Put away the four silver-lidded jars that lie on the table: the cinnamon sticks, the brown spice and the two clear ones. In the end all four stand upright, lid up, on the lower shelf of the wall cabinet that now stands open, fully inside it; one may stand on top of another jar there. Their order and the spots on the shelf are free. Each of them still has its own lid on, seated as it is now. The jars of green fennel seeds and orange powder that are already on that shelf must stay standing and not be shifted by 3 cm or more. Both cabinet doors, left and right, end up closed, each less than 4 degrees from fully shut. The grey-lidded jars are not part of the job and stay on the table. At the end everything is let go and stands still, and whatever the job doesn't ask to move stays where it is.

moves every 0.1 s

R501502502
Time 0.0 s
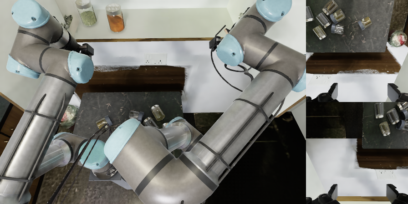C559 R576626388502587550400502501088 L422632387498589545400498501088

R504509507499500501500
R508519515498499501500
R512534526496499502500
R514550536495498502500
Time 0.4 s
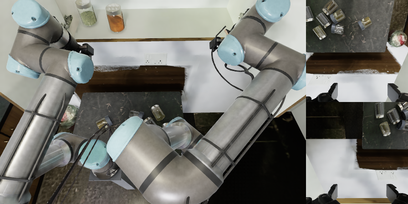C559 R578630391501587548400501501088 L422632387498589545400498501088

R515567545494497503500
R512584552492497503500
R507602556491496503500
R499619557490496503500
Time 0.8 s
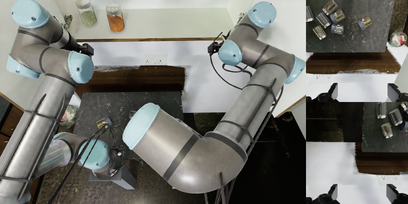C559 R582649403497590543400498498088 L422632387498589545400498501088

R496596544492497503500
R487608540491497502500
R477619535490496502500
R479597526492497501500
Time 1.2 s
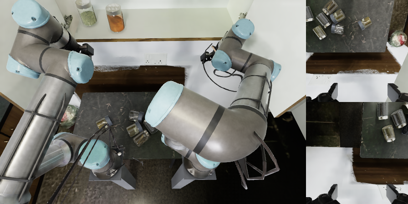C559 R580675414494593536400495496088 L422632387498589545400498501088

R469613521490496501500
R459625512489496501500
R465602507491497500500
R455615497490496500500
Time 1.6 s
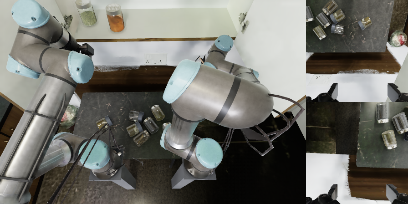C559 R572702418492596528400494493088 L422632387498589545400498501088

R447623485490496499500
R456599485492497499500
R448608473491496499500
R444611460490496498500
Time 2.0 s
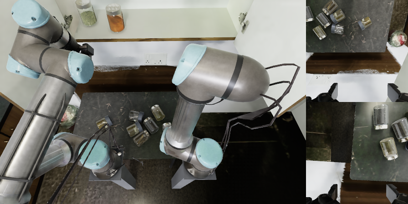C559 R561728415492598521401494491088 L422632387498589545400498501088

R454588464492496498500
R450592452491496497500
R449590441491496497500
R448591429491495496500
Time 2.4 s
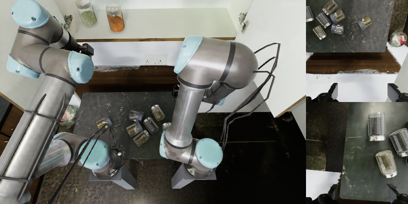C559 R548751405493599513401495488088 L422632387498589545400498501088

R459570441493496497500
R462565436493496496500
R466558433493496496500
R468554430493496496500
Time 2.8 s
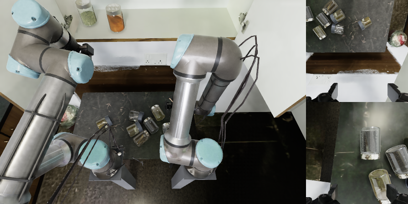C559 R538768390496600507401497485088 L422632387498589545400498501088

R471548430493496496500
R476539436494497496500
R482530446495497496500
R488520460497498497500
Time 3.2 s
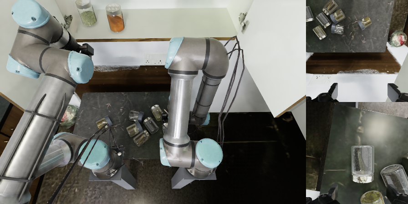C559 R531778374499600501402499482088 L422632387498589545400498501088

R493512474
R496507485
R498504492
R499502496
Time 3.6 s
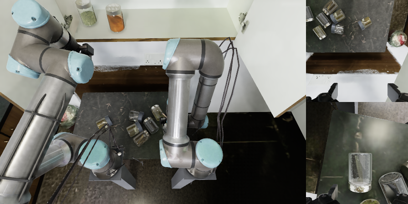C559 R530780370500600500402500481088 L422632387498589545400498501088

R499501498
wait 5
R500506500
R500512500
R500517501
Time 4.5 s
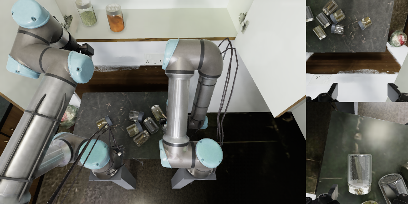C559 R530782369500600500402500481088 L422632387498589545400498501088

R500521501
R500523501500501500500
R500524501
R500524501
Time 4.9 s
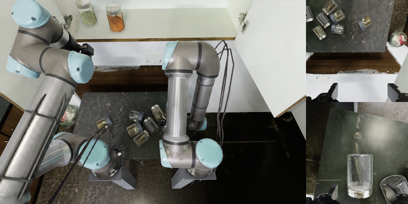C559 R530787369500600500402500481088 L422632387498589545400498501088

R500525501
R500525501500502500500
R500525501
R500525500
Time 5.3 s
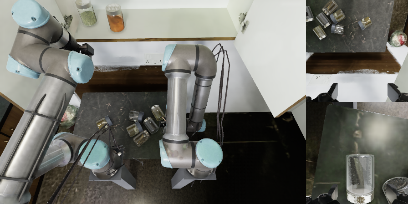C559 R530793369500600500402500483088 L422632387498589545400498501088

R500524500
R500525500
R500525501
R500525501
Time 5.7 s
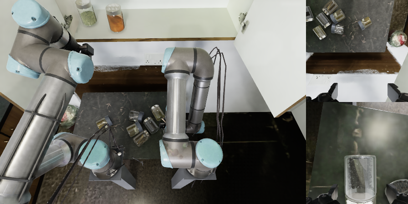C559 R530799369500600500401500483088 L422632387498589545400498501088

R500525501
R500525501
R500525501
R500525501
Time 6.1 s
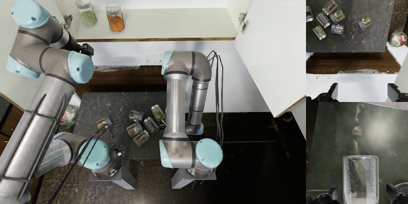C559 R529805369500600500401500483088 L422632387498589545400498501088

R500525501
R500525501
R500522501
R500519501
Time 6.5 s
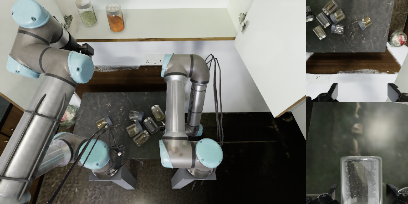C559 R529811369500600500401500483088 L422632387498589545400498501088

R500518502
R500518502
R500516502
R500513501
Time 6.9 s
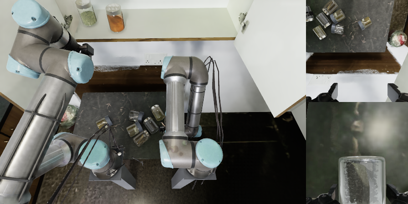C559 R529815369500600500401500483088 L422632387498589545400498501088

R500509501
R500506501
R500504501500500500460
R500503501500500500460
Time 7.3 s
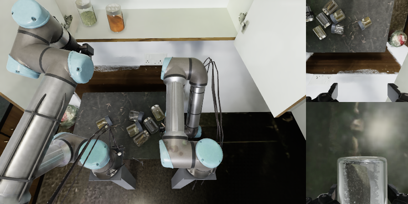C559 R529816369500600500401500483088 L422632387498589545400498501088

R500502501500500500460
hold
R500501501500500500460
R500501501500500500460
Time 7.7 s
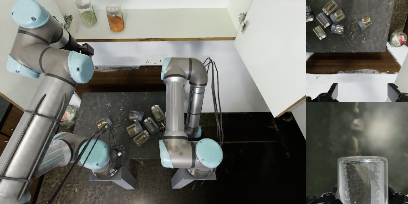C559 R529817369500600500401500483080 L422632387498589545400498501088

R500499501500500500460
R500496501
R500490500
R500484501
R500479500
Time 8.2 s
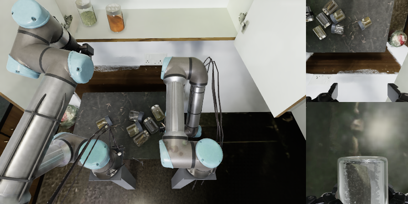C559 R529815369500600499401500483080 L422632387498589545400498501088

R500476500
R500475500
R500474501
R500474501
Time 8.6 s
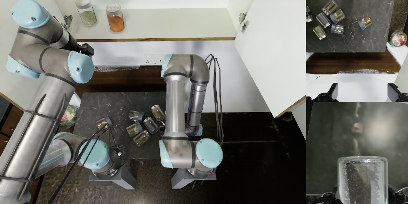C559 R529810369500600500401500483079 L422632387498589545400498501088

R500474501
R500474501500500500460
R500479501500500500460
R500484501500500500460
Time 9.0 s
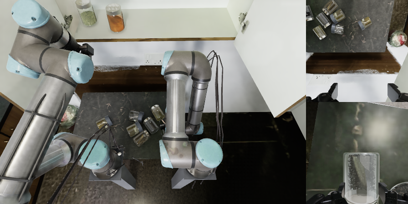C559 R529804369500600499401500483061 L422632387498589545400498501088

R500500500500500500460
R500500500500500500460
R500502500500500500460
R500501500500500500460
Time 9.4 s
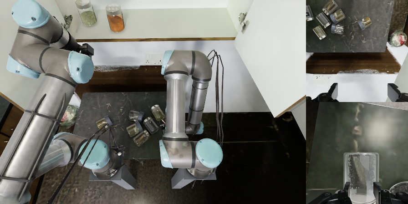C559 R529803369500600499401500483046 L422632387498589545400498501088

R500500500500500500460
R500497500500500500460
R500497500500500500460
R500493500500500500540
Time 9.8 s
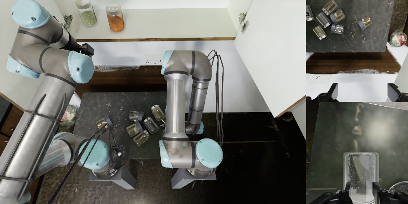C559 R529803369500600499401500483042 L422632387498589545400498501088

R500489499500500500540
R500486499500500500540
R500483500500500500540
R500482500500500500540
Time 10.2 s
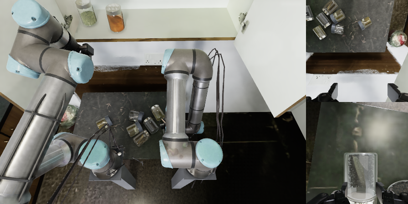C559 R529800369500600499401500483062 L422632387498589545400498501088

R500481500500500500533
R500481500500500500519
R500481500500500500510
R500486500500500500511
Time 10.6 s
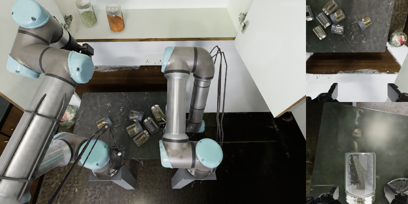C559 R529796369500600499401500483086 L422632387498589545400498501088

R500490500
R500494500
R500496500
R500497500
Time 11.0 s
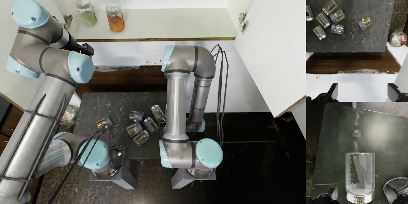C559 R529794369500600499401500483088 L422632387498589545400498501088

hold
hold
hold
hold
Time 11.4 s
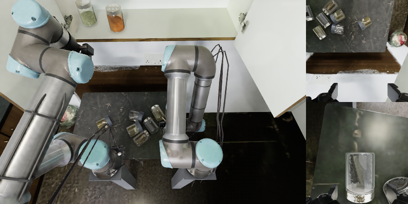C559 R529794369500600499401500483088 L422632387498589545400498501088

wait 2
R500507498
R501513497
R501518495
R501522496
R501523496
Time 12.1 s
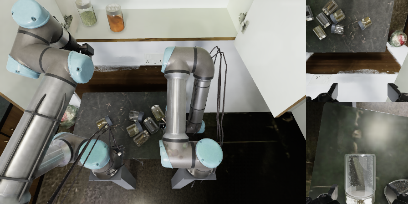C559 R529797368500600499401500483088 L422632387498589545400498501088

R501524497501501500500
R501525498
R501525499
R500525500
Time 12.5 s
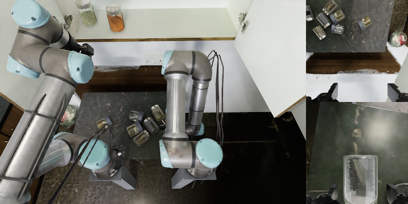C559 R530803367500600500401500484088 L422632387498589545400498501088

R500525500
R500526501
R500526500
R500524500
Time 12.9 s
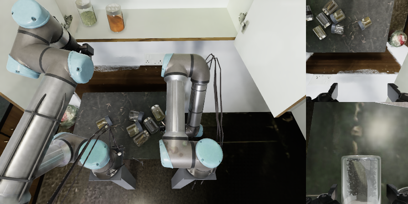C559 R530809367500600500401500484088 L422632387498589545400498501088

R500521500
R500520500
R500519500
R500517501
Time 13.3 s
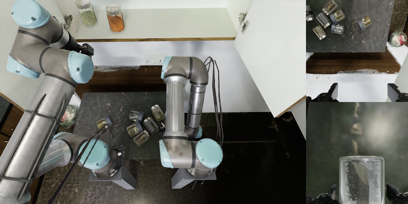C559 R530814367500600500401500484088 L422632387498589545400498501088

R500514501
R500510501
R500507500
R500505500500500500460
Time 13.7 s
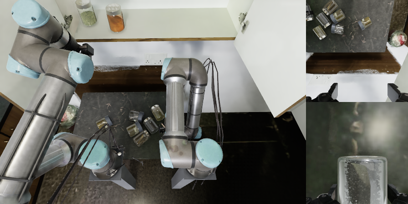C559 R530816367500600500401500484088 L422632387498589545400498501088

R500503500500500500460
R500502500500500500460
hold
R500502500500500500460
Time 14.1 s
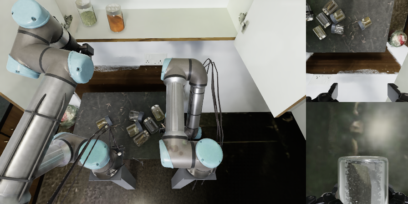C559 R530817367500600500401500484080 L422632387498589545400498501088

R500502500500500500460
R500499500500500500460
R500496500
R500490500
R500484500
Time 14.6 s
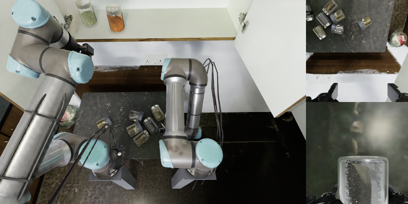C559 R530816368500600500401500484080 L422632387498589545400498501088

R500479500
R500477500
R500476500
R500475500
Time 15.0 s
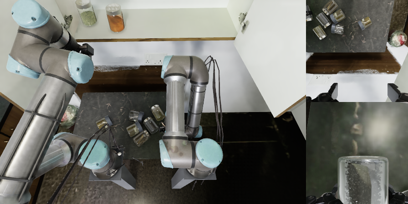C559 R530811368500600500401500484080 L422632387498589545400498501088

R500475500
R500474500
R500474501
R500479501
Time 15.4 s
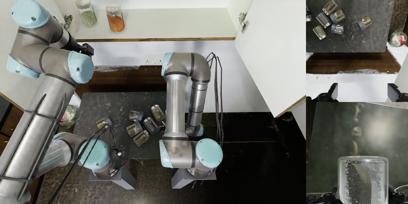C559 R530805368500600500401500484080 L422632387498589545400498501088

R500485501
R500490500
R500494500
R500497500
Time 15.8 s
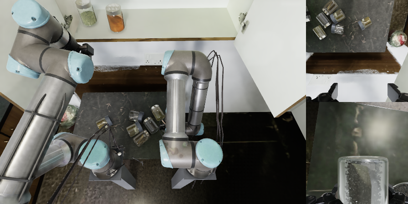C559 R530803368500600500401500484080 L422632387498589545400498501088

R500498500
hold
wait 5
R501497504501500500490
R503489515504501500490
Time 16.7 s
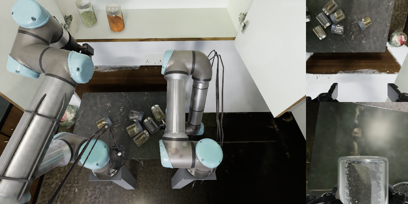C559 R530802368500600500401500484080 L422632387498589545400498501088

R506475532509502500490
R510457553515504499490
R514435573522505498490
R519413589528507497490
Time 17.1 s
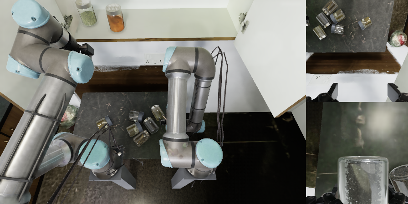C559 R532793379501599511401503487080 L422632387498589545400498501088

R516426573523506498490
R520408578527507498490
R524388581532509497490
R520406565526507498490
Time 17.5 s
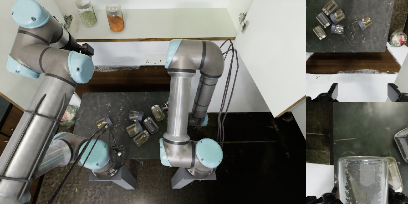C559 R537771398505594533401508494080 L422632387498589545400498501088

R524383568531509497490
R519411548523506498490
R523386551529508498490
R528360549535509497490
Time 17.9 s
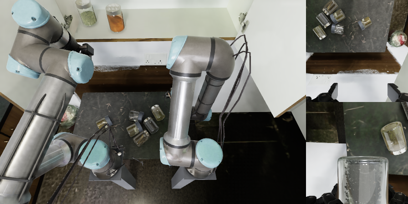C559 R542746412510584553401511502080 L422632387498589545400498501088

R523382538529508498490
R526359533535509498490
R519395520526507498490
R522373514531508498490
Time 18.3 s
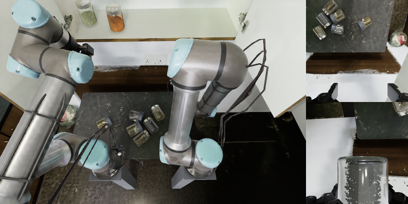C559 R548716421517567572401512512080 L422632387498589545400498501088

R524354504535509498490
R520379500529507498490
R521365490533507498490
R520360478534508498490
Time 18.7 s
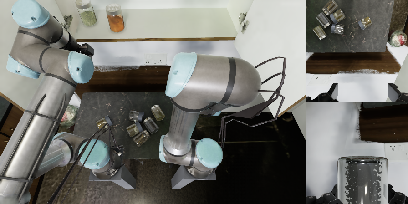C559 R553684421523546586403509521080 L422632387498589545400498501088

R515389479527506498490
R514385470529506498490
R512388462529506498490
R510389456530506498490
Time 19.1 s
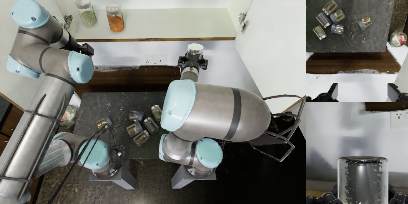C559 R557656415529523593404506528080 L422632387498589545400498501088

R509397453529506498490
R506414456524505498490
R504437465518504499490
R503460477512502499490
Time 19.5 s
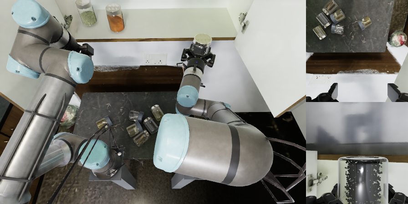C559 R558634405533502594406501533080 L422632387498589545400498501088

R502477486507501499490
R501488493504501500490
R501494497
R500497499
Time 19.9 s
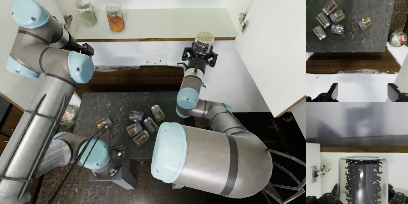C559 R558630402534498594406500534080 L422632387498589545400498501088

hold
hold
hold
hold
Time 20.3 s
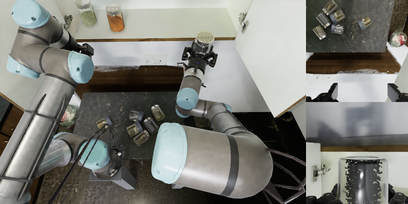C559 R558630402534498594406500534080 L422632387498589545400498501088

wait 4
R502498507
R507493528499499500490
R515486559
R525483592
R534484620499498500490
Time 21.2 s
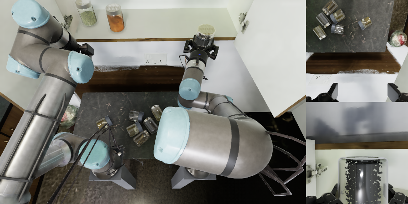C559 R561627414533498594406500533080 L422632387498589545400498501088

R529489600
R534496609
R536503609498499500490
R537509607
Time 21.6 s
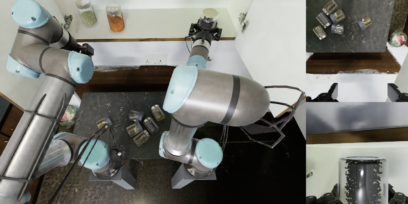C559 R570625440532499595405500532080 L422632387498589545400498501088

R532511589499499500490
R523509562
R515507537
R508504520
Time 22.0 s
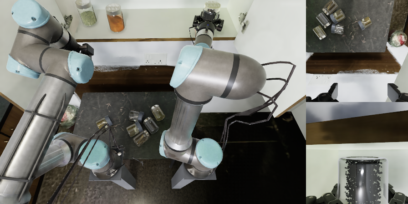C559 R577627457531500595405500531080 L422632387498589545400498501088

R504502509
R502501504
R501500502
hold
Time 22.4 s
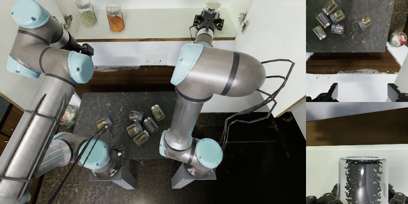C559 R577627459531500595405500531080 L422632387498589545400498501088

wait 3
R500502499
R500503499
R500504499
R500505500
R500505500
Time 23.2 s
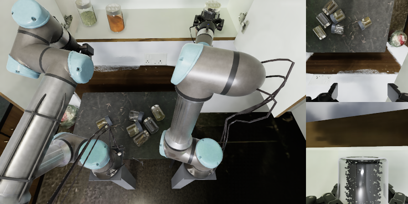C559 R578628459531499595405500531080 L422632387498589545400498501088

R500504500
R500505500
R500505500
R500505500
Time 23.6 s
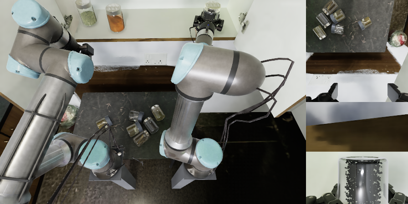C559 R578628459531499595405500531080 L422632387498589545400498501088

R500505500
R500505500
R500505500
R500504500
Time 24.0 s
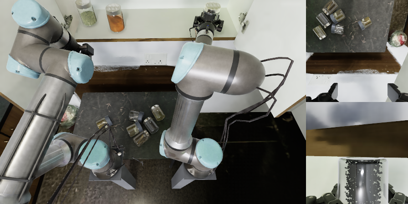C559 R578629459531499595405500531080 L422632387498589545400498501088

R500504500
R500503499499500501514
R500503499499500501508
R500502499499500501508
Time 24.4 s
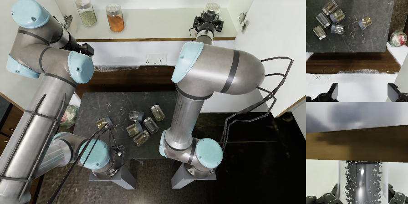C559 R578630459531500595405500531080 L422632387498589545400498501088

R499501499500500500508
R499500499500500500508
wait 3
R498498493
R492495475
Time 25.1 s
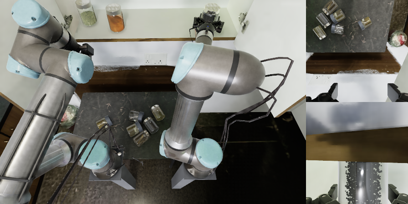C559 R577630459531500595405500531088 L422632387498589545400498501088

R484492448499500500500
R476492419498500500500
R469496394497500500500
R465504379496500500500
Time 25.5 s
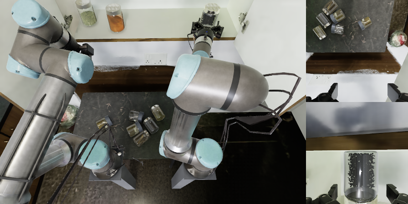C559 R572628442531501595405500531088 L422632387498589545400498501088

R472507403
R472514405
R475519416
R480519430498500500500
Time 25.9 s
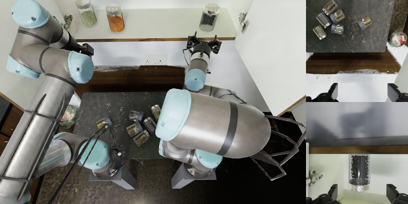C559 R564630418531503595405501531088 L422632387498589545400498501088

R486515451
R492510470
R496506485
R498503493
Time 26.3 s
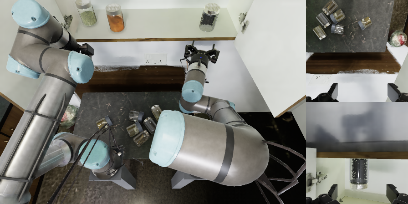C559 R561633409531504595405501531088 L422632387498589545400498501088

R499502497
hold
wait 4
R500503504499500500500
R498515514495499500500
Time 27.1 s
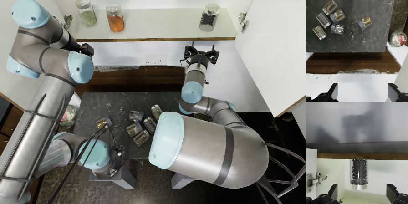C559 R561634409531505595405501531088 L422632387498589545400498501088

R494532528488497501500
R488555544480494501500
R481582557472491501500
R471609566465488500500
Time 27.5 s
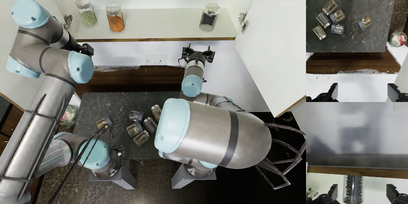C559 R559646418527519594404504527088 L422632387498589545400498501088

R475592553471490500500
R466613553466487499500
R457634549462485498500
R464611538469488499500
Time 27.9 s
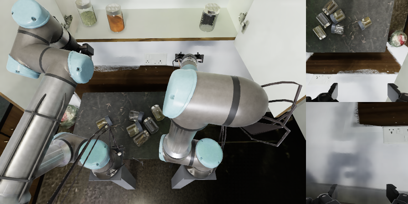C559 R552673432518546587402510515088 L422632387498589545400498501088

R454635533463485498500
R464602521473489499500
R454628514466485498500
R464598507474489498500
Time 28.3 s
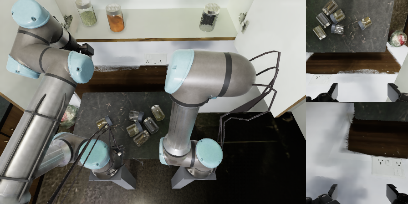C559 R542701438509567573401513501088 L422632387498589545400498501088

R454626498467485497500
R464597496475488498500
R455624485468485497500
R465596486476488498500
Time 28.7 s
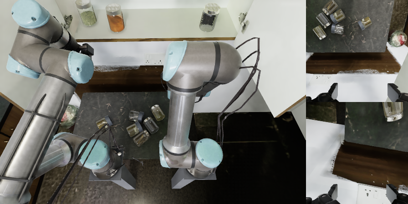C559 R532728437503583556402513487088 L422632387498589545400498501088

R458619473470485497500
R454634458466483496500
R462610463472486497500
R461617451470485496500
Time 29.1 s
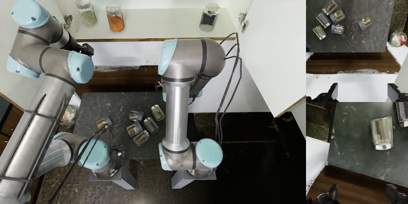C559 R522756430500594533405510472088 L422632387498589545400498501088

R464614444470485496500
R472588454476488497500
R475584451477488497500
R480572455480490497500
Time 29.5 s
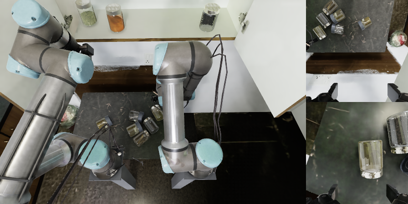C559 R515780419499599512409504460088 L422632387498589545400498501088

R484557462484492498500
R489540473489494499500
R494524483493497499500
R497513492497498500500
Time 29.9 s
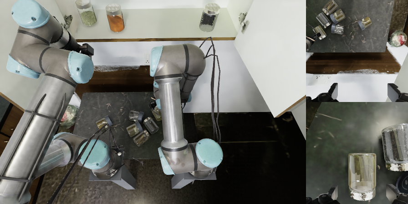C559 R511791411500600501411500455088 L422632387498589545400498501088

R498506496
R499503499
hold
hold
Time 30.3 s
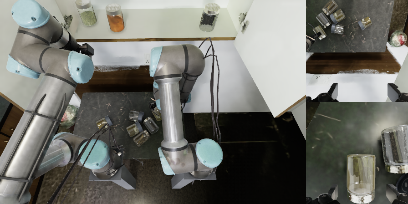C559 R511792410500600500411500454088 L422632387498589545400498501088

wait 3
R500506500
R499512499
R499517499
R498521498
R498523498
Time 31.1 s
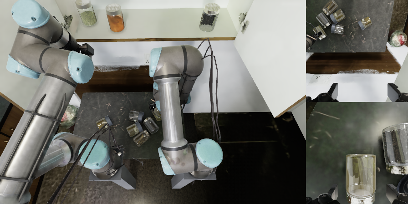C559 R511796410500600500411500454088 L422632387498589545400498501088

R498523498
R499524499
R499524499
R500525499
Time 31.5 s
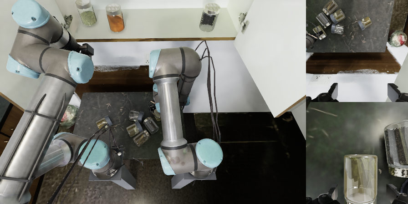C559 R510801410500600500411500454088 L422632387498589545400498501088

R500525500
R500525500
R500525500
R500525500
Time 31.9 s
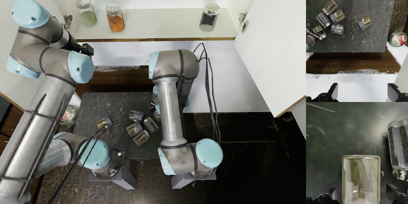C559 R510807410500600500411500454088 L422632387498589545400498501088

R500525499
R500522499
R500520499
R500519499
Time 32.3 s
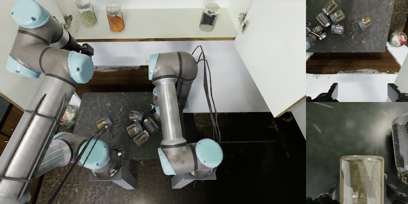C559 R510813410500600500411500454088 L422632387498589545400498501088

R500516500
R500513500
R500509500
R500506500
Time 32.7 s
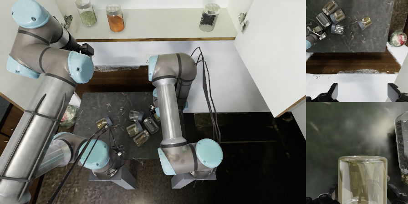C559 R510816410500600500411500454088 L422632387498589545400498501088

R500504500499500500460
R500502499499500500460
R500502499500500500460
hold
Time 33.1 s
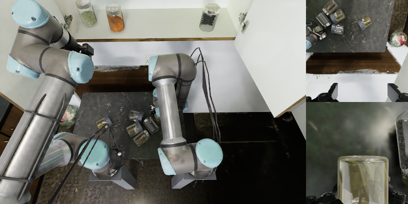C559 R510817410500600500411500454080 L422632387498589545400498501088

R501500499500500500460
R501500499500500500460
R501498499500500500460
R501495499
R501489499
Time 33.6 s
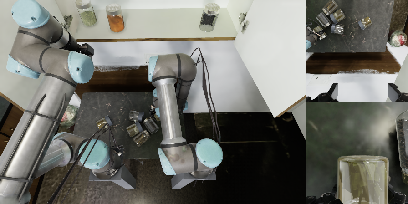C559 R510817410500600500411500454080 L422632387498589545400498501088

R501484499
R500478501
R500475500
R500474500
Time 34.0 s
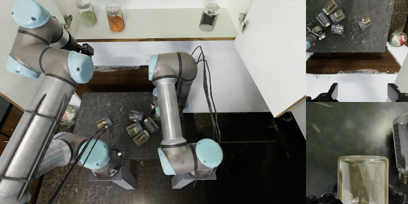C559 R510813410500600500411500454080 L422632387498589545400498501088

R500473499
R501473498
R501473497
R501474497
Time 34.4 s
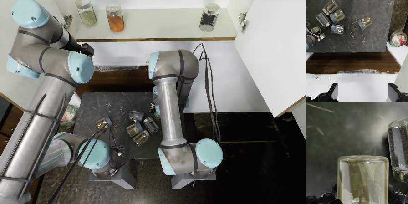C559 R510807409500600500411500454080 L422632387498589545400498501088

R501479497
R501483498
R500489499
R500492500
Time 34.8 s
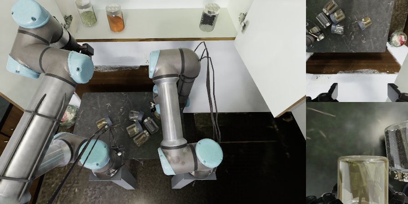C559 R510803409500600500411500454080 L422632387498589545400498501088

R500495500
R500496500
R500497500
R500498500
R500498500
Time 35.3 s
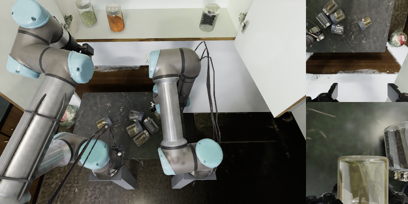C559 R510802409500600500411500454080 L422632387498589545400498501088

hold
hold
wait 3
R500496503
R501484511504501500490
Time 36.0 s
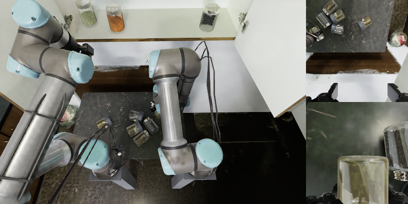C559 R510802409500600500411500454080 L422632387498589545400498501088

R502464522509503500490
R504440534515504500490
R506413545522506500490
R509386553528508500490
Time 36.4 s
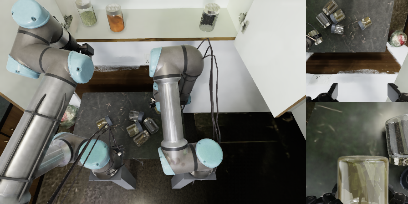C559 R511789416500599511410505457080 L422632387498589545400498501088

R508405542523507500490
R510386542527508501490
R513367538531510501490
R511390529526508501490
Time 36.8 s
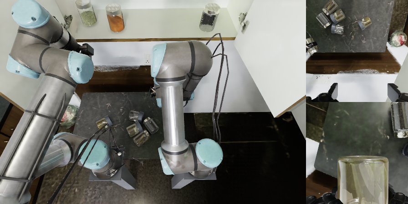C559 R514762427502594534407514465080 L422632387498589545400498501088

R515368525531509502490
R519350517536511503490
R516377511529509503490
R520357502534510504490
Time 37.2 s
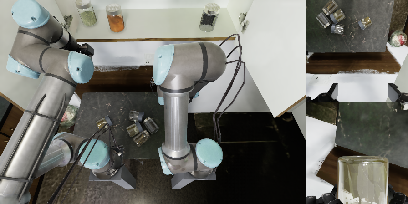C559 R517730432504582557405521477080 L422632387498589545400498501088

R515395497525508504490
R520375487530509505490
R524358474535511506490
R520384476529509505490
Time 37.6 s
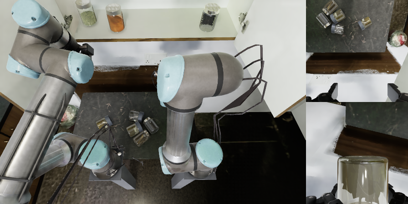C559 R521699430507565575403522490080 L422632387498589545400498501088

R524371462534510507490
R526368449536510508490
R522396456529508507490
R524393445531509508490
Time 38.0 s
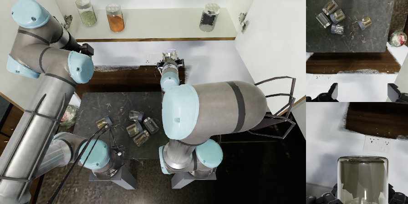C559 R527669420511543590402518503080 L422632387498589545400498501088

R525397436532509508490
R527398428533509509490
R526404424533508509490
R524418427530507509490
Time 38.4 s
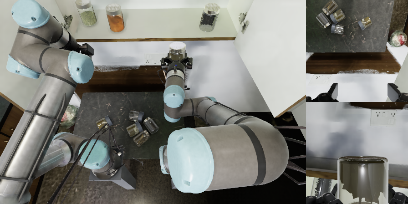C559 R532645404516518597401509514080 L422632387498589545400498501088

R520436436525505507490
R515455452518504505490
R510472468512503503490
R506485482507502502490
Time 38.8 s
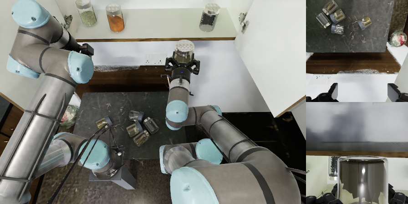C559 R536632391519502598402502519080 L422632387498589545400498501088

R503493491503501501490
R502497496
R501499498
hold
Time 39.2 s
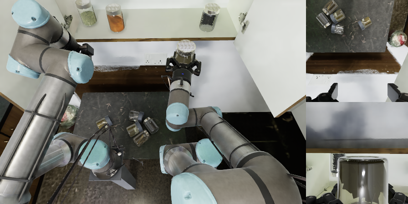C559 R536631389519500598402501519080 L422632387498589545400498501088

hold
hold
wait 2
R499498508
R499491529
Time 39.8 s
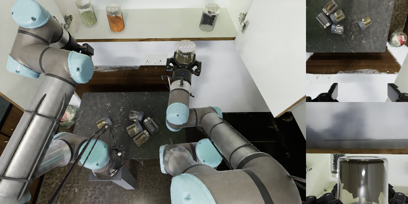C559 R536631390519500598402501519080 L422632387498589545400498501088

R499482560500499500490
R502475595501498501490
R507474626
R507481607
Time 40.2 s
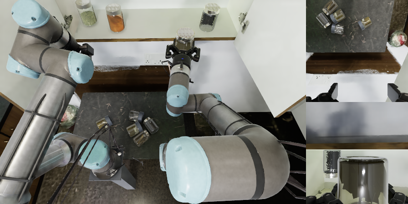C559 R537626409518500598402501518080 L422632387498589545400498501088

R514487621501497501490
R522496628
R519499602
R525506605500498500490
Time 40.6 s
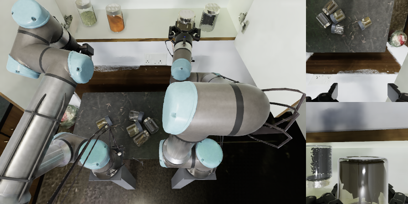C559 R542624437516500599401500516080 L422632387498589545400498501088

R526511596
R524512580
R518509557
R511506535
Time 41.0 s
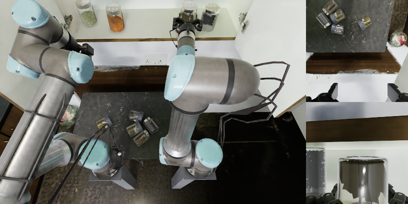C559 R548626456515500599401500515080 L422632387498589545400498501088

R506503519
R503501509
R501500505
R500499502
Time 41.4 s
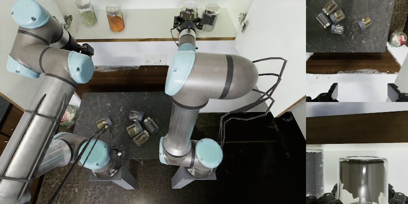C559 R549627460515500599401500515080 L422632387498589545400498501088

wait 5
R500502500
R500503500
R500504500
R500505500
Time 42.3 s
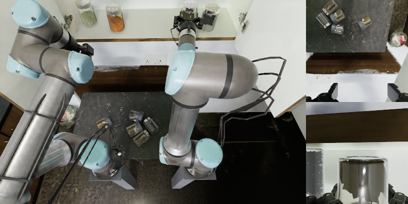C559 R549627460515500599401500515080 L422632387498589545400498501088

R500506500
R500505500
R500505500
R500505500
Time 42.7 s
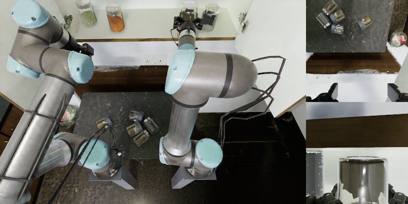C559 R549628460515500599401500515080 L422632387498589545400498501088

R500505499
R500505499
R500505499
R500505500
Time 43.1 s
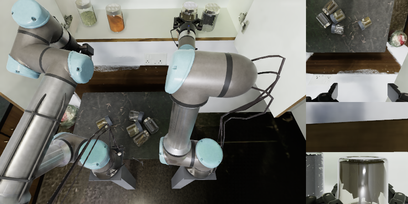C559 R549629460515500599401500515080 L422632387498589545400498501088

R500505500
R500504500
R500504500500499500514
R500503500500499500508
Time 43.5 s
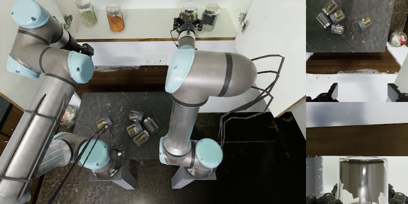C559 R549629460515500599401500515080 L422632387498589545400498501088

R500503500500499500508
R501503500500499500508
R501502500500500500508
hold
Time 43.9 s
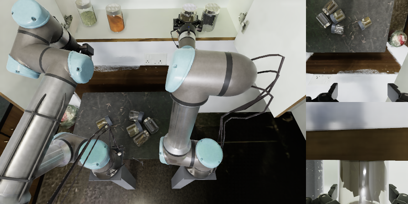C559 R549630460514500599401500514088 L422632387498589545400498501088

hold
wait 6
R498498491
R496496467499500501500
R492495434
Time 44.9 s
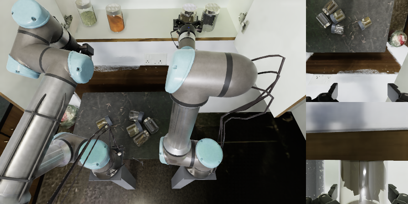C559 R548630457515500599401500515088 L422632387498589545400498501088

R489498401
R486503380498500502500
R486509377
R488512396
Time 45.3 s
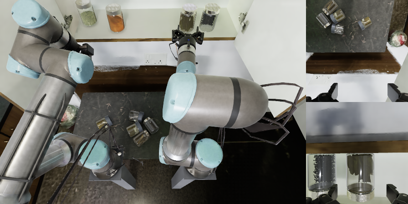C559 R545630432515502599401499515088 L422632387498589545400498501088

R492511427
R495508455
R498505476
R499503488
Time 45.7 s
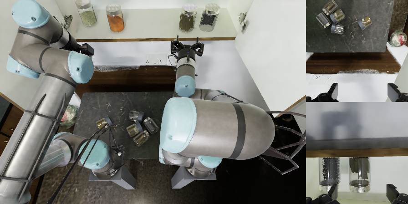C559 R543632418515502599401499515088 L422632387498589545400498501088

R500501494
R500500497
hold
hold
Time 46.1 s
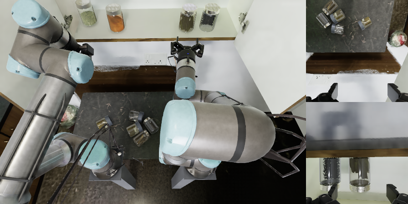C559 R543632417515502599401498515088 L422632387498589545400498501088

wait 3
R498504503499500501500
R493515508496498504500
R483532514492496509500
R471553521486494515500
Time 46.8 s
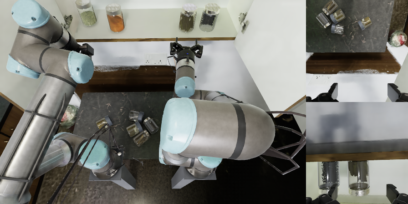C559 R541635419513505599401496514088 L422632387498589545400498501088

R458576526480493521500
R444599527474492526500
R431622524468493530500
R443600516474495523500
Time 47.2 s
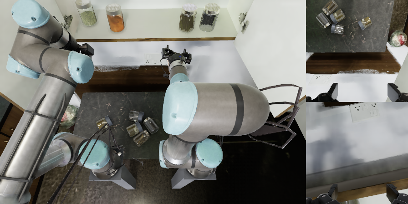C559 R530657425504526597403477510088 L422632387498589545400498501088

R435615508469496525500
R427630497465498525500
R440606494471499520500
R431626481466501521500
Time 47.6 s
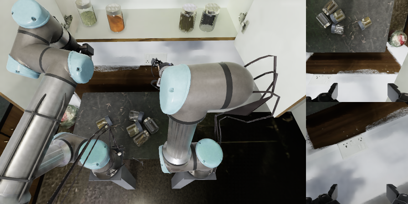C559 R514685427493549587409461515088 L422632387498589545400498501088

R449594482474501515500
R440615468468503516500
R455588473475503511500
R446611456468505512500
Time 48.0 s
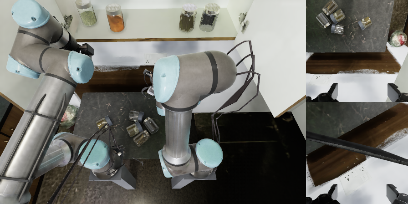C559 R501710421487567573416454527088 L422632387498589545400498501088

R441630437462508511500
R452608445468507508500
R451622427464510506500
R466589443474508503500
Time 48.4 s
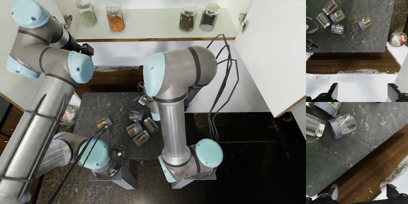C559 R488737408484584553422457545088 L422632387498589545400498501088

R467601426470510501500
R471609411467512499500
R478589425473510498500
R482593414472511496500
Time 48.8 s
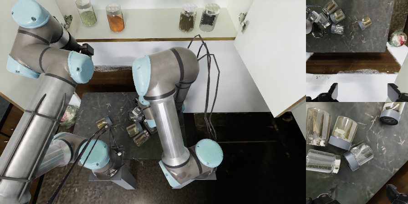C559 R480761390487594532427469561088 L422632387498589545400498501088

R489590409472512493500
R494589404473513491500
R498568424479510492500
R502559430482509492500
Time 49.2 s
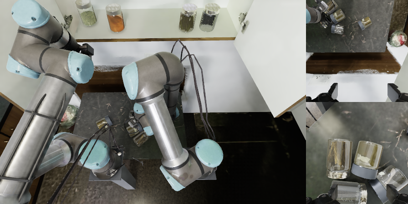C559 R477781370494599512432487573088 L422632387498589545400498501088

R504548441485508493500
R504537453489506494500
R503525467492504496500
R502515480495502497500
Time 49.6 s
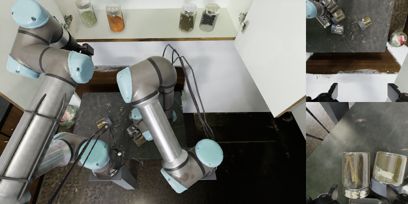C559 R478790358499600502436498577088 L422632387498589545400498501088

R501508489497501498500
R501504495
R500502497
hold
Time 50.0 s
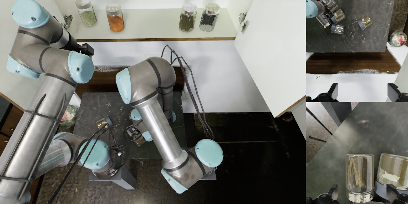C559 R478792356500600500437500577088 L422632387498589545400498501088

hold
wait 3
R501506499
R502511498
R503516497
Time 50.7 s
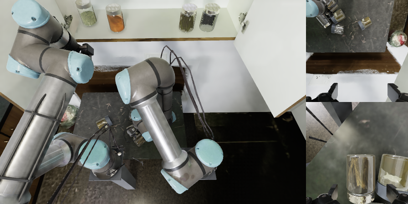C559 R478793355500600499437501577088 L422632387498589545400498501088

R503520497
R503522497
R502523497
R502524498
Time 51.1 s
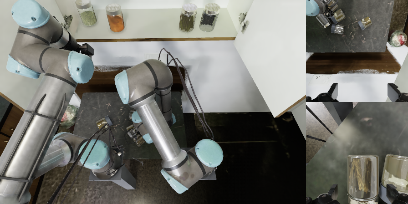C559 R479798354500600499437501577088 L422632387498589545400498501088

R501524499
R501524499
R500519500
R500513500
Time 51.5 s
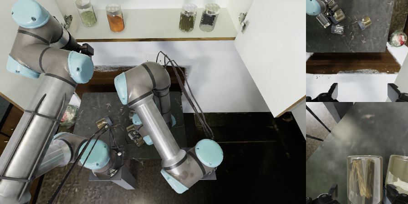C559 R479804354500600499437501577088 L422632387498589545400498501088

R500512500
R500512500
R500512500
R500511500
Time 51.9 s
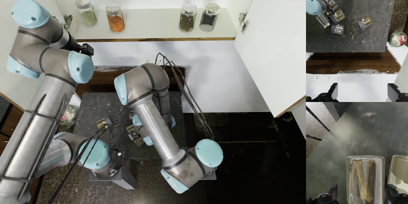C559 R479807354500600499437501577088 L422632387498589545400498501088

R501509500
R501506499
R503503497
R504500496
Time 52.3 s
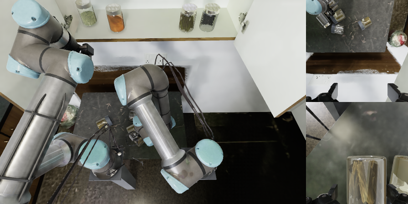C559 R479808354500600500437501577088 L422632387498589545400498501088

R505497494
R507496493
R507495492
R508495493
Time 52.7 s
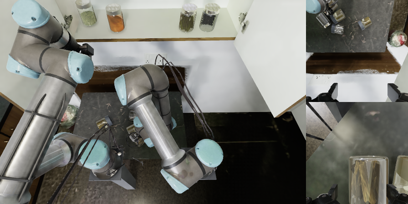C559 R481808352500600499437501577088 L422632387498589545400498501088

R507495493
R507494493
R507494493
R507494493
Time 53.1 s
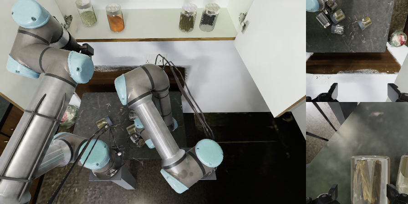C559 R482807350500600499437501577088 L422632387498589545400498501088

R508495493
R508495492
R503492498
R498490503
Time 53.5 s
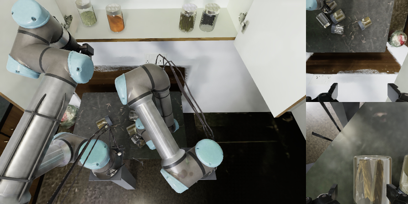C559 R484806348500600499437501577088 L422632387498589545400498501088

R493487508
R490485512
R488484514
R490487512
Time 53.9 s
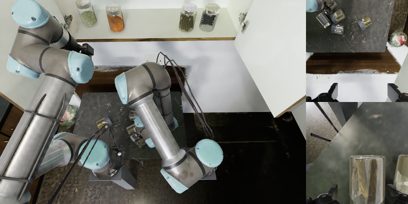C559 R482803351501600499437501577088 L422632387498589545400498501088

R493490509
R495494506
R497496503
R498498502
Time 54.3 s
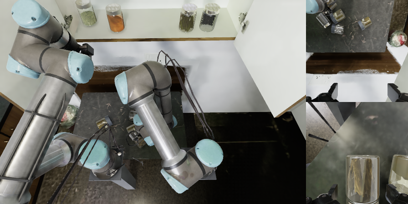C559 R481801352501600499437501577088 L422632387498589545400498501088

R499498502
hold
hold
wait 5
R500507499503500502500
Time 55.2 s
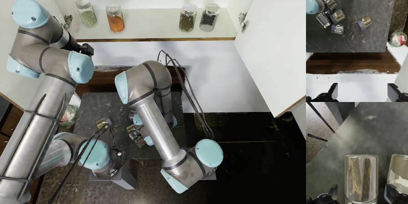C559 R481801353500600500437500577088 L422632387498589545400498501088

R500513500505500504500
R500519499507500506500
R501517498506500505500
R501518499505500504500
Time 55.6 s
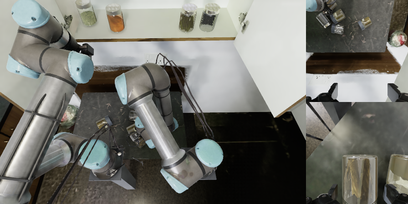C559 R480804353496600505437494577088 L422632387498589545400498501088

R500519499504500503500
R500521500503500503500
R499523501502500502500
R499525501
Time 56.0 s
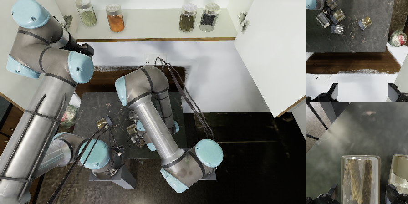C559 R480809353494600508437490577088 L422632387498589545400498501088

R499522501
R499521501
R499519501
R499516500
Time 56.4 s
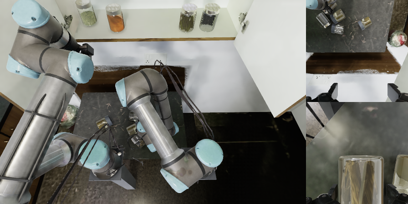C559 R480814354494599508437490577088 L422632387498589545400498501088

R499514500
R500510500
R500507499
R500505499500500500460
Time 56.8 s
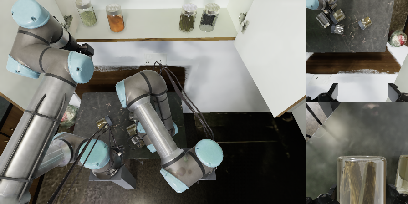C559 R480816354494599508437490577088 L422632387498589545400498501088

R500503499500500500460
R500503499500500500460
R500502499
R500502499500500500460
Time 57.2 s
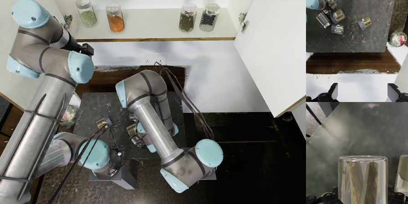C559 R480816354493599508437489577079 L422632387498589545400498501088

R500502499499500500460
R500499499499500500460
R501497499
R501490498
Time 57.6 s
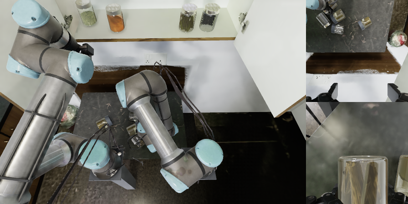C559 R480816354493599508437489577080 L422632387498589545400498501088

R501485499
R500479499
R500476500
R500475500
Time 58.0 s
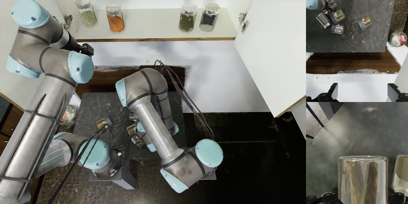C559 R480812354493599508437490577080 L422632387498589545400498501088

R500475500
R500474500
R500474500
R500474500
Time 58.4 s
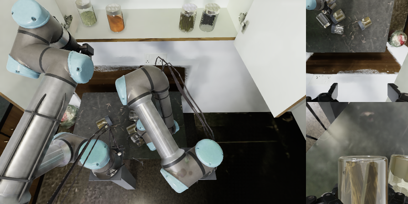C559 R480806354493599508437490577080 L422632387498589545400498501088

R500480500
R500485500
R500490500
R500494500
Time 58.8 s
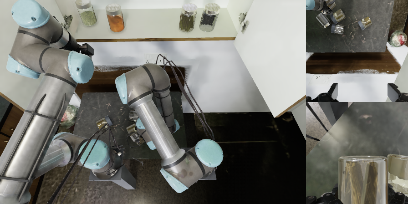C559 R480803354493599508437490577080 L422632387498589545400498501088

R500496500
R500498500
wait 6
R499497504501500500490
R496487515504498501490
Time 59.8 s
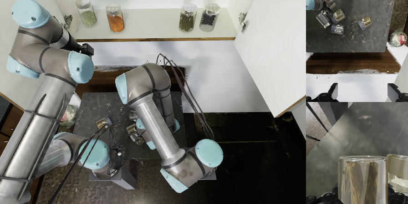C559 R480802354493599508437490577079 L422632387498589545400498501088

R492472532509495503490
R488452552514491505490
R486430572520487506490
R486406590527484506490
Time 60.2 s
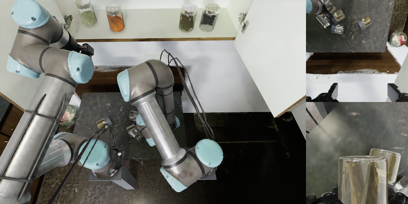C559 R477792365489598517433480571079 L422632387498589545400498501088

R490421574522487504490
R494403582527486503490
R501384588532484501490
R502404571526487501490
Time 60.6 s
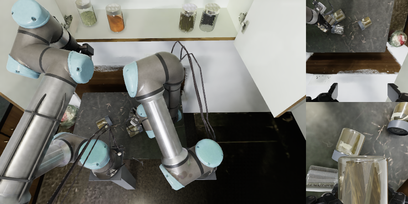C559 R476769385483591537425464556079 L422632387498589545400498501088

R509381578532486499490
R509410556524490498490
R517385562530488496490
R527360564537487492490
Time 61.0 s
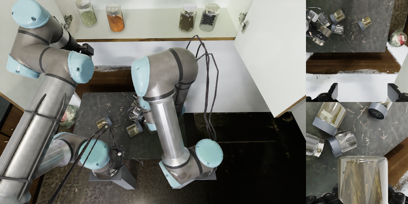C559 R478743401480581555420454538079 L422632387498589545400498501088

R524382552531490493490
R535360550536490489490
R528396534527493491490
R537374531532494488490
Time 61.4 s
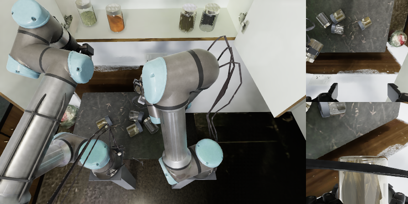C559 R485713413480565574413453518079 L422632387498589545400498501088

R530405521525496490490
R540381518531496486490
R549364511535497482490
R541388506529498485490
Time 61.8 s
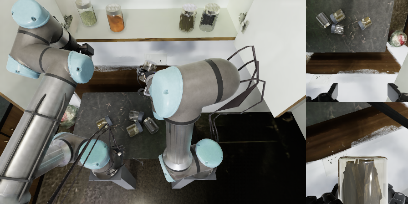C559 R495685418483547587408461503079 L422632387498589545400498501088

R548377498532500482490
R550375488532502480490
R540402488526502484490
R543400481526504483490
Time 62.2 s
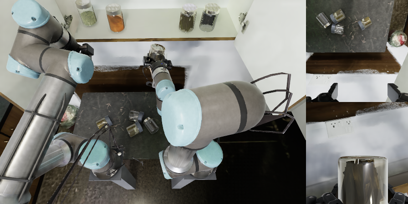C559 R505657417489526596403476496079 L422632387498589545400498501088

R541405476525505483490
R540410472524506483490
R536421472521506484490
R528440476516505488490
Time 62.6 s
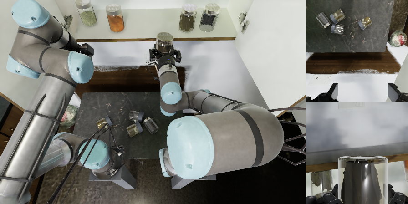C559 R514635410496508600401490496079 L422632387498589545400498501088

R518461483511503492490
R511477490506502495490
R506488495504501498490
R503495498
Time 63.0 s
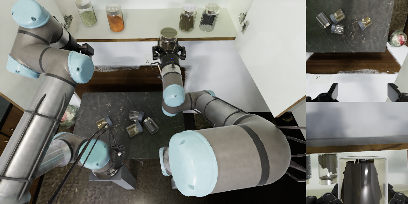C559 R518628407498501600400496498079 L422632387498589545400498501088

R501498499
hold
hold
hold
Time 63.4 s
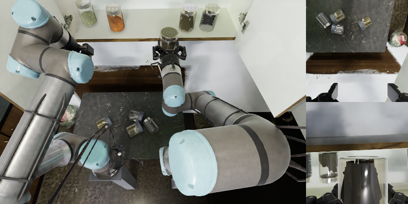C559 R518628407498500600400496498079 L422632387498589545400498501088

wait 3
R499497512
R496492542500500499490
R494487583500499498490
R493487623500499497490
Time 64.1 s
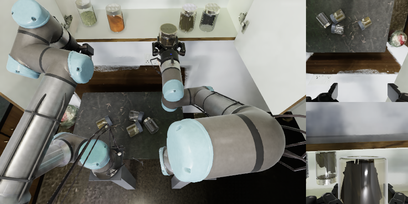C559 R517626416498501600400497498079 L422632387498589545400498501088

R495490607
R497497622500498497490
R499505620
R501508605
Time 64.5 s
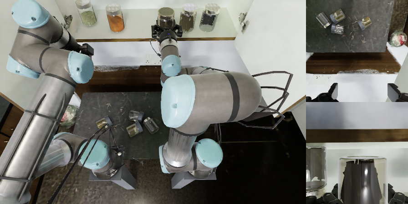C559 R517625444497501600400499497079 L422632387498589545400498501088

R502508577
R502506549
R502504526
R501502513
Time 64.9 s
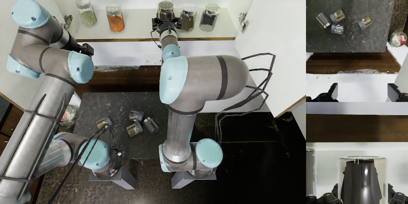C559 R518627459496501600400499496079 L422632387498589545400498501088

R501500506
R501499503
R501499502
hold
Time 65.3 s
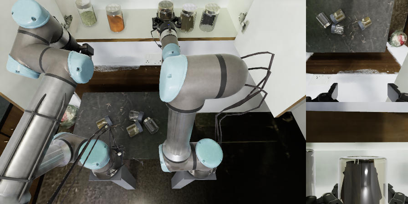C559 R518627460496501600400500496079 L422632387498589545400498501088

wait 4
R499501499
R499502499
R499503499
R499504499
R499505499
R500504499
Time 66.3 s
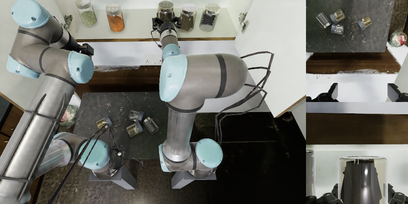C559 R518628460496501600400500496079 L422632387498589545400498501088

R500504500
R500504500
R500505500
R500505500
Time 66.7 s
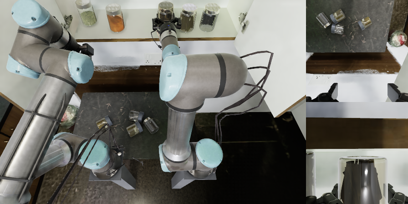C559 R518628460496501600400500496079 L422632387498589545400498501088

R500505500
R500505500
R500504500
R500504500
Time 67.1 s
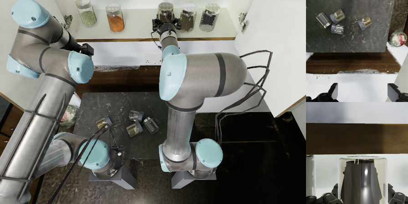C559 R518629460496501600400500496079 L422632387498589545400498501088

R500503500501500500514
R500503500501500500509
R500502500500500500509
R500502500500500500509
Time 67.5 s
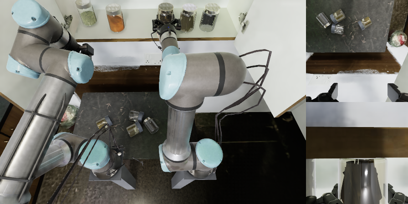C559 R518630460496500600400500496084 L422632387498589545400498501088

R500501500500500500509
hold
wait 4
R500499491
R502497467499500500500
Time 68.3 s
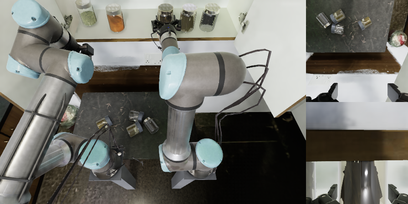C559 R518630459496500600400500496088 L422632387498589545400498501088

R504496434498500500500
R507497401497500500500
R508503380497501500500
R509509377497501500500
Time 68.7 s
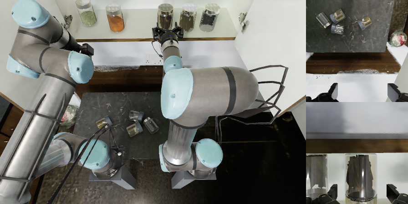C559 R519630439496502600400500496088 L422632387498589545400498501088

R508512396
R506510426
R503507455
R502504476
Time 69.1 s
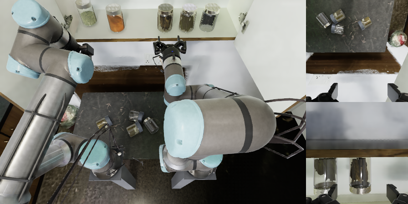C559 R520632419497504600400500497088 L422632387498589545400498501088

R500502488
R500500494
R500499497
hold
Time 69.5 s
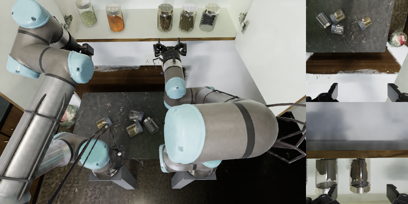C559 R520632417497504600400500497088 L422632387498589545400498501088

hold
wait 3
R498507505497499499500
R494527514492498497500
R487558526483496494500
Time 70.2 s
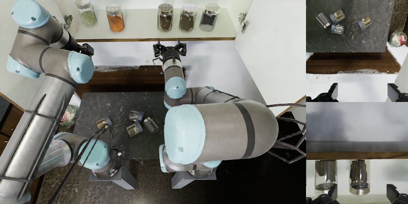C559 R519634418496506600400500496088 L422632387498589545400498501088

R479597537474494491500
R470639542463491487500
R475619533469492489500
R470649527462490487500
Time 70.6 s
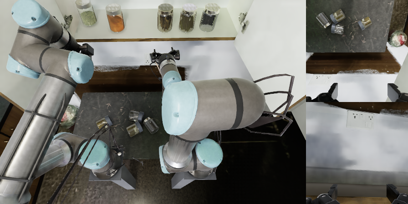C559 R514661427492531595401506490088 L422632387498589545400498501088

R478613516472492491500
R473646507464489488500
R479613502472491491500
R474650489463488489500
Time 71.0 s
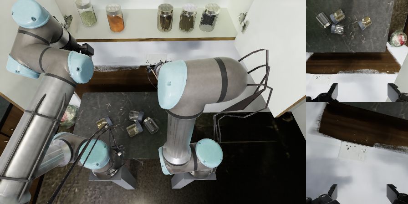C559 R508692431489556582403510480088 L422632387498589545400498501088

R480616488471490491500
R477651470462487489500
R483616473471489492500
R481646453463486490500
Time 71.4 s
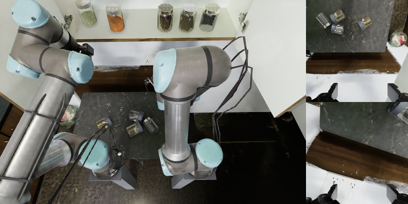C559 R503724426487578562406510468088 L422632387498589545400498501088

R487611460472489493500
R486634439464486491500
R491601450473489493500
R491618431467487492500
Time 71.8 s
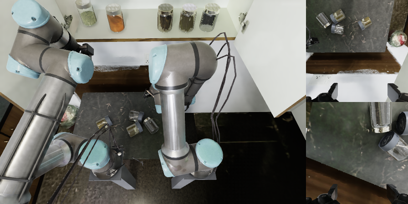C559 R499753414487592537410505456088 L422632387498589545400498501088

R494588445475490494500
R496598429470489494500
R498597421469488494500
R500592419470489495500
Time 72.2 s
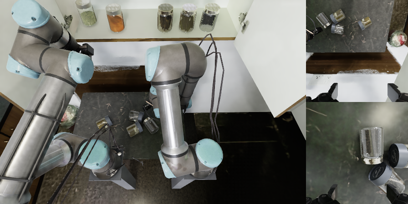C559 R498777398489599513415498448088 L422632387498589545400498501088

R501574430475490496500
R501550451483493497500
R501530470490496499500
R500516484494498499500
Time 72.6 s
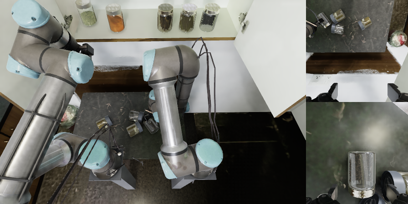C559 R498791385491600496418490443088 L422632387498589545400498501088

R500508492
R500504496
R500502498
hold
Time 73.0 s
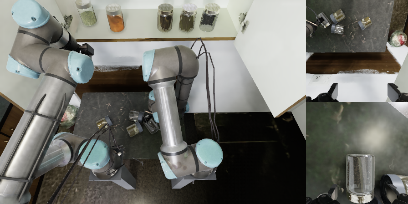C559 R498792383492599493418489443088 L422632387498589545400498501088

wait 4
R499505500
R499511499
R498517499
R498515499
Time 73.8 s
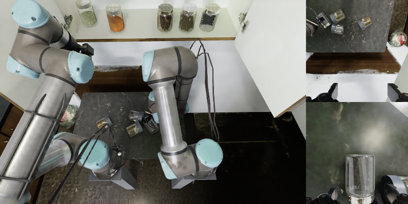C559 R497794383492599493418489443088 L422632387498589545400498501088

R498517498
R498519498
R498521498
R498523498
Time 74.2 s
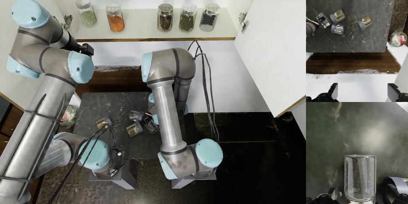C559 R497799383492599493418489443088 L422632387498589545400498501088

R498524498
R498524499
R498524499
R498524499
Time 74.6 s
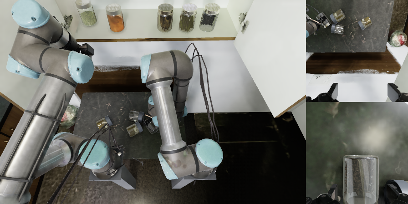C559 R496804382492599493418489443088 L422632387498589545400498501088

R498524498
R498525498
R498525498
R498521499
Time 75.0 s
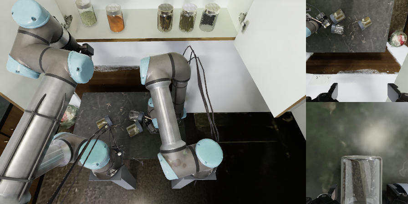C559 R496810382492599493418489443088 L422632387498589545400498501088

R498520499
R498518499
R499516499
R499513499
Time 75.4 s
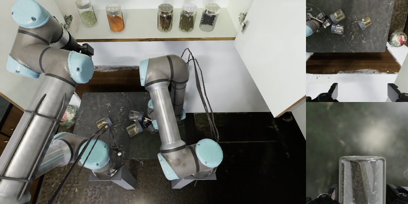C559 R496815382492599493418489443088 L422632387498589545400498501088

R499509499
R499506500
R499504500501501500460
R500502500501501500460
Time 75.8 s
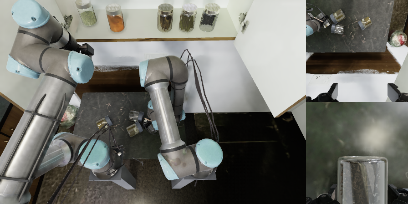C559 R495816382492599494418490443088 L422632387498589545400498501088

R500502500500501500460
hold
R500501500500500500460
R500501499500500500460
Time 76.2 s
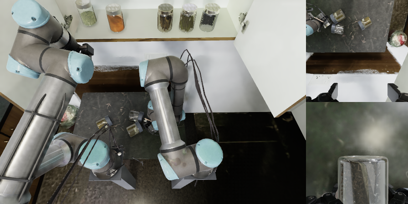C559 R495817382492599494418490444080 L422632387498589545400498501088

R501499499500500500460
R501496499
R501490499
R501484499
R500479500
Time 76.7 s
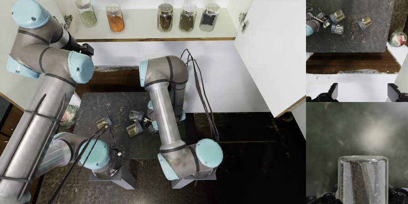C559 R495815381492599494418490444080 L422632387498589545400498501088

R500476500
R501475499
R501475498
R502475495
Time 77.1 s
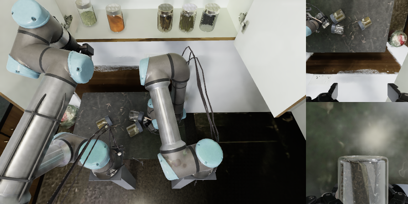C559 R495810381492599494418490444080 L422632387498589545400498501088

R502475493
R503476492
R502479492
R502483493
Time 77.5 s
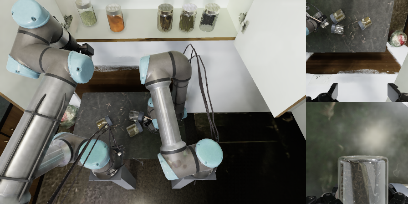C559 R496804379492599494418490444080 L422632387498589545400498501088

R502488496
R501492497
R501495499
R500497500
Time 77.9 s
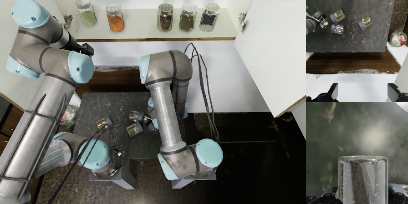C559 R496802378492599494418490444080 L422632387498589545400498501088

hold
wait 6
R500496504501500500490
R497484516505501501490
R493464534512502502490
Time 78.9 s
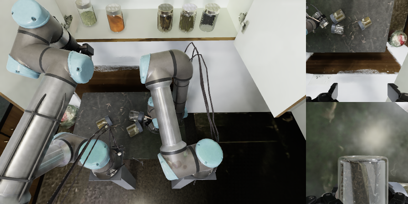C559 R496800380491600495418490444080 L422632387498589545400498501088

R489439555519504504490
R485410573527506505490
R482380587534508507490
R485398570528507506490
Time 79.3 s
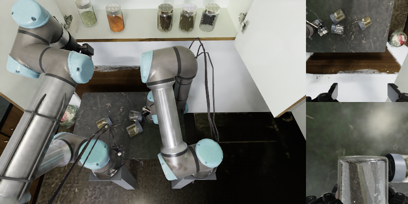C559 R493782396488598516416499446080 L422632387498589545400498501088

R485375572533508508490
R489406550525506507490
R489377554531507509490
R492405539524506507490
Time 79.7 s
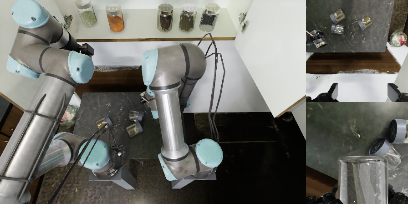C559 R490755411485591539413506452080 L422632387498589545400498501088

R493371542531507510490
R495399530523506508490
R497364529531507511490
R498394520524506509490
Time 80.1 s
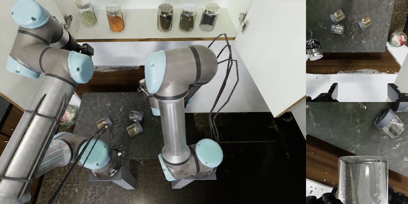C559 R489728419482578560410511459080 L422632387498589545400498501088

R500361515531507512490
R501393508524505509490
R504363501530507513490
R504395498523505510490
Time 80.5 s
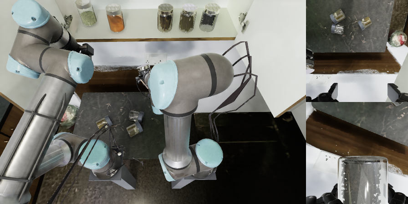C559 R490698422480561577407512466080 L422632387498589545400498501088

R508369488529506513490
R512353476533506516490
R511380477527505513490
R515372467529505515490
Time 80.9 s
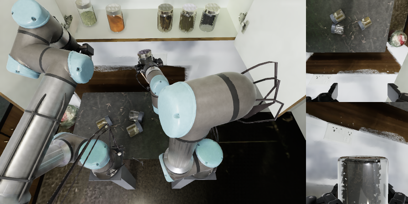C559 R492667419479538590404509473080 L422632387498589545400498501088

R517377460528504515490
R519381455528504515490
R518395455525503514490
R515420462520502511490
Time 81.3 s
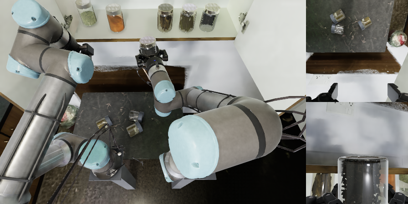C559 R495639409479514597403504478080 L422632387498589545400498501088

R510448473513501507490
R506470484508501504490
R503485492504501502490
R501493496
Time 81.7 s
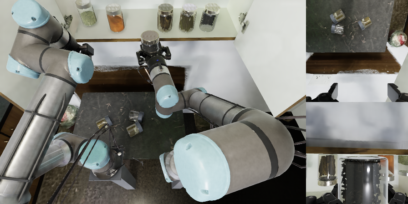C559 R497629404479505598402501479080 L422632387498589545400498501088

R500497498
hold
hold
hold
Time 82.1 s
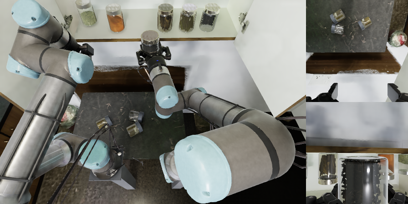C559 R497629403480504598402501480080 L422632387498589545400498501088

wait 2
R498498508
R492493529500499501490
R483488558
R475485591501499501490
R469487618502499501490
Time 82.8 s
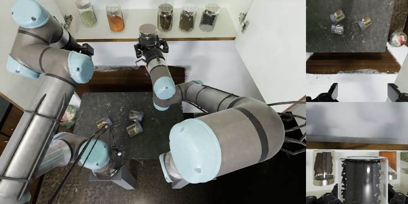C559 R494626415479503598402501479080 L422632387498589545400498501088

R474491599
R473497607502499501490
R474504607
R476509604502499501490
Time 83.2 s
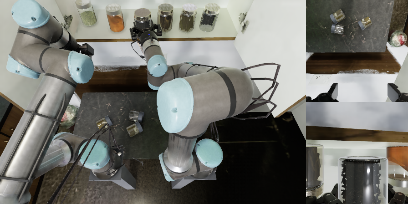C559 R488624441478501598402500478080 L422632387498589545400498501088

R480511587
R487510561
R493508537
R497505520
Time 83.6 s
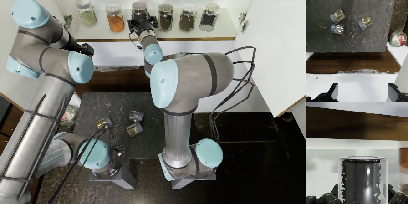C559 R484627458478500597403500478080 L422632387498589545400498501088

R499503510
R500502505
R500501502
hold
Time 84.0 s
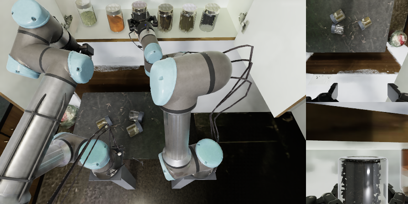C559 R484627460478500597403500478080 L422632387498589545400498501088

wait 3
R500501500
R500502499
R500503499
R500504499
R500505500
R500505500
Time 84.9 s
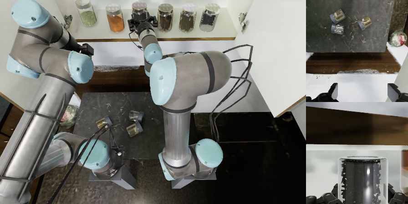C559 R484628460478500597403500478080 L422632387498589545400498501088

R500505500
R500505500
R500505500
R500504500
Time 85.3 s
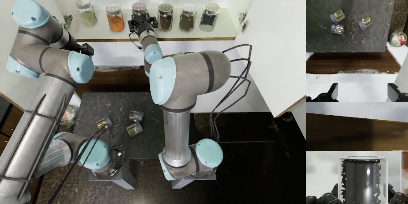C559 R484629460478500597403500478080 L422632387498589545400498501088

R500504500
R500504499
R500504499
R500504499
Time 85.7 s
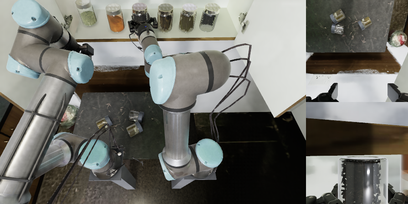C559 R484629460478500597403500478080 L422632387498589545400498501088

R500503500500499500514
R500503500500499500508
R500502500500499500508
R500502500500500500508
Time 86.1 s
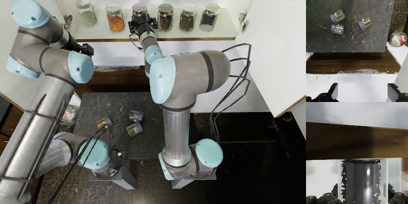C559 R484630460477500597403500477084 L422632387498589545400498501088

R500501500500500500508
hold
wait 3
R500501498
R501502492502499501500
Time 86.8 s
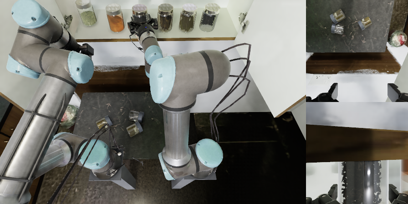C559 R485630460477500597403500477088 L422632387498589545400498501088

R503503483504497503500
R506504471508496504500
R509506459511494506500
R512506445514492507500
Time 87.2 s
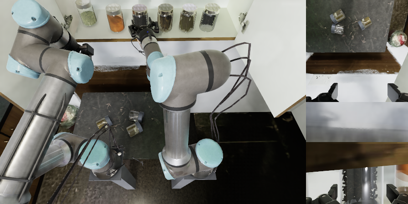C559 R485631454474494596403498474088 L422632387498589545400498501088

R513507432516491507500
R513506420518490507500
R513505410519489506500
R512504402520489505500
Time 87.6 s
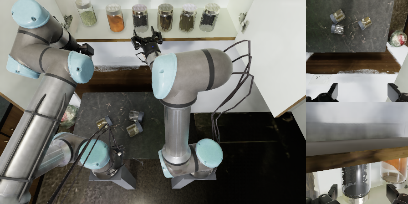C559 R488633436467478592406497466088 L422632387498589545400498501088

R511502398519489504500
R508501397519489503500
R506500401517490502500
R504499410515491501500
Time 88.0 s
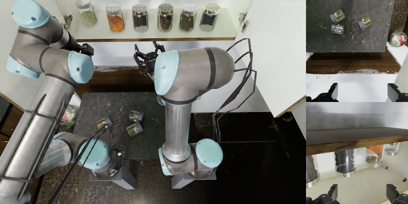C559 R490633412460464584409501458088 L422632387498589545400498501088

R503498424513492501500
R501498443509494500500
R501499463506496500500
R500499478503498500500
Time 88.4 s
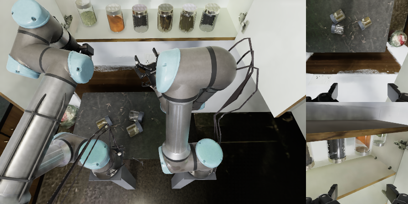C559 R490633397456457579412505453088 L422632387498589545400498501088

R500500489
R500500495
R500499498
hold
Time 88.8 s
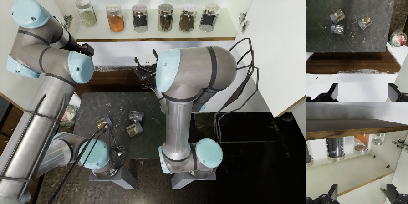C559 R490633395456456578412505453088 L422632387498589545400498501088

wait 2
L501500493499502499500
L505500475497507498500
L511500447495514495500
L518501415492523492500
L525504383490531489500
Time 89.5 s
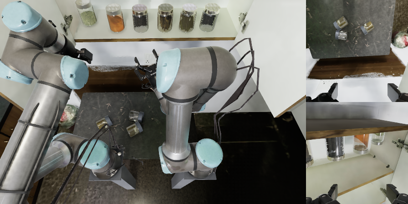C559 R490633395456456578412505453088 L424632377506591542401501511088

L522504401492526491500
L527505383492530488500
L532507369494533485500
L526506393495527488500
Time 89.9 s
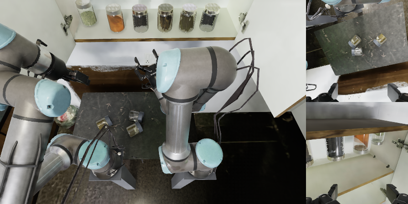C559 R490633395456456578412505453088 L430633349524592531407512535088

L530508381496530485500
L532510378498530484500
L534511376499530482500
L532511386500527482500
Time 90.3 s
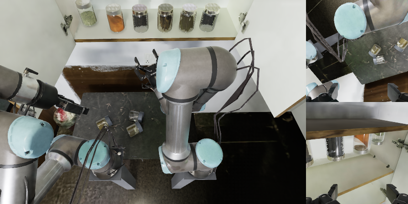C559 R490633395456456578412505453088 L436635320542588521421525556088

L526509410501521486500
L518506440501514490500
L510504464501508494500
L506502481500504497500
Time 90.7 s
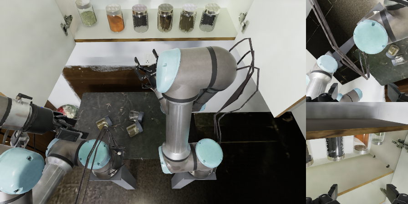C559 R490633395456456578412505453088 L441637303553584514432531566088

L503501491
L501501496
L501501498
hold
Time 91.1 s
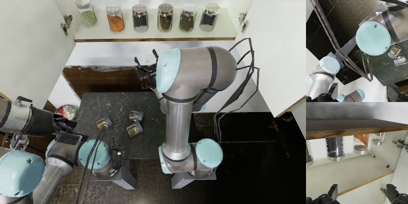C559 R490633395456456578412505453088 L441637301554583513433532567088

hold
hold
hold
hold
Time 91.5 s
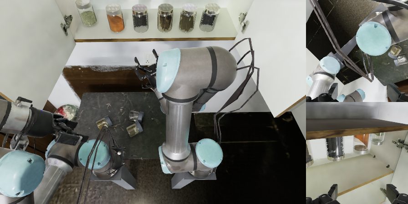C559 R490633395456456578412505453088 L441637301554583513433532567088

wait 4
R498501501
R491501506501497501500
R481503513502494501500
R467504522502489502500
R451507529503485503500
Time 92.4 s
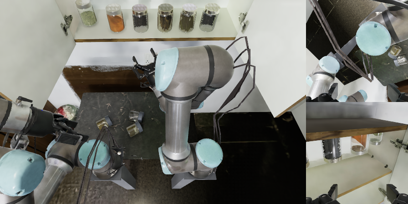C559 R486633398453455576414505449088 L441637301553583513433532567088

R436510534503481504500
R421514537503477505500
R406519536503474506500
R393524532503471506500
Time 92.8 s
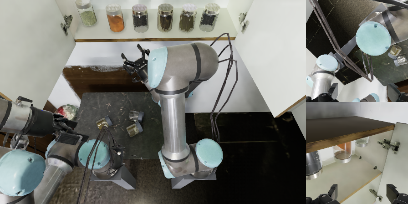C559 R469636407442451565424503435088 L441637301553583513433532567088

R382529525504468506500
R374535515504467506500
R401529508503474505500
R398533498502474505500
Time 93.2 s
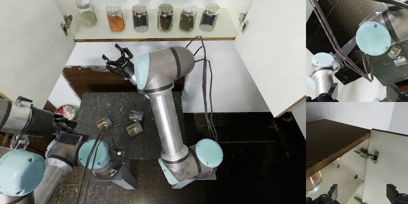C559 R442643413430446547443502418088 L441637301553583513433532567088

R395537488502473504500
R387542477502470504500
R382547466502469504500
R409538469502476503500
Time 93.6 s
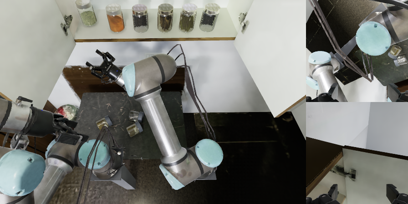C559 R416653410424442529463502407088 L441637301553583513433532567088

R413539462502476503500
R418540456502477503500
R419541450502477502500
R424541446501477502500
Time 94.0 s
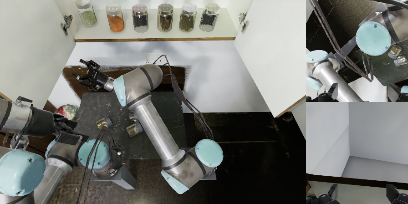C559 R396662401421440513482503402088 L441637301553583513433532567088

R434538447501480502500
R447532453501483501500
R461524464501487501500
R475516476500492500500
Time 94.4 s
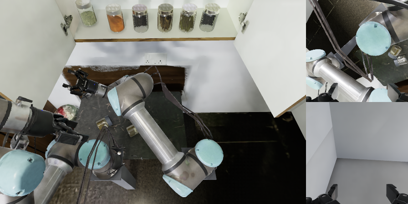C559 R382670390421439501496504400088 L441637301554583513433532567088

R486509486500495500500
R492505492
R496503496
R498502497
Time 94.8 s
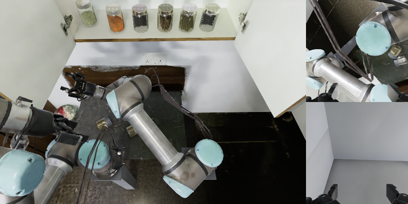C559 R379671388421439498499504400088 L441637301554583513433532567088

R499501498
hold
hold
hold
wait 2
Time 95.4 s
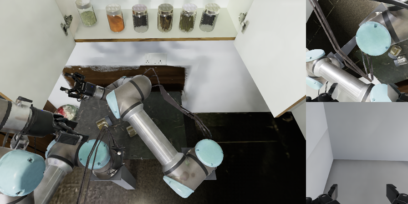C559 R379672388421439498500504400088 L441637301554583513433532567088

R498494501500501504460
R496488502499502508460
R494483502499503512460
R493481502499503514490
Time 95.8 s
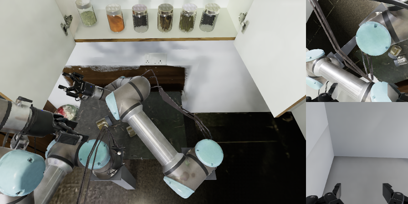C559 R378670388424435499498504400070 L441637301554583513433532567088

R494479502499503514460
R496477502499503514460
R497476503499503514460
R498475503499503514460
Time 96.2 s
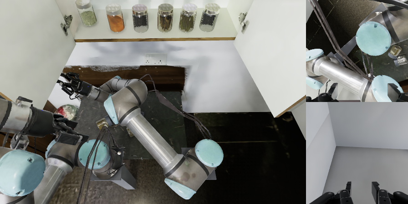C559 R377664388432427501495503400034 L441637301554583513433532567088

R499475503499503514460
R501475503499503514473
R502475502500502513487
R503475502500502513492
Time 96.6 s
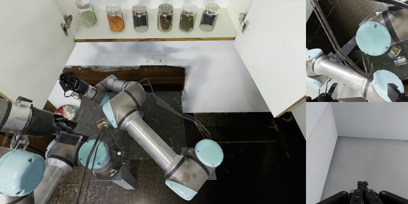C559 R377658389441419503493502400002 L441637301554583513433532567088

R505476502500502513500
R508476502501502514500
R510477502501502515500
R512478501502502515500
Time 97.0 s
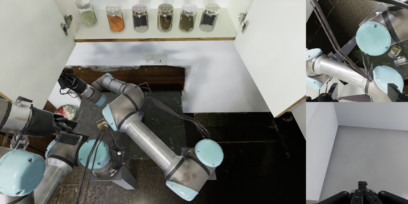C559 R378652389451413503491502400001 L441637301554583513433532567088

R516483500502500514500
R519487499502497512500
R522491498502495511500
R523494497502493510500
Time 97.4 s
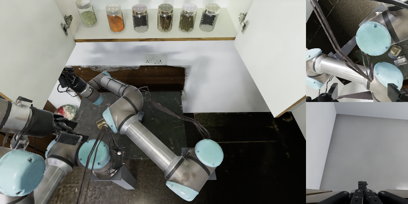C559 R382649389460408500492503400001 L441637301554583513433532567088

R525496497502491509500
R526497498501489508500
R526499498501487508500
R526499498501486507500
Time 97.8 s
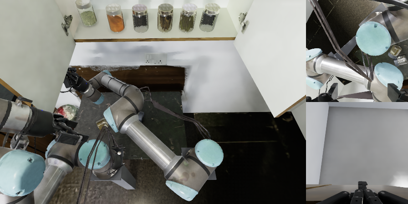C559 R388648388467406496501504400001 L441637301554583513433532567088

R526499499501485507500
R526500500502485506500
R526500500502485505500
R526500501502485505500
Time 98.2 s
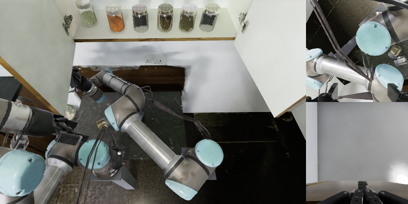C559 R394648387473404491513506401001 L441637301554583513433532567088

R526500502502485505500
R526498502502485504500
R526497503502484504500
R526497503503484504500
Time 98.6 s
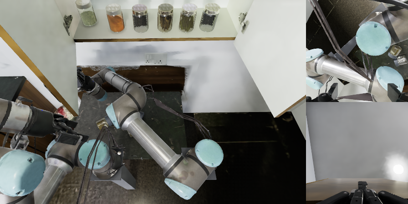C559 R400649387477404486526508404001 L441637301554583513433532567088

R526497505503484503500
R526497506503485503500
R526497506503485503500
R526497507503485502500
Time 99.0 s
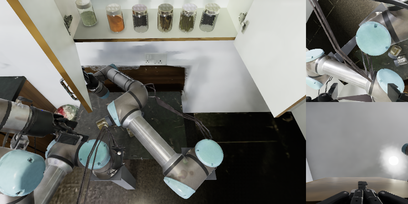C559 R406649388482404481538511408001 L441637301554583513433532567088

R525497507503485502500
R525497508503485501500
R525497509503484500500
R525498510503484500500
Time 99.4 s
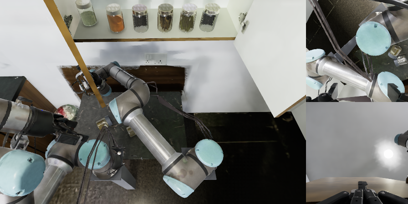C559 R412649390485404477549513414001 L441637301554583513433532567088

R524498511503484499500
R523498512502485499500
R523498512502485499500
R523497512502485499500
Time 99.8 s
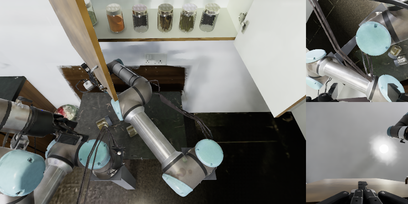C559 R417649392488404473560514421001 L441637301554583513433532567088

R523497513502485498500
R522497514502485497500
R522497515502485497500
R521497516501485496500
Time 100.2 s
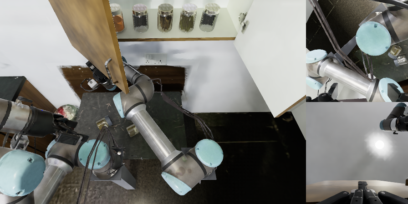C559 R422649395489405470570514430001 L441637301554583513433532567088

R520498516501485496500
R520497517500485495500
R519497518500485495500
R519497518500485495500
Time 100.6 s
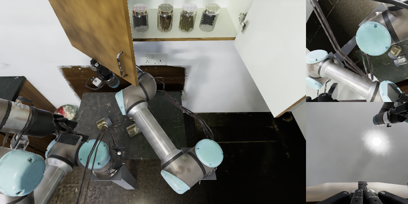C559 R427649399489406469579511440001 L441637301554583513433532567088

R518498519499485494500
R517498519499485494500
R517498520498485494500
R516498520498485494500
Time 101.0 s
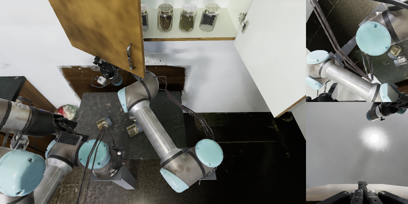C559 R431649403488406469586506450001 L441637301554583513433532567088

R515498521497485493500
R514499522496485493500
R514500522495484493500
R513500521495485493500
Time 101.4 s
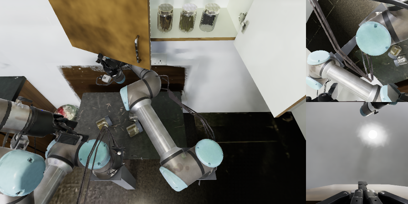C559 R434648408487406470592500461001 L441637301554583513433532567088

R512500521495486493500
R511499521494487493500
R509500521494487493500
R508500520494488494500
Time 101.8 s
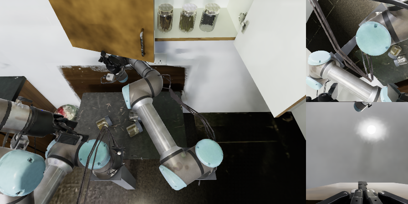C559 R437648412485405472596493472001 L441637301554583513433532567088

R507499518495489494500
R505500514496492496500
R505500513496493497500
R504500512496494497500
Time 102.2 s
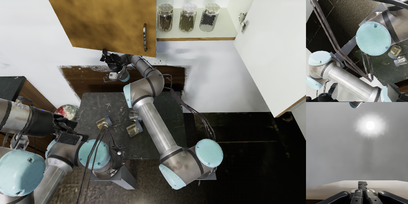C559 R438648416484405475597488481001 L441637301554583513433532567088

R504500512496494497500
R504499512496494497500
R504500511497495497500
R504500511497495497500
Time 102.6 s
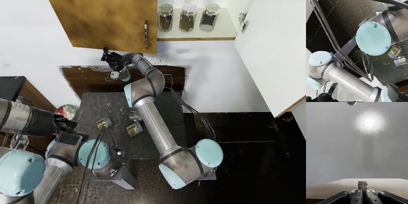C559 R439648418482404477598485486001 L441637301554583513433532567088

R503500510497495498500
R503500509497496498500
R502500508497496498500
R502500507497497498500
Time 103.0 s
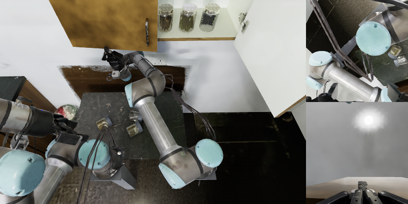C559 R440648420482404478598483490001 L441637301554583513433532567088

R502500507497497498500
R502500507498497498500
R502498506498498499500
R502498505
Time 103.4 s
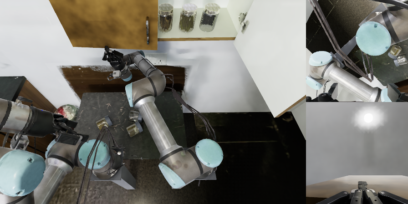C559 R440648422481404480598482493001 L441637301554583513433532567088

R502498505499498499500
R502499505
R502499505498498499500
R501500505498498499500
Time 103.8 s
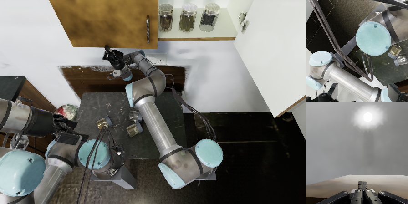C559 R440648422480404480598481494001 L441637301554583513433532567088

R501500505498498499500
R501500505498498499500
R501499506498498499500
R501500505
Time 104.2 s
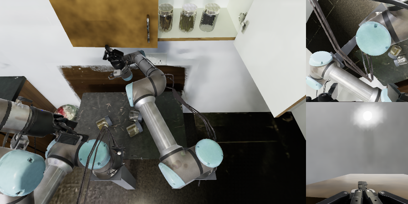C559 R440648423480404482598480496001 L441637301554583513433532567088

R501500504
R501500503
R501500502
R501500502
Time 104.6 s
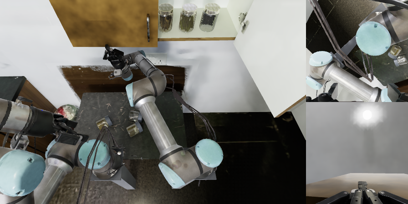C559 R441648424480404482598480497001 L441637301554583513433532567088

hold
hold
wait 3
R494511495497497501500
R479542482490491505500
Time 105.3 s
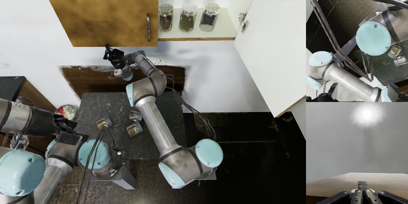C559 R441649424480403483598480498001 L441637301554583513433532567088

R459585461480483509500
R443630438470476513500
R451614444474479511500
R465586456481485507500
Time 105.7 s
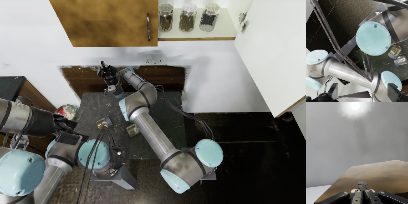C559 R429672414491400499598491516001 L441637301554583513433532567088

R467599447478484507500
R469609439476484506500
R475592448480486505500
R480583452482488504500
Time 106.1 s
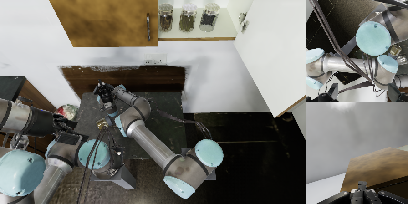C559 R422695402495401516596500529001 L441637301554583513433532567088

R488555468488492502500
R493534480493495501500
R496518488496497500500
R498509494
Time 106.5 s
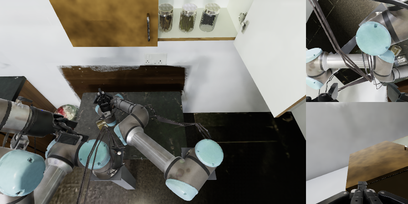C559 R420706396496403523594504534001 L441637301554583513433532567088

R498504497
R499502498
hold
hold
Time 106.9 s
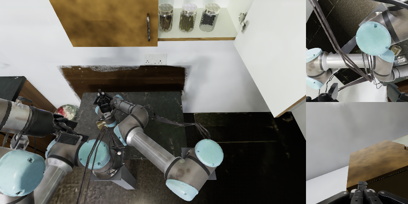C559 R419706395496403524594504534001 L441637301554583513433532567088

hold
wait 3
L500499502
L503497509501501499500
L507494520501502498500
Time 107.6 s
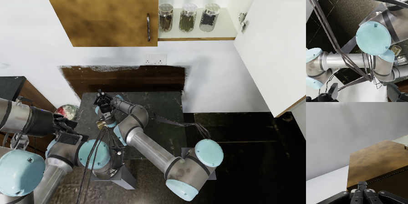C559 R419707395495403524594504534001 L442637301554583513433532567088

L513491534501503497500
L519489548501505496500
L525488562501506496500
L530489575502507495500
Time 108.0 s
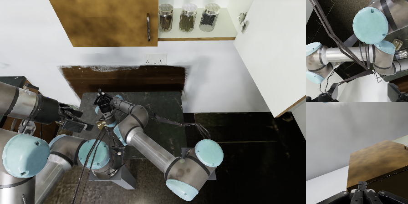C559 R419706395496403524594504534001 L446634312556582512437533570088

L535492587502509494500
L540497597503510493500
L545504605503510492500
L549512610503511491500
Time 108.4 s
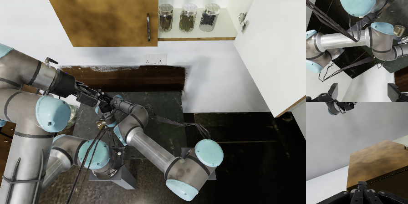C559 R419706395496403523594504534001 L456633334562578509444535575088

L552522613504512490500
L555532613504512490500
L556543610504513489500
L543537583503510492500
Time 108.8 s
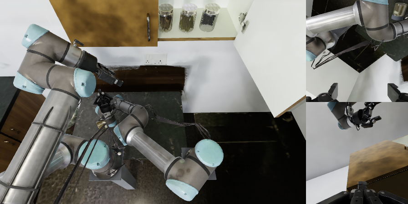C559 R419706395496403523594504534001 L469639360569572505455537581088

L543545578503510491500
L544554573504510491500
L547565574504511490500
L549576571505512489500
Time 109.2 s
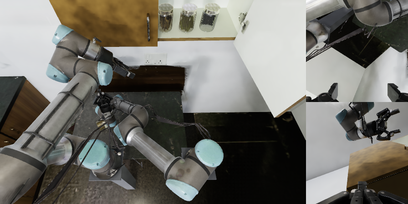C559 R419706395496403523594504534001 L480651379574567501465538586088

L548584564505512489500
L546589554505512489500
L543592542505512489500
L539592531505512489500
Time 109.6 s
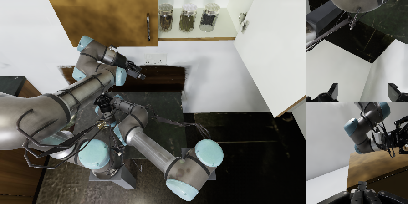C559 R419706395496403523594504534001 L492672393580560495477537590088

L534590520505511489500
L530586510504510489500
L525580502504509490500
L521573496504509491500
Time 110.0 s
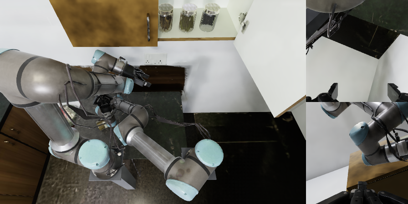C559 R419706395496403523594504534001 L499692397584553490488536593088

L517565491504508492500
L513556488503507493500
L510547488503506494500
L507537488502504495500
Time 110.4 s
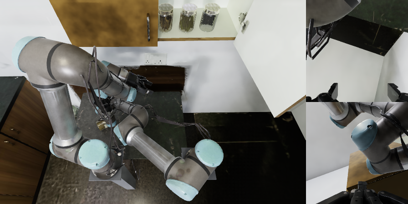C559 R419706395496403523594504534001 L503706394587548486496534594088

L505526491501503497500
L503517494501502498500
L502510496
L501505498
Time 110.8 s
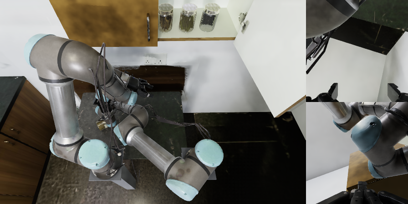C559 R419706395496403523594504534001 L504711393588546485499533594088

L501502499
L500501499
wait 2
L503500502
L510500512502500500500
L522499525506500500500
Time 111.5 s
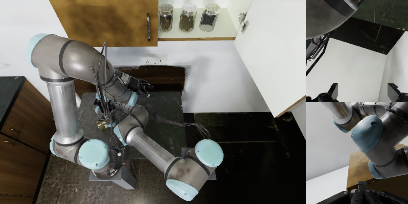C559 R419706395496403523594504534001 L505712393588546485499532595088

L538497543510500500500
L557495559514500500500
L576491572518499499500
L596486581521499496500
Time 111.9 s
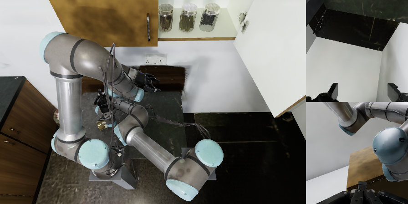C559 R419706395496403524594504534001 L517711405588547490500522597088

L580487564517499496500
L595481565518498493500
L611475564519497490500
L591478550515497491500
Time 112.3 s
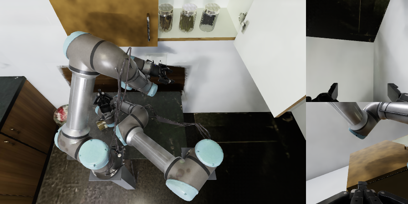C559 R419706395496403524594504534001 L540707421590543498499507600088

L610470548517496487500
L625461541518496482500
L603467530515497484500
L618457521515497479500
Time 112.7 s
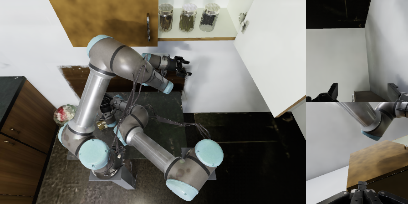C559 R419706395496403524594504534001 L567700431595531506496493600088

L627449507514497473500
L602458502511498478500
L610450488510499472500
L610445472508501467500
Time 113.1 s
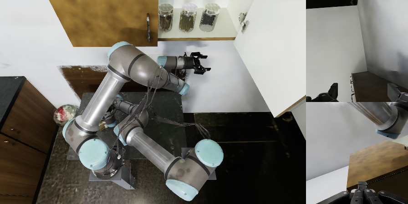C559 R419706395496403524594504534001 L594689431599511509492485599088

L613439455506503461500
L587451459504503468500
L579450447502505466500
L568453437500506465500
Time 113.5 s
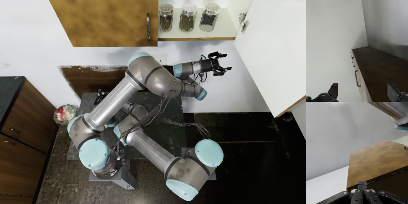C559 R419706395496403524594504534001 L618676420598482507490483598088

L560453427498509462500
L551456421497510462500
L538462421496512463500
L526470427495512468500
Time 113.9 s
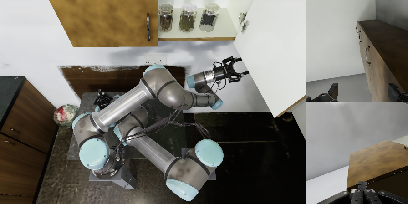C559 R419706395496403524594504534001 L630666402588453500494488599088

L516478439496510473500
L508485455496508481500
L504490471498505487500
L502494484498503493500
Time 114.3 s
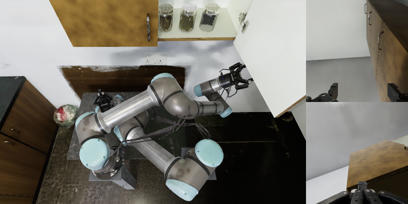C559 R419706395496403524594504534001 L633662390578438496499492600088

L501497492499502496500
L500498497
hold
hold
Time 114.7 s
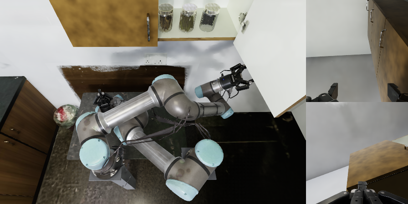C559 R419706395496403524594504534001 L633661388577436495500493600088

hold
hold
hold
hold
L500494500498497493460
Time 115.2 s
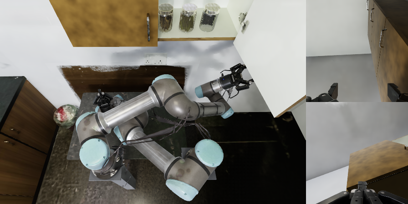C559 R419706395496403524594504534001 L633661389576436496500493600088

L499488500497495485460
L497483499496494482460
L495479499496494481490
L493478498497495481460
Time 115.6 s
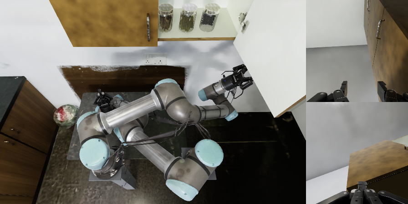C559 R419706395496403524594504534001 L633657389568426501495497600052

L492477498497496483460
L488480498498497484460
L484482497499497485460
L481484497499498485465
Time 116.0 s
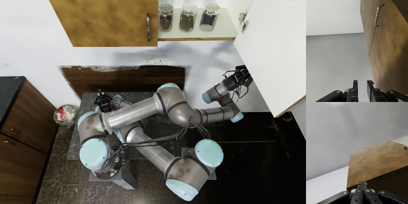C559 R419706395496403524594504534001 L630652388557418505492500600015

L480486497500498486481
L479490496499502487491
L478494495498506488493
L477497495497509489500
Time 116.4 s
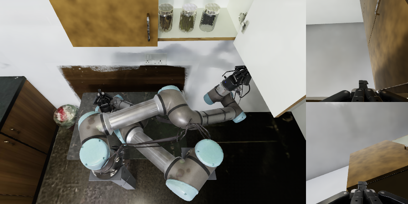C559 R419706395496403524594504534001 L625649388547412505493502600000

L476498494497511490500
L476499495497512490500
L476500496497513491500
L475500497497513491500
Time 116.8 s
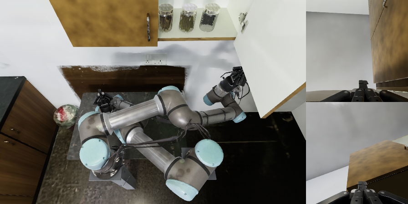C559 R419706395496403524594504534001 L619649386540409503503505600000

L475500498498514491500
L475500499498514491500
L475500499498514491500
L474500499498514491500
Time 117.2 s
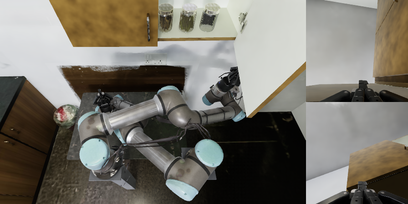C559 R419706395496403524594504534001 L614649386534406501515507599000

L474500500498514492500
L474500501499514492500
L474500502499514492500
L474498503499514492500
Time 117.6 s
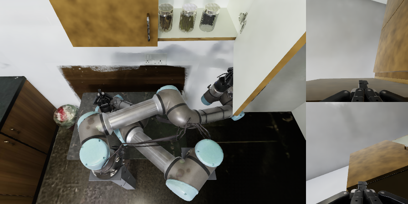C559 R419706395496403524594504534001 L607649386527404499527507596000

L474498503499514492500
L474499504499515493500
L475499505499515494500
L474499506500515494500
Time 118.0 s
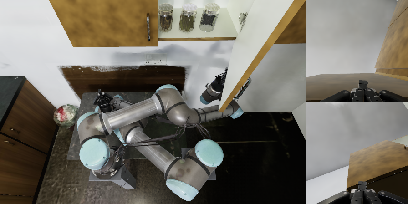C559 R419706395496403524594504534001 L602649387521402497539506592000

L475498507500515494500
L475497507500515494500
L475497508500515494500
L475497509500515495500
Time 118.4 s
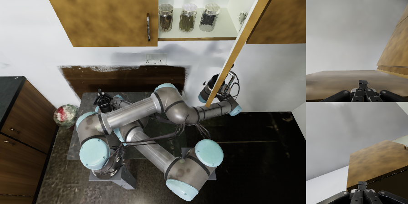C559 R419706395496403524594504534001 L596650389516401496551505586000

L476497509500515495500
L476497510500515495500
L476497511500515496500
L477497512500515496500
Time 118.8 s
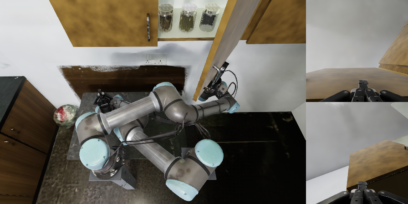C559 R419706395496403524594504534001 L590650392512401494562503579000

L477497513500515497500
L477497514500515497500
L478497514500515498500
L478497515500515498500
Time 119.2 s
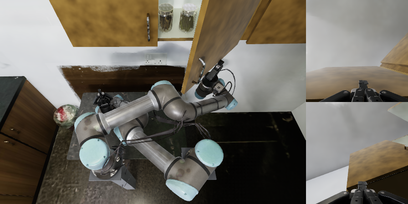C559 R419706395496403524594504534001 L585650395509401493571502570000

L479497515500515498500
L480497516500515499500
L480497516500515499500
L481497517500515500500
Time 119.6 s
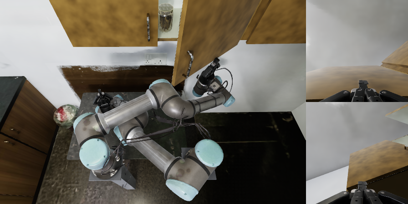C559 R419706395496403524594504534001 L581650399507401492579501561000

L481497517500515500500
L482497518499516500500
L483497519499516501500
L483497519499516501500
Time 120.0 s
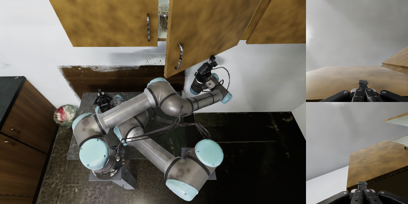C559 R419706395496403524594504534001 L577649403507401492587502550000

L484497520499515502500
L485498521498515502500
L486498521498515503500
L487499522497515503500
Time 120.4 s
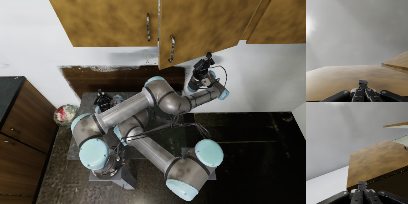C559 R419706395496403524594504534001 L573649408507401492592504538000

L487499522497515503500
L488500523497515504500
L489500523496515504500
L490500524496515504500
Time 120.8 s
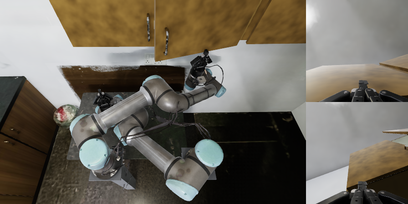C559 R419706395496403524594504534001 L570649413509401494596507526000

L491500523496515505500
L493500520496513504500
L494500516497510503500
L495500515497509503500
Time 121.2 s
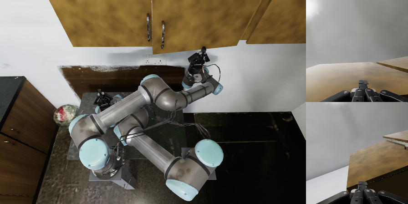C559 R419706395496403524594504534001 L569649418512401496598511515000

L496501516496509503500
L496500515496509503500
L497500515496508503500
L497500512497506503500
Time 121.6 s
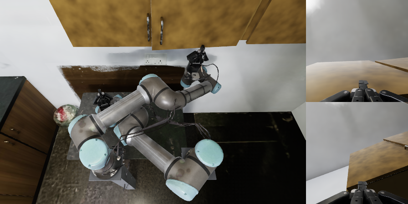C559 R419706395496403524594504534001 L568649421514401498599514507000

L498500510498505502500
R500500500500501500540 L499500507498503502500
R500500500500501500540 L499500504
R500500500500500500540 L502500497500502500500
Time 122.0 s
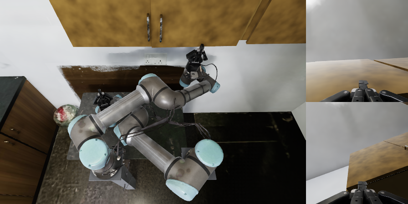C559 R419706395496403524594504534006 L568649423515401499599515504000

R500500500500500501540 L504500490501503499500
R500500500500500500540 L505498484502503497500
R500500500500500500540 L507496480503503497540
R500500500500500500540 L507494479503503496540
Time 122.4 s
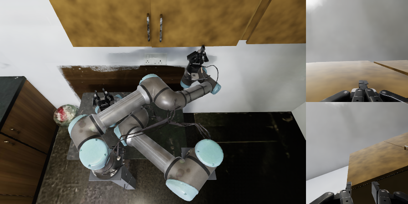C559 R419706395496403524594504534044 L569650420514401498599514501000

R500500500500500500540 L506492480503503496540
R500499500500500500540 L505492482503503497540
R500499500500500500527 L504490485502502497540
R500499500500500500513 L504488488502502498540
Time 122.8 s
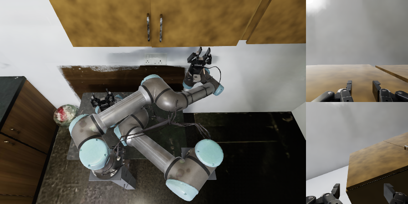C559 R419707395496403524594504534083 L570648416511401495599511499041

R500499500500500500507 L504488489502502498540
L504488491502501498540
L503488492502501498535
L503488492501501498520
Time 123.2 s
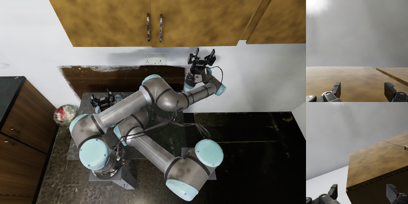C559 R419706395496403524594504534088 L571646414510401494599510498080

L502490494501501499509
L502490495501501499507
L501491496
L501492496
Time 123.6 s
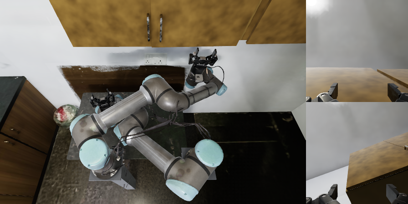C559 R419706395496403524594504534088 L571644413509401494600509498088

L501491496
L502492496
L501493496
L501493496
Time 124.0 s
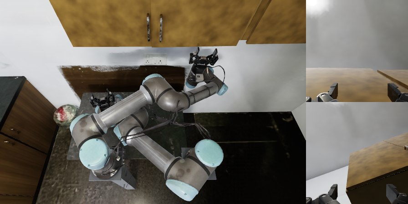C559 R419706395496403524594504534088 L571643412509401493600509497088

L501493496
L501493497501500499500
L501494497
L501494497
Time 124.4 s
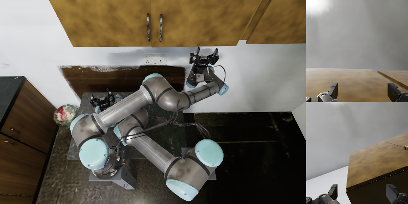C559 R419706395496403524594504534088 L571642412508401493600508497088

L502494497
L502496497
L502496497500501500500
L501495497
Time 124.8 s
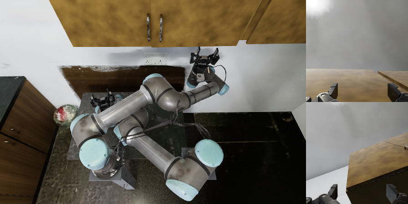C559 R419706395496403524594504534088 L572641411508401493600508497088

L501494497
L501494497
L500495498
L500496499
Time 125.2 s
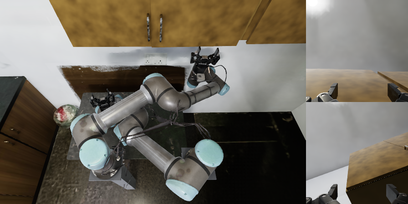C559 R419706395496403524594504534088 L572641411508401493600508496088

L500497499
L500497499
L500497499
L500498499
hold
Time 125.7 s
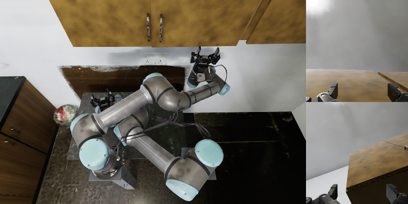C559 R419706395496403524594504534088 L572640410508401493600508496088

hold
hold
hold
hold
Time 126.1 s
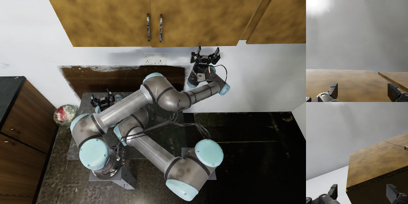C559 R419706395496403524594504534088 L572640410508401493600508496088

hold
hold
hold
hold
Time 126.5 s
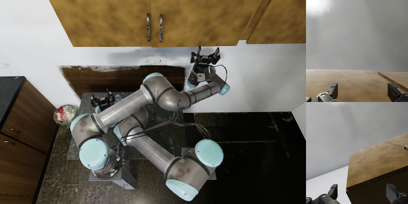C559 R419706395496403524594504534088 L572640410508401493600508496088

hold
hold
hold
hold
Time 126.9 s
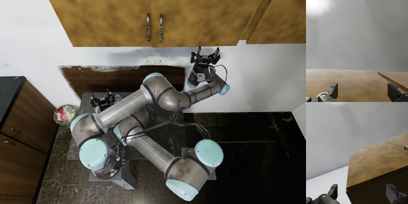C559 R419706395496403524594504534088 L572640410508401493600508496088

done
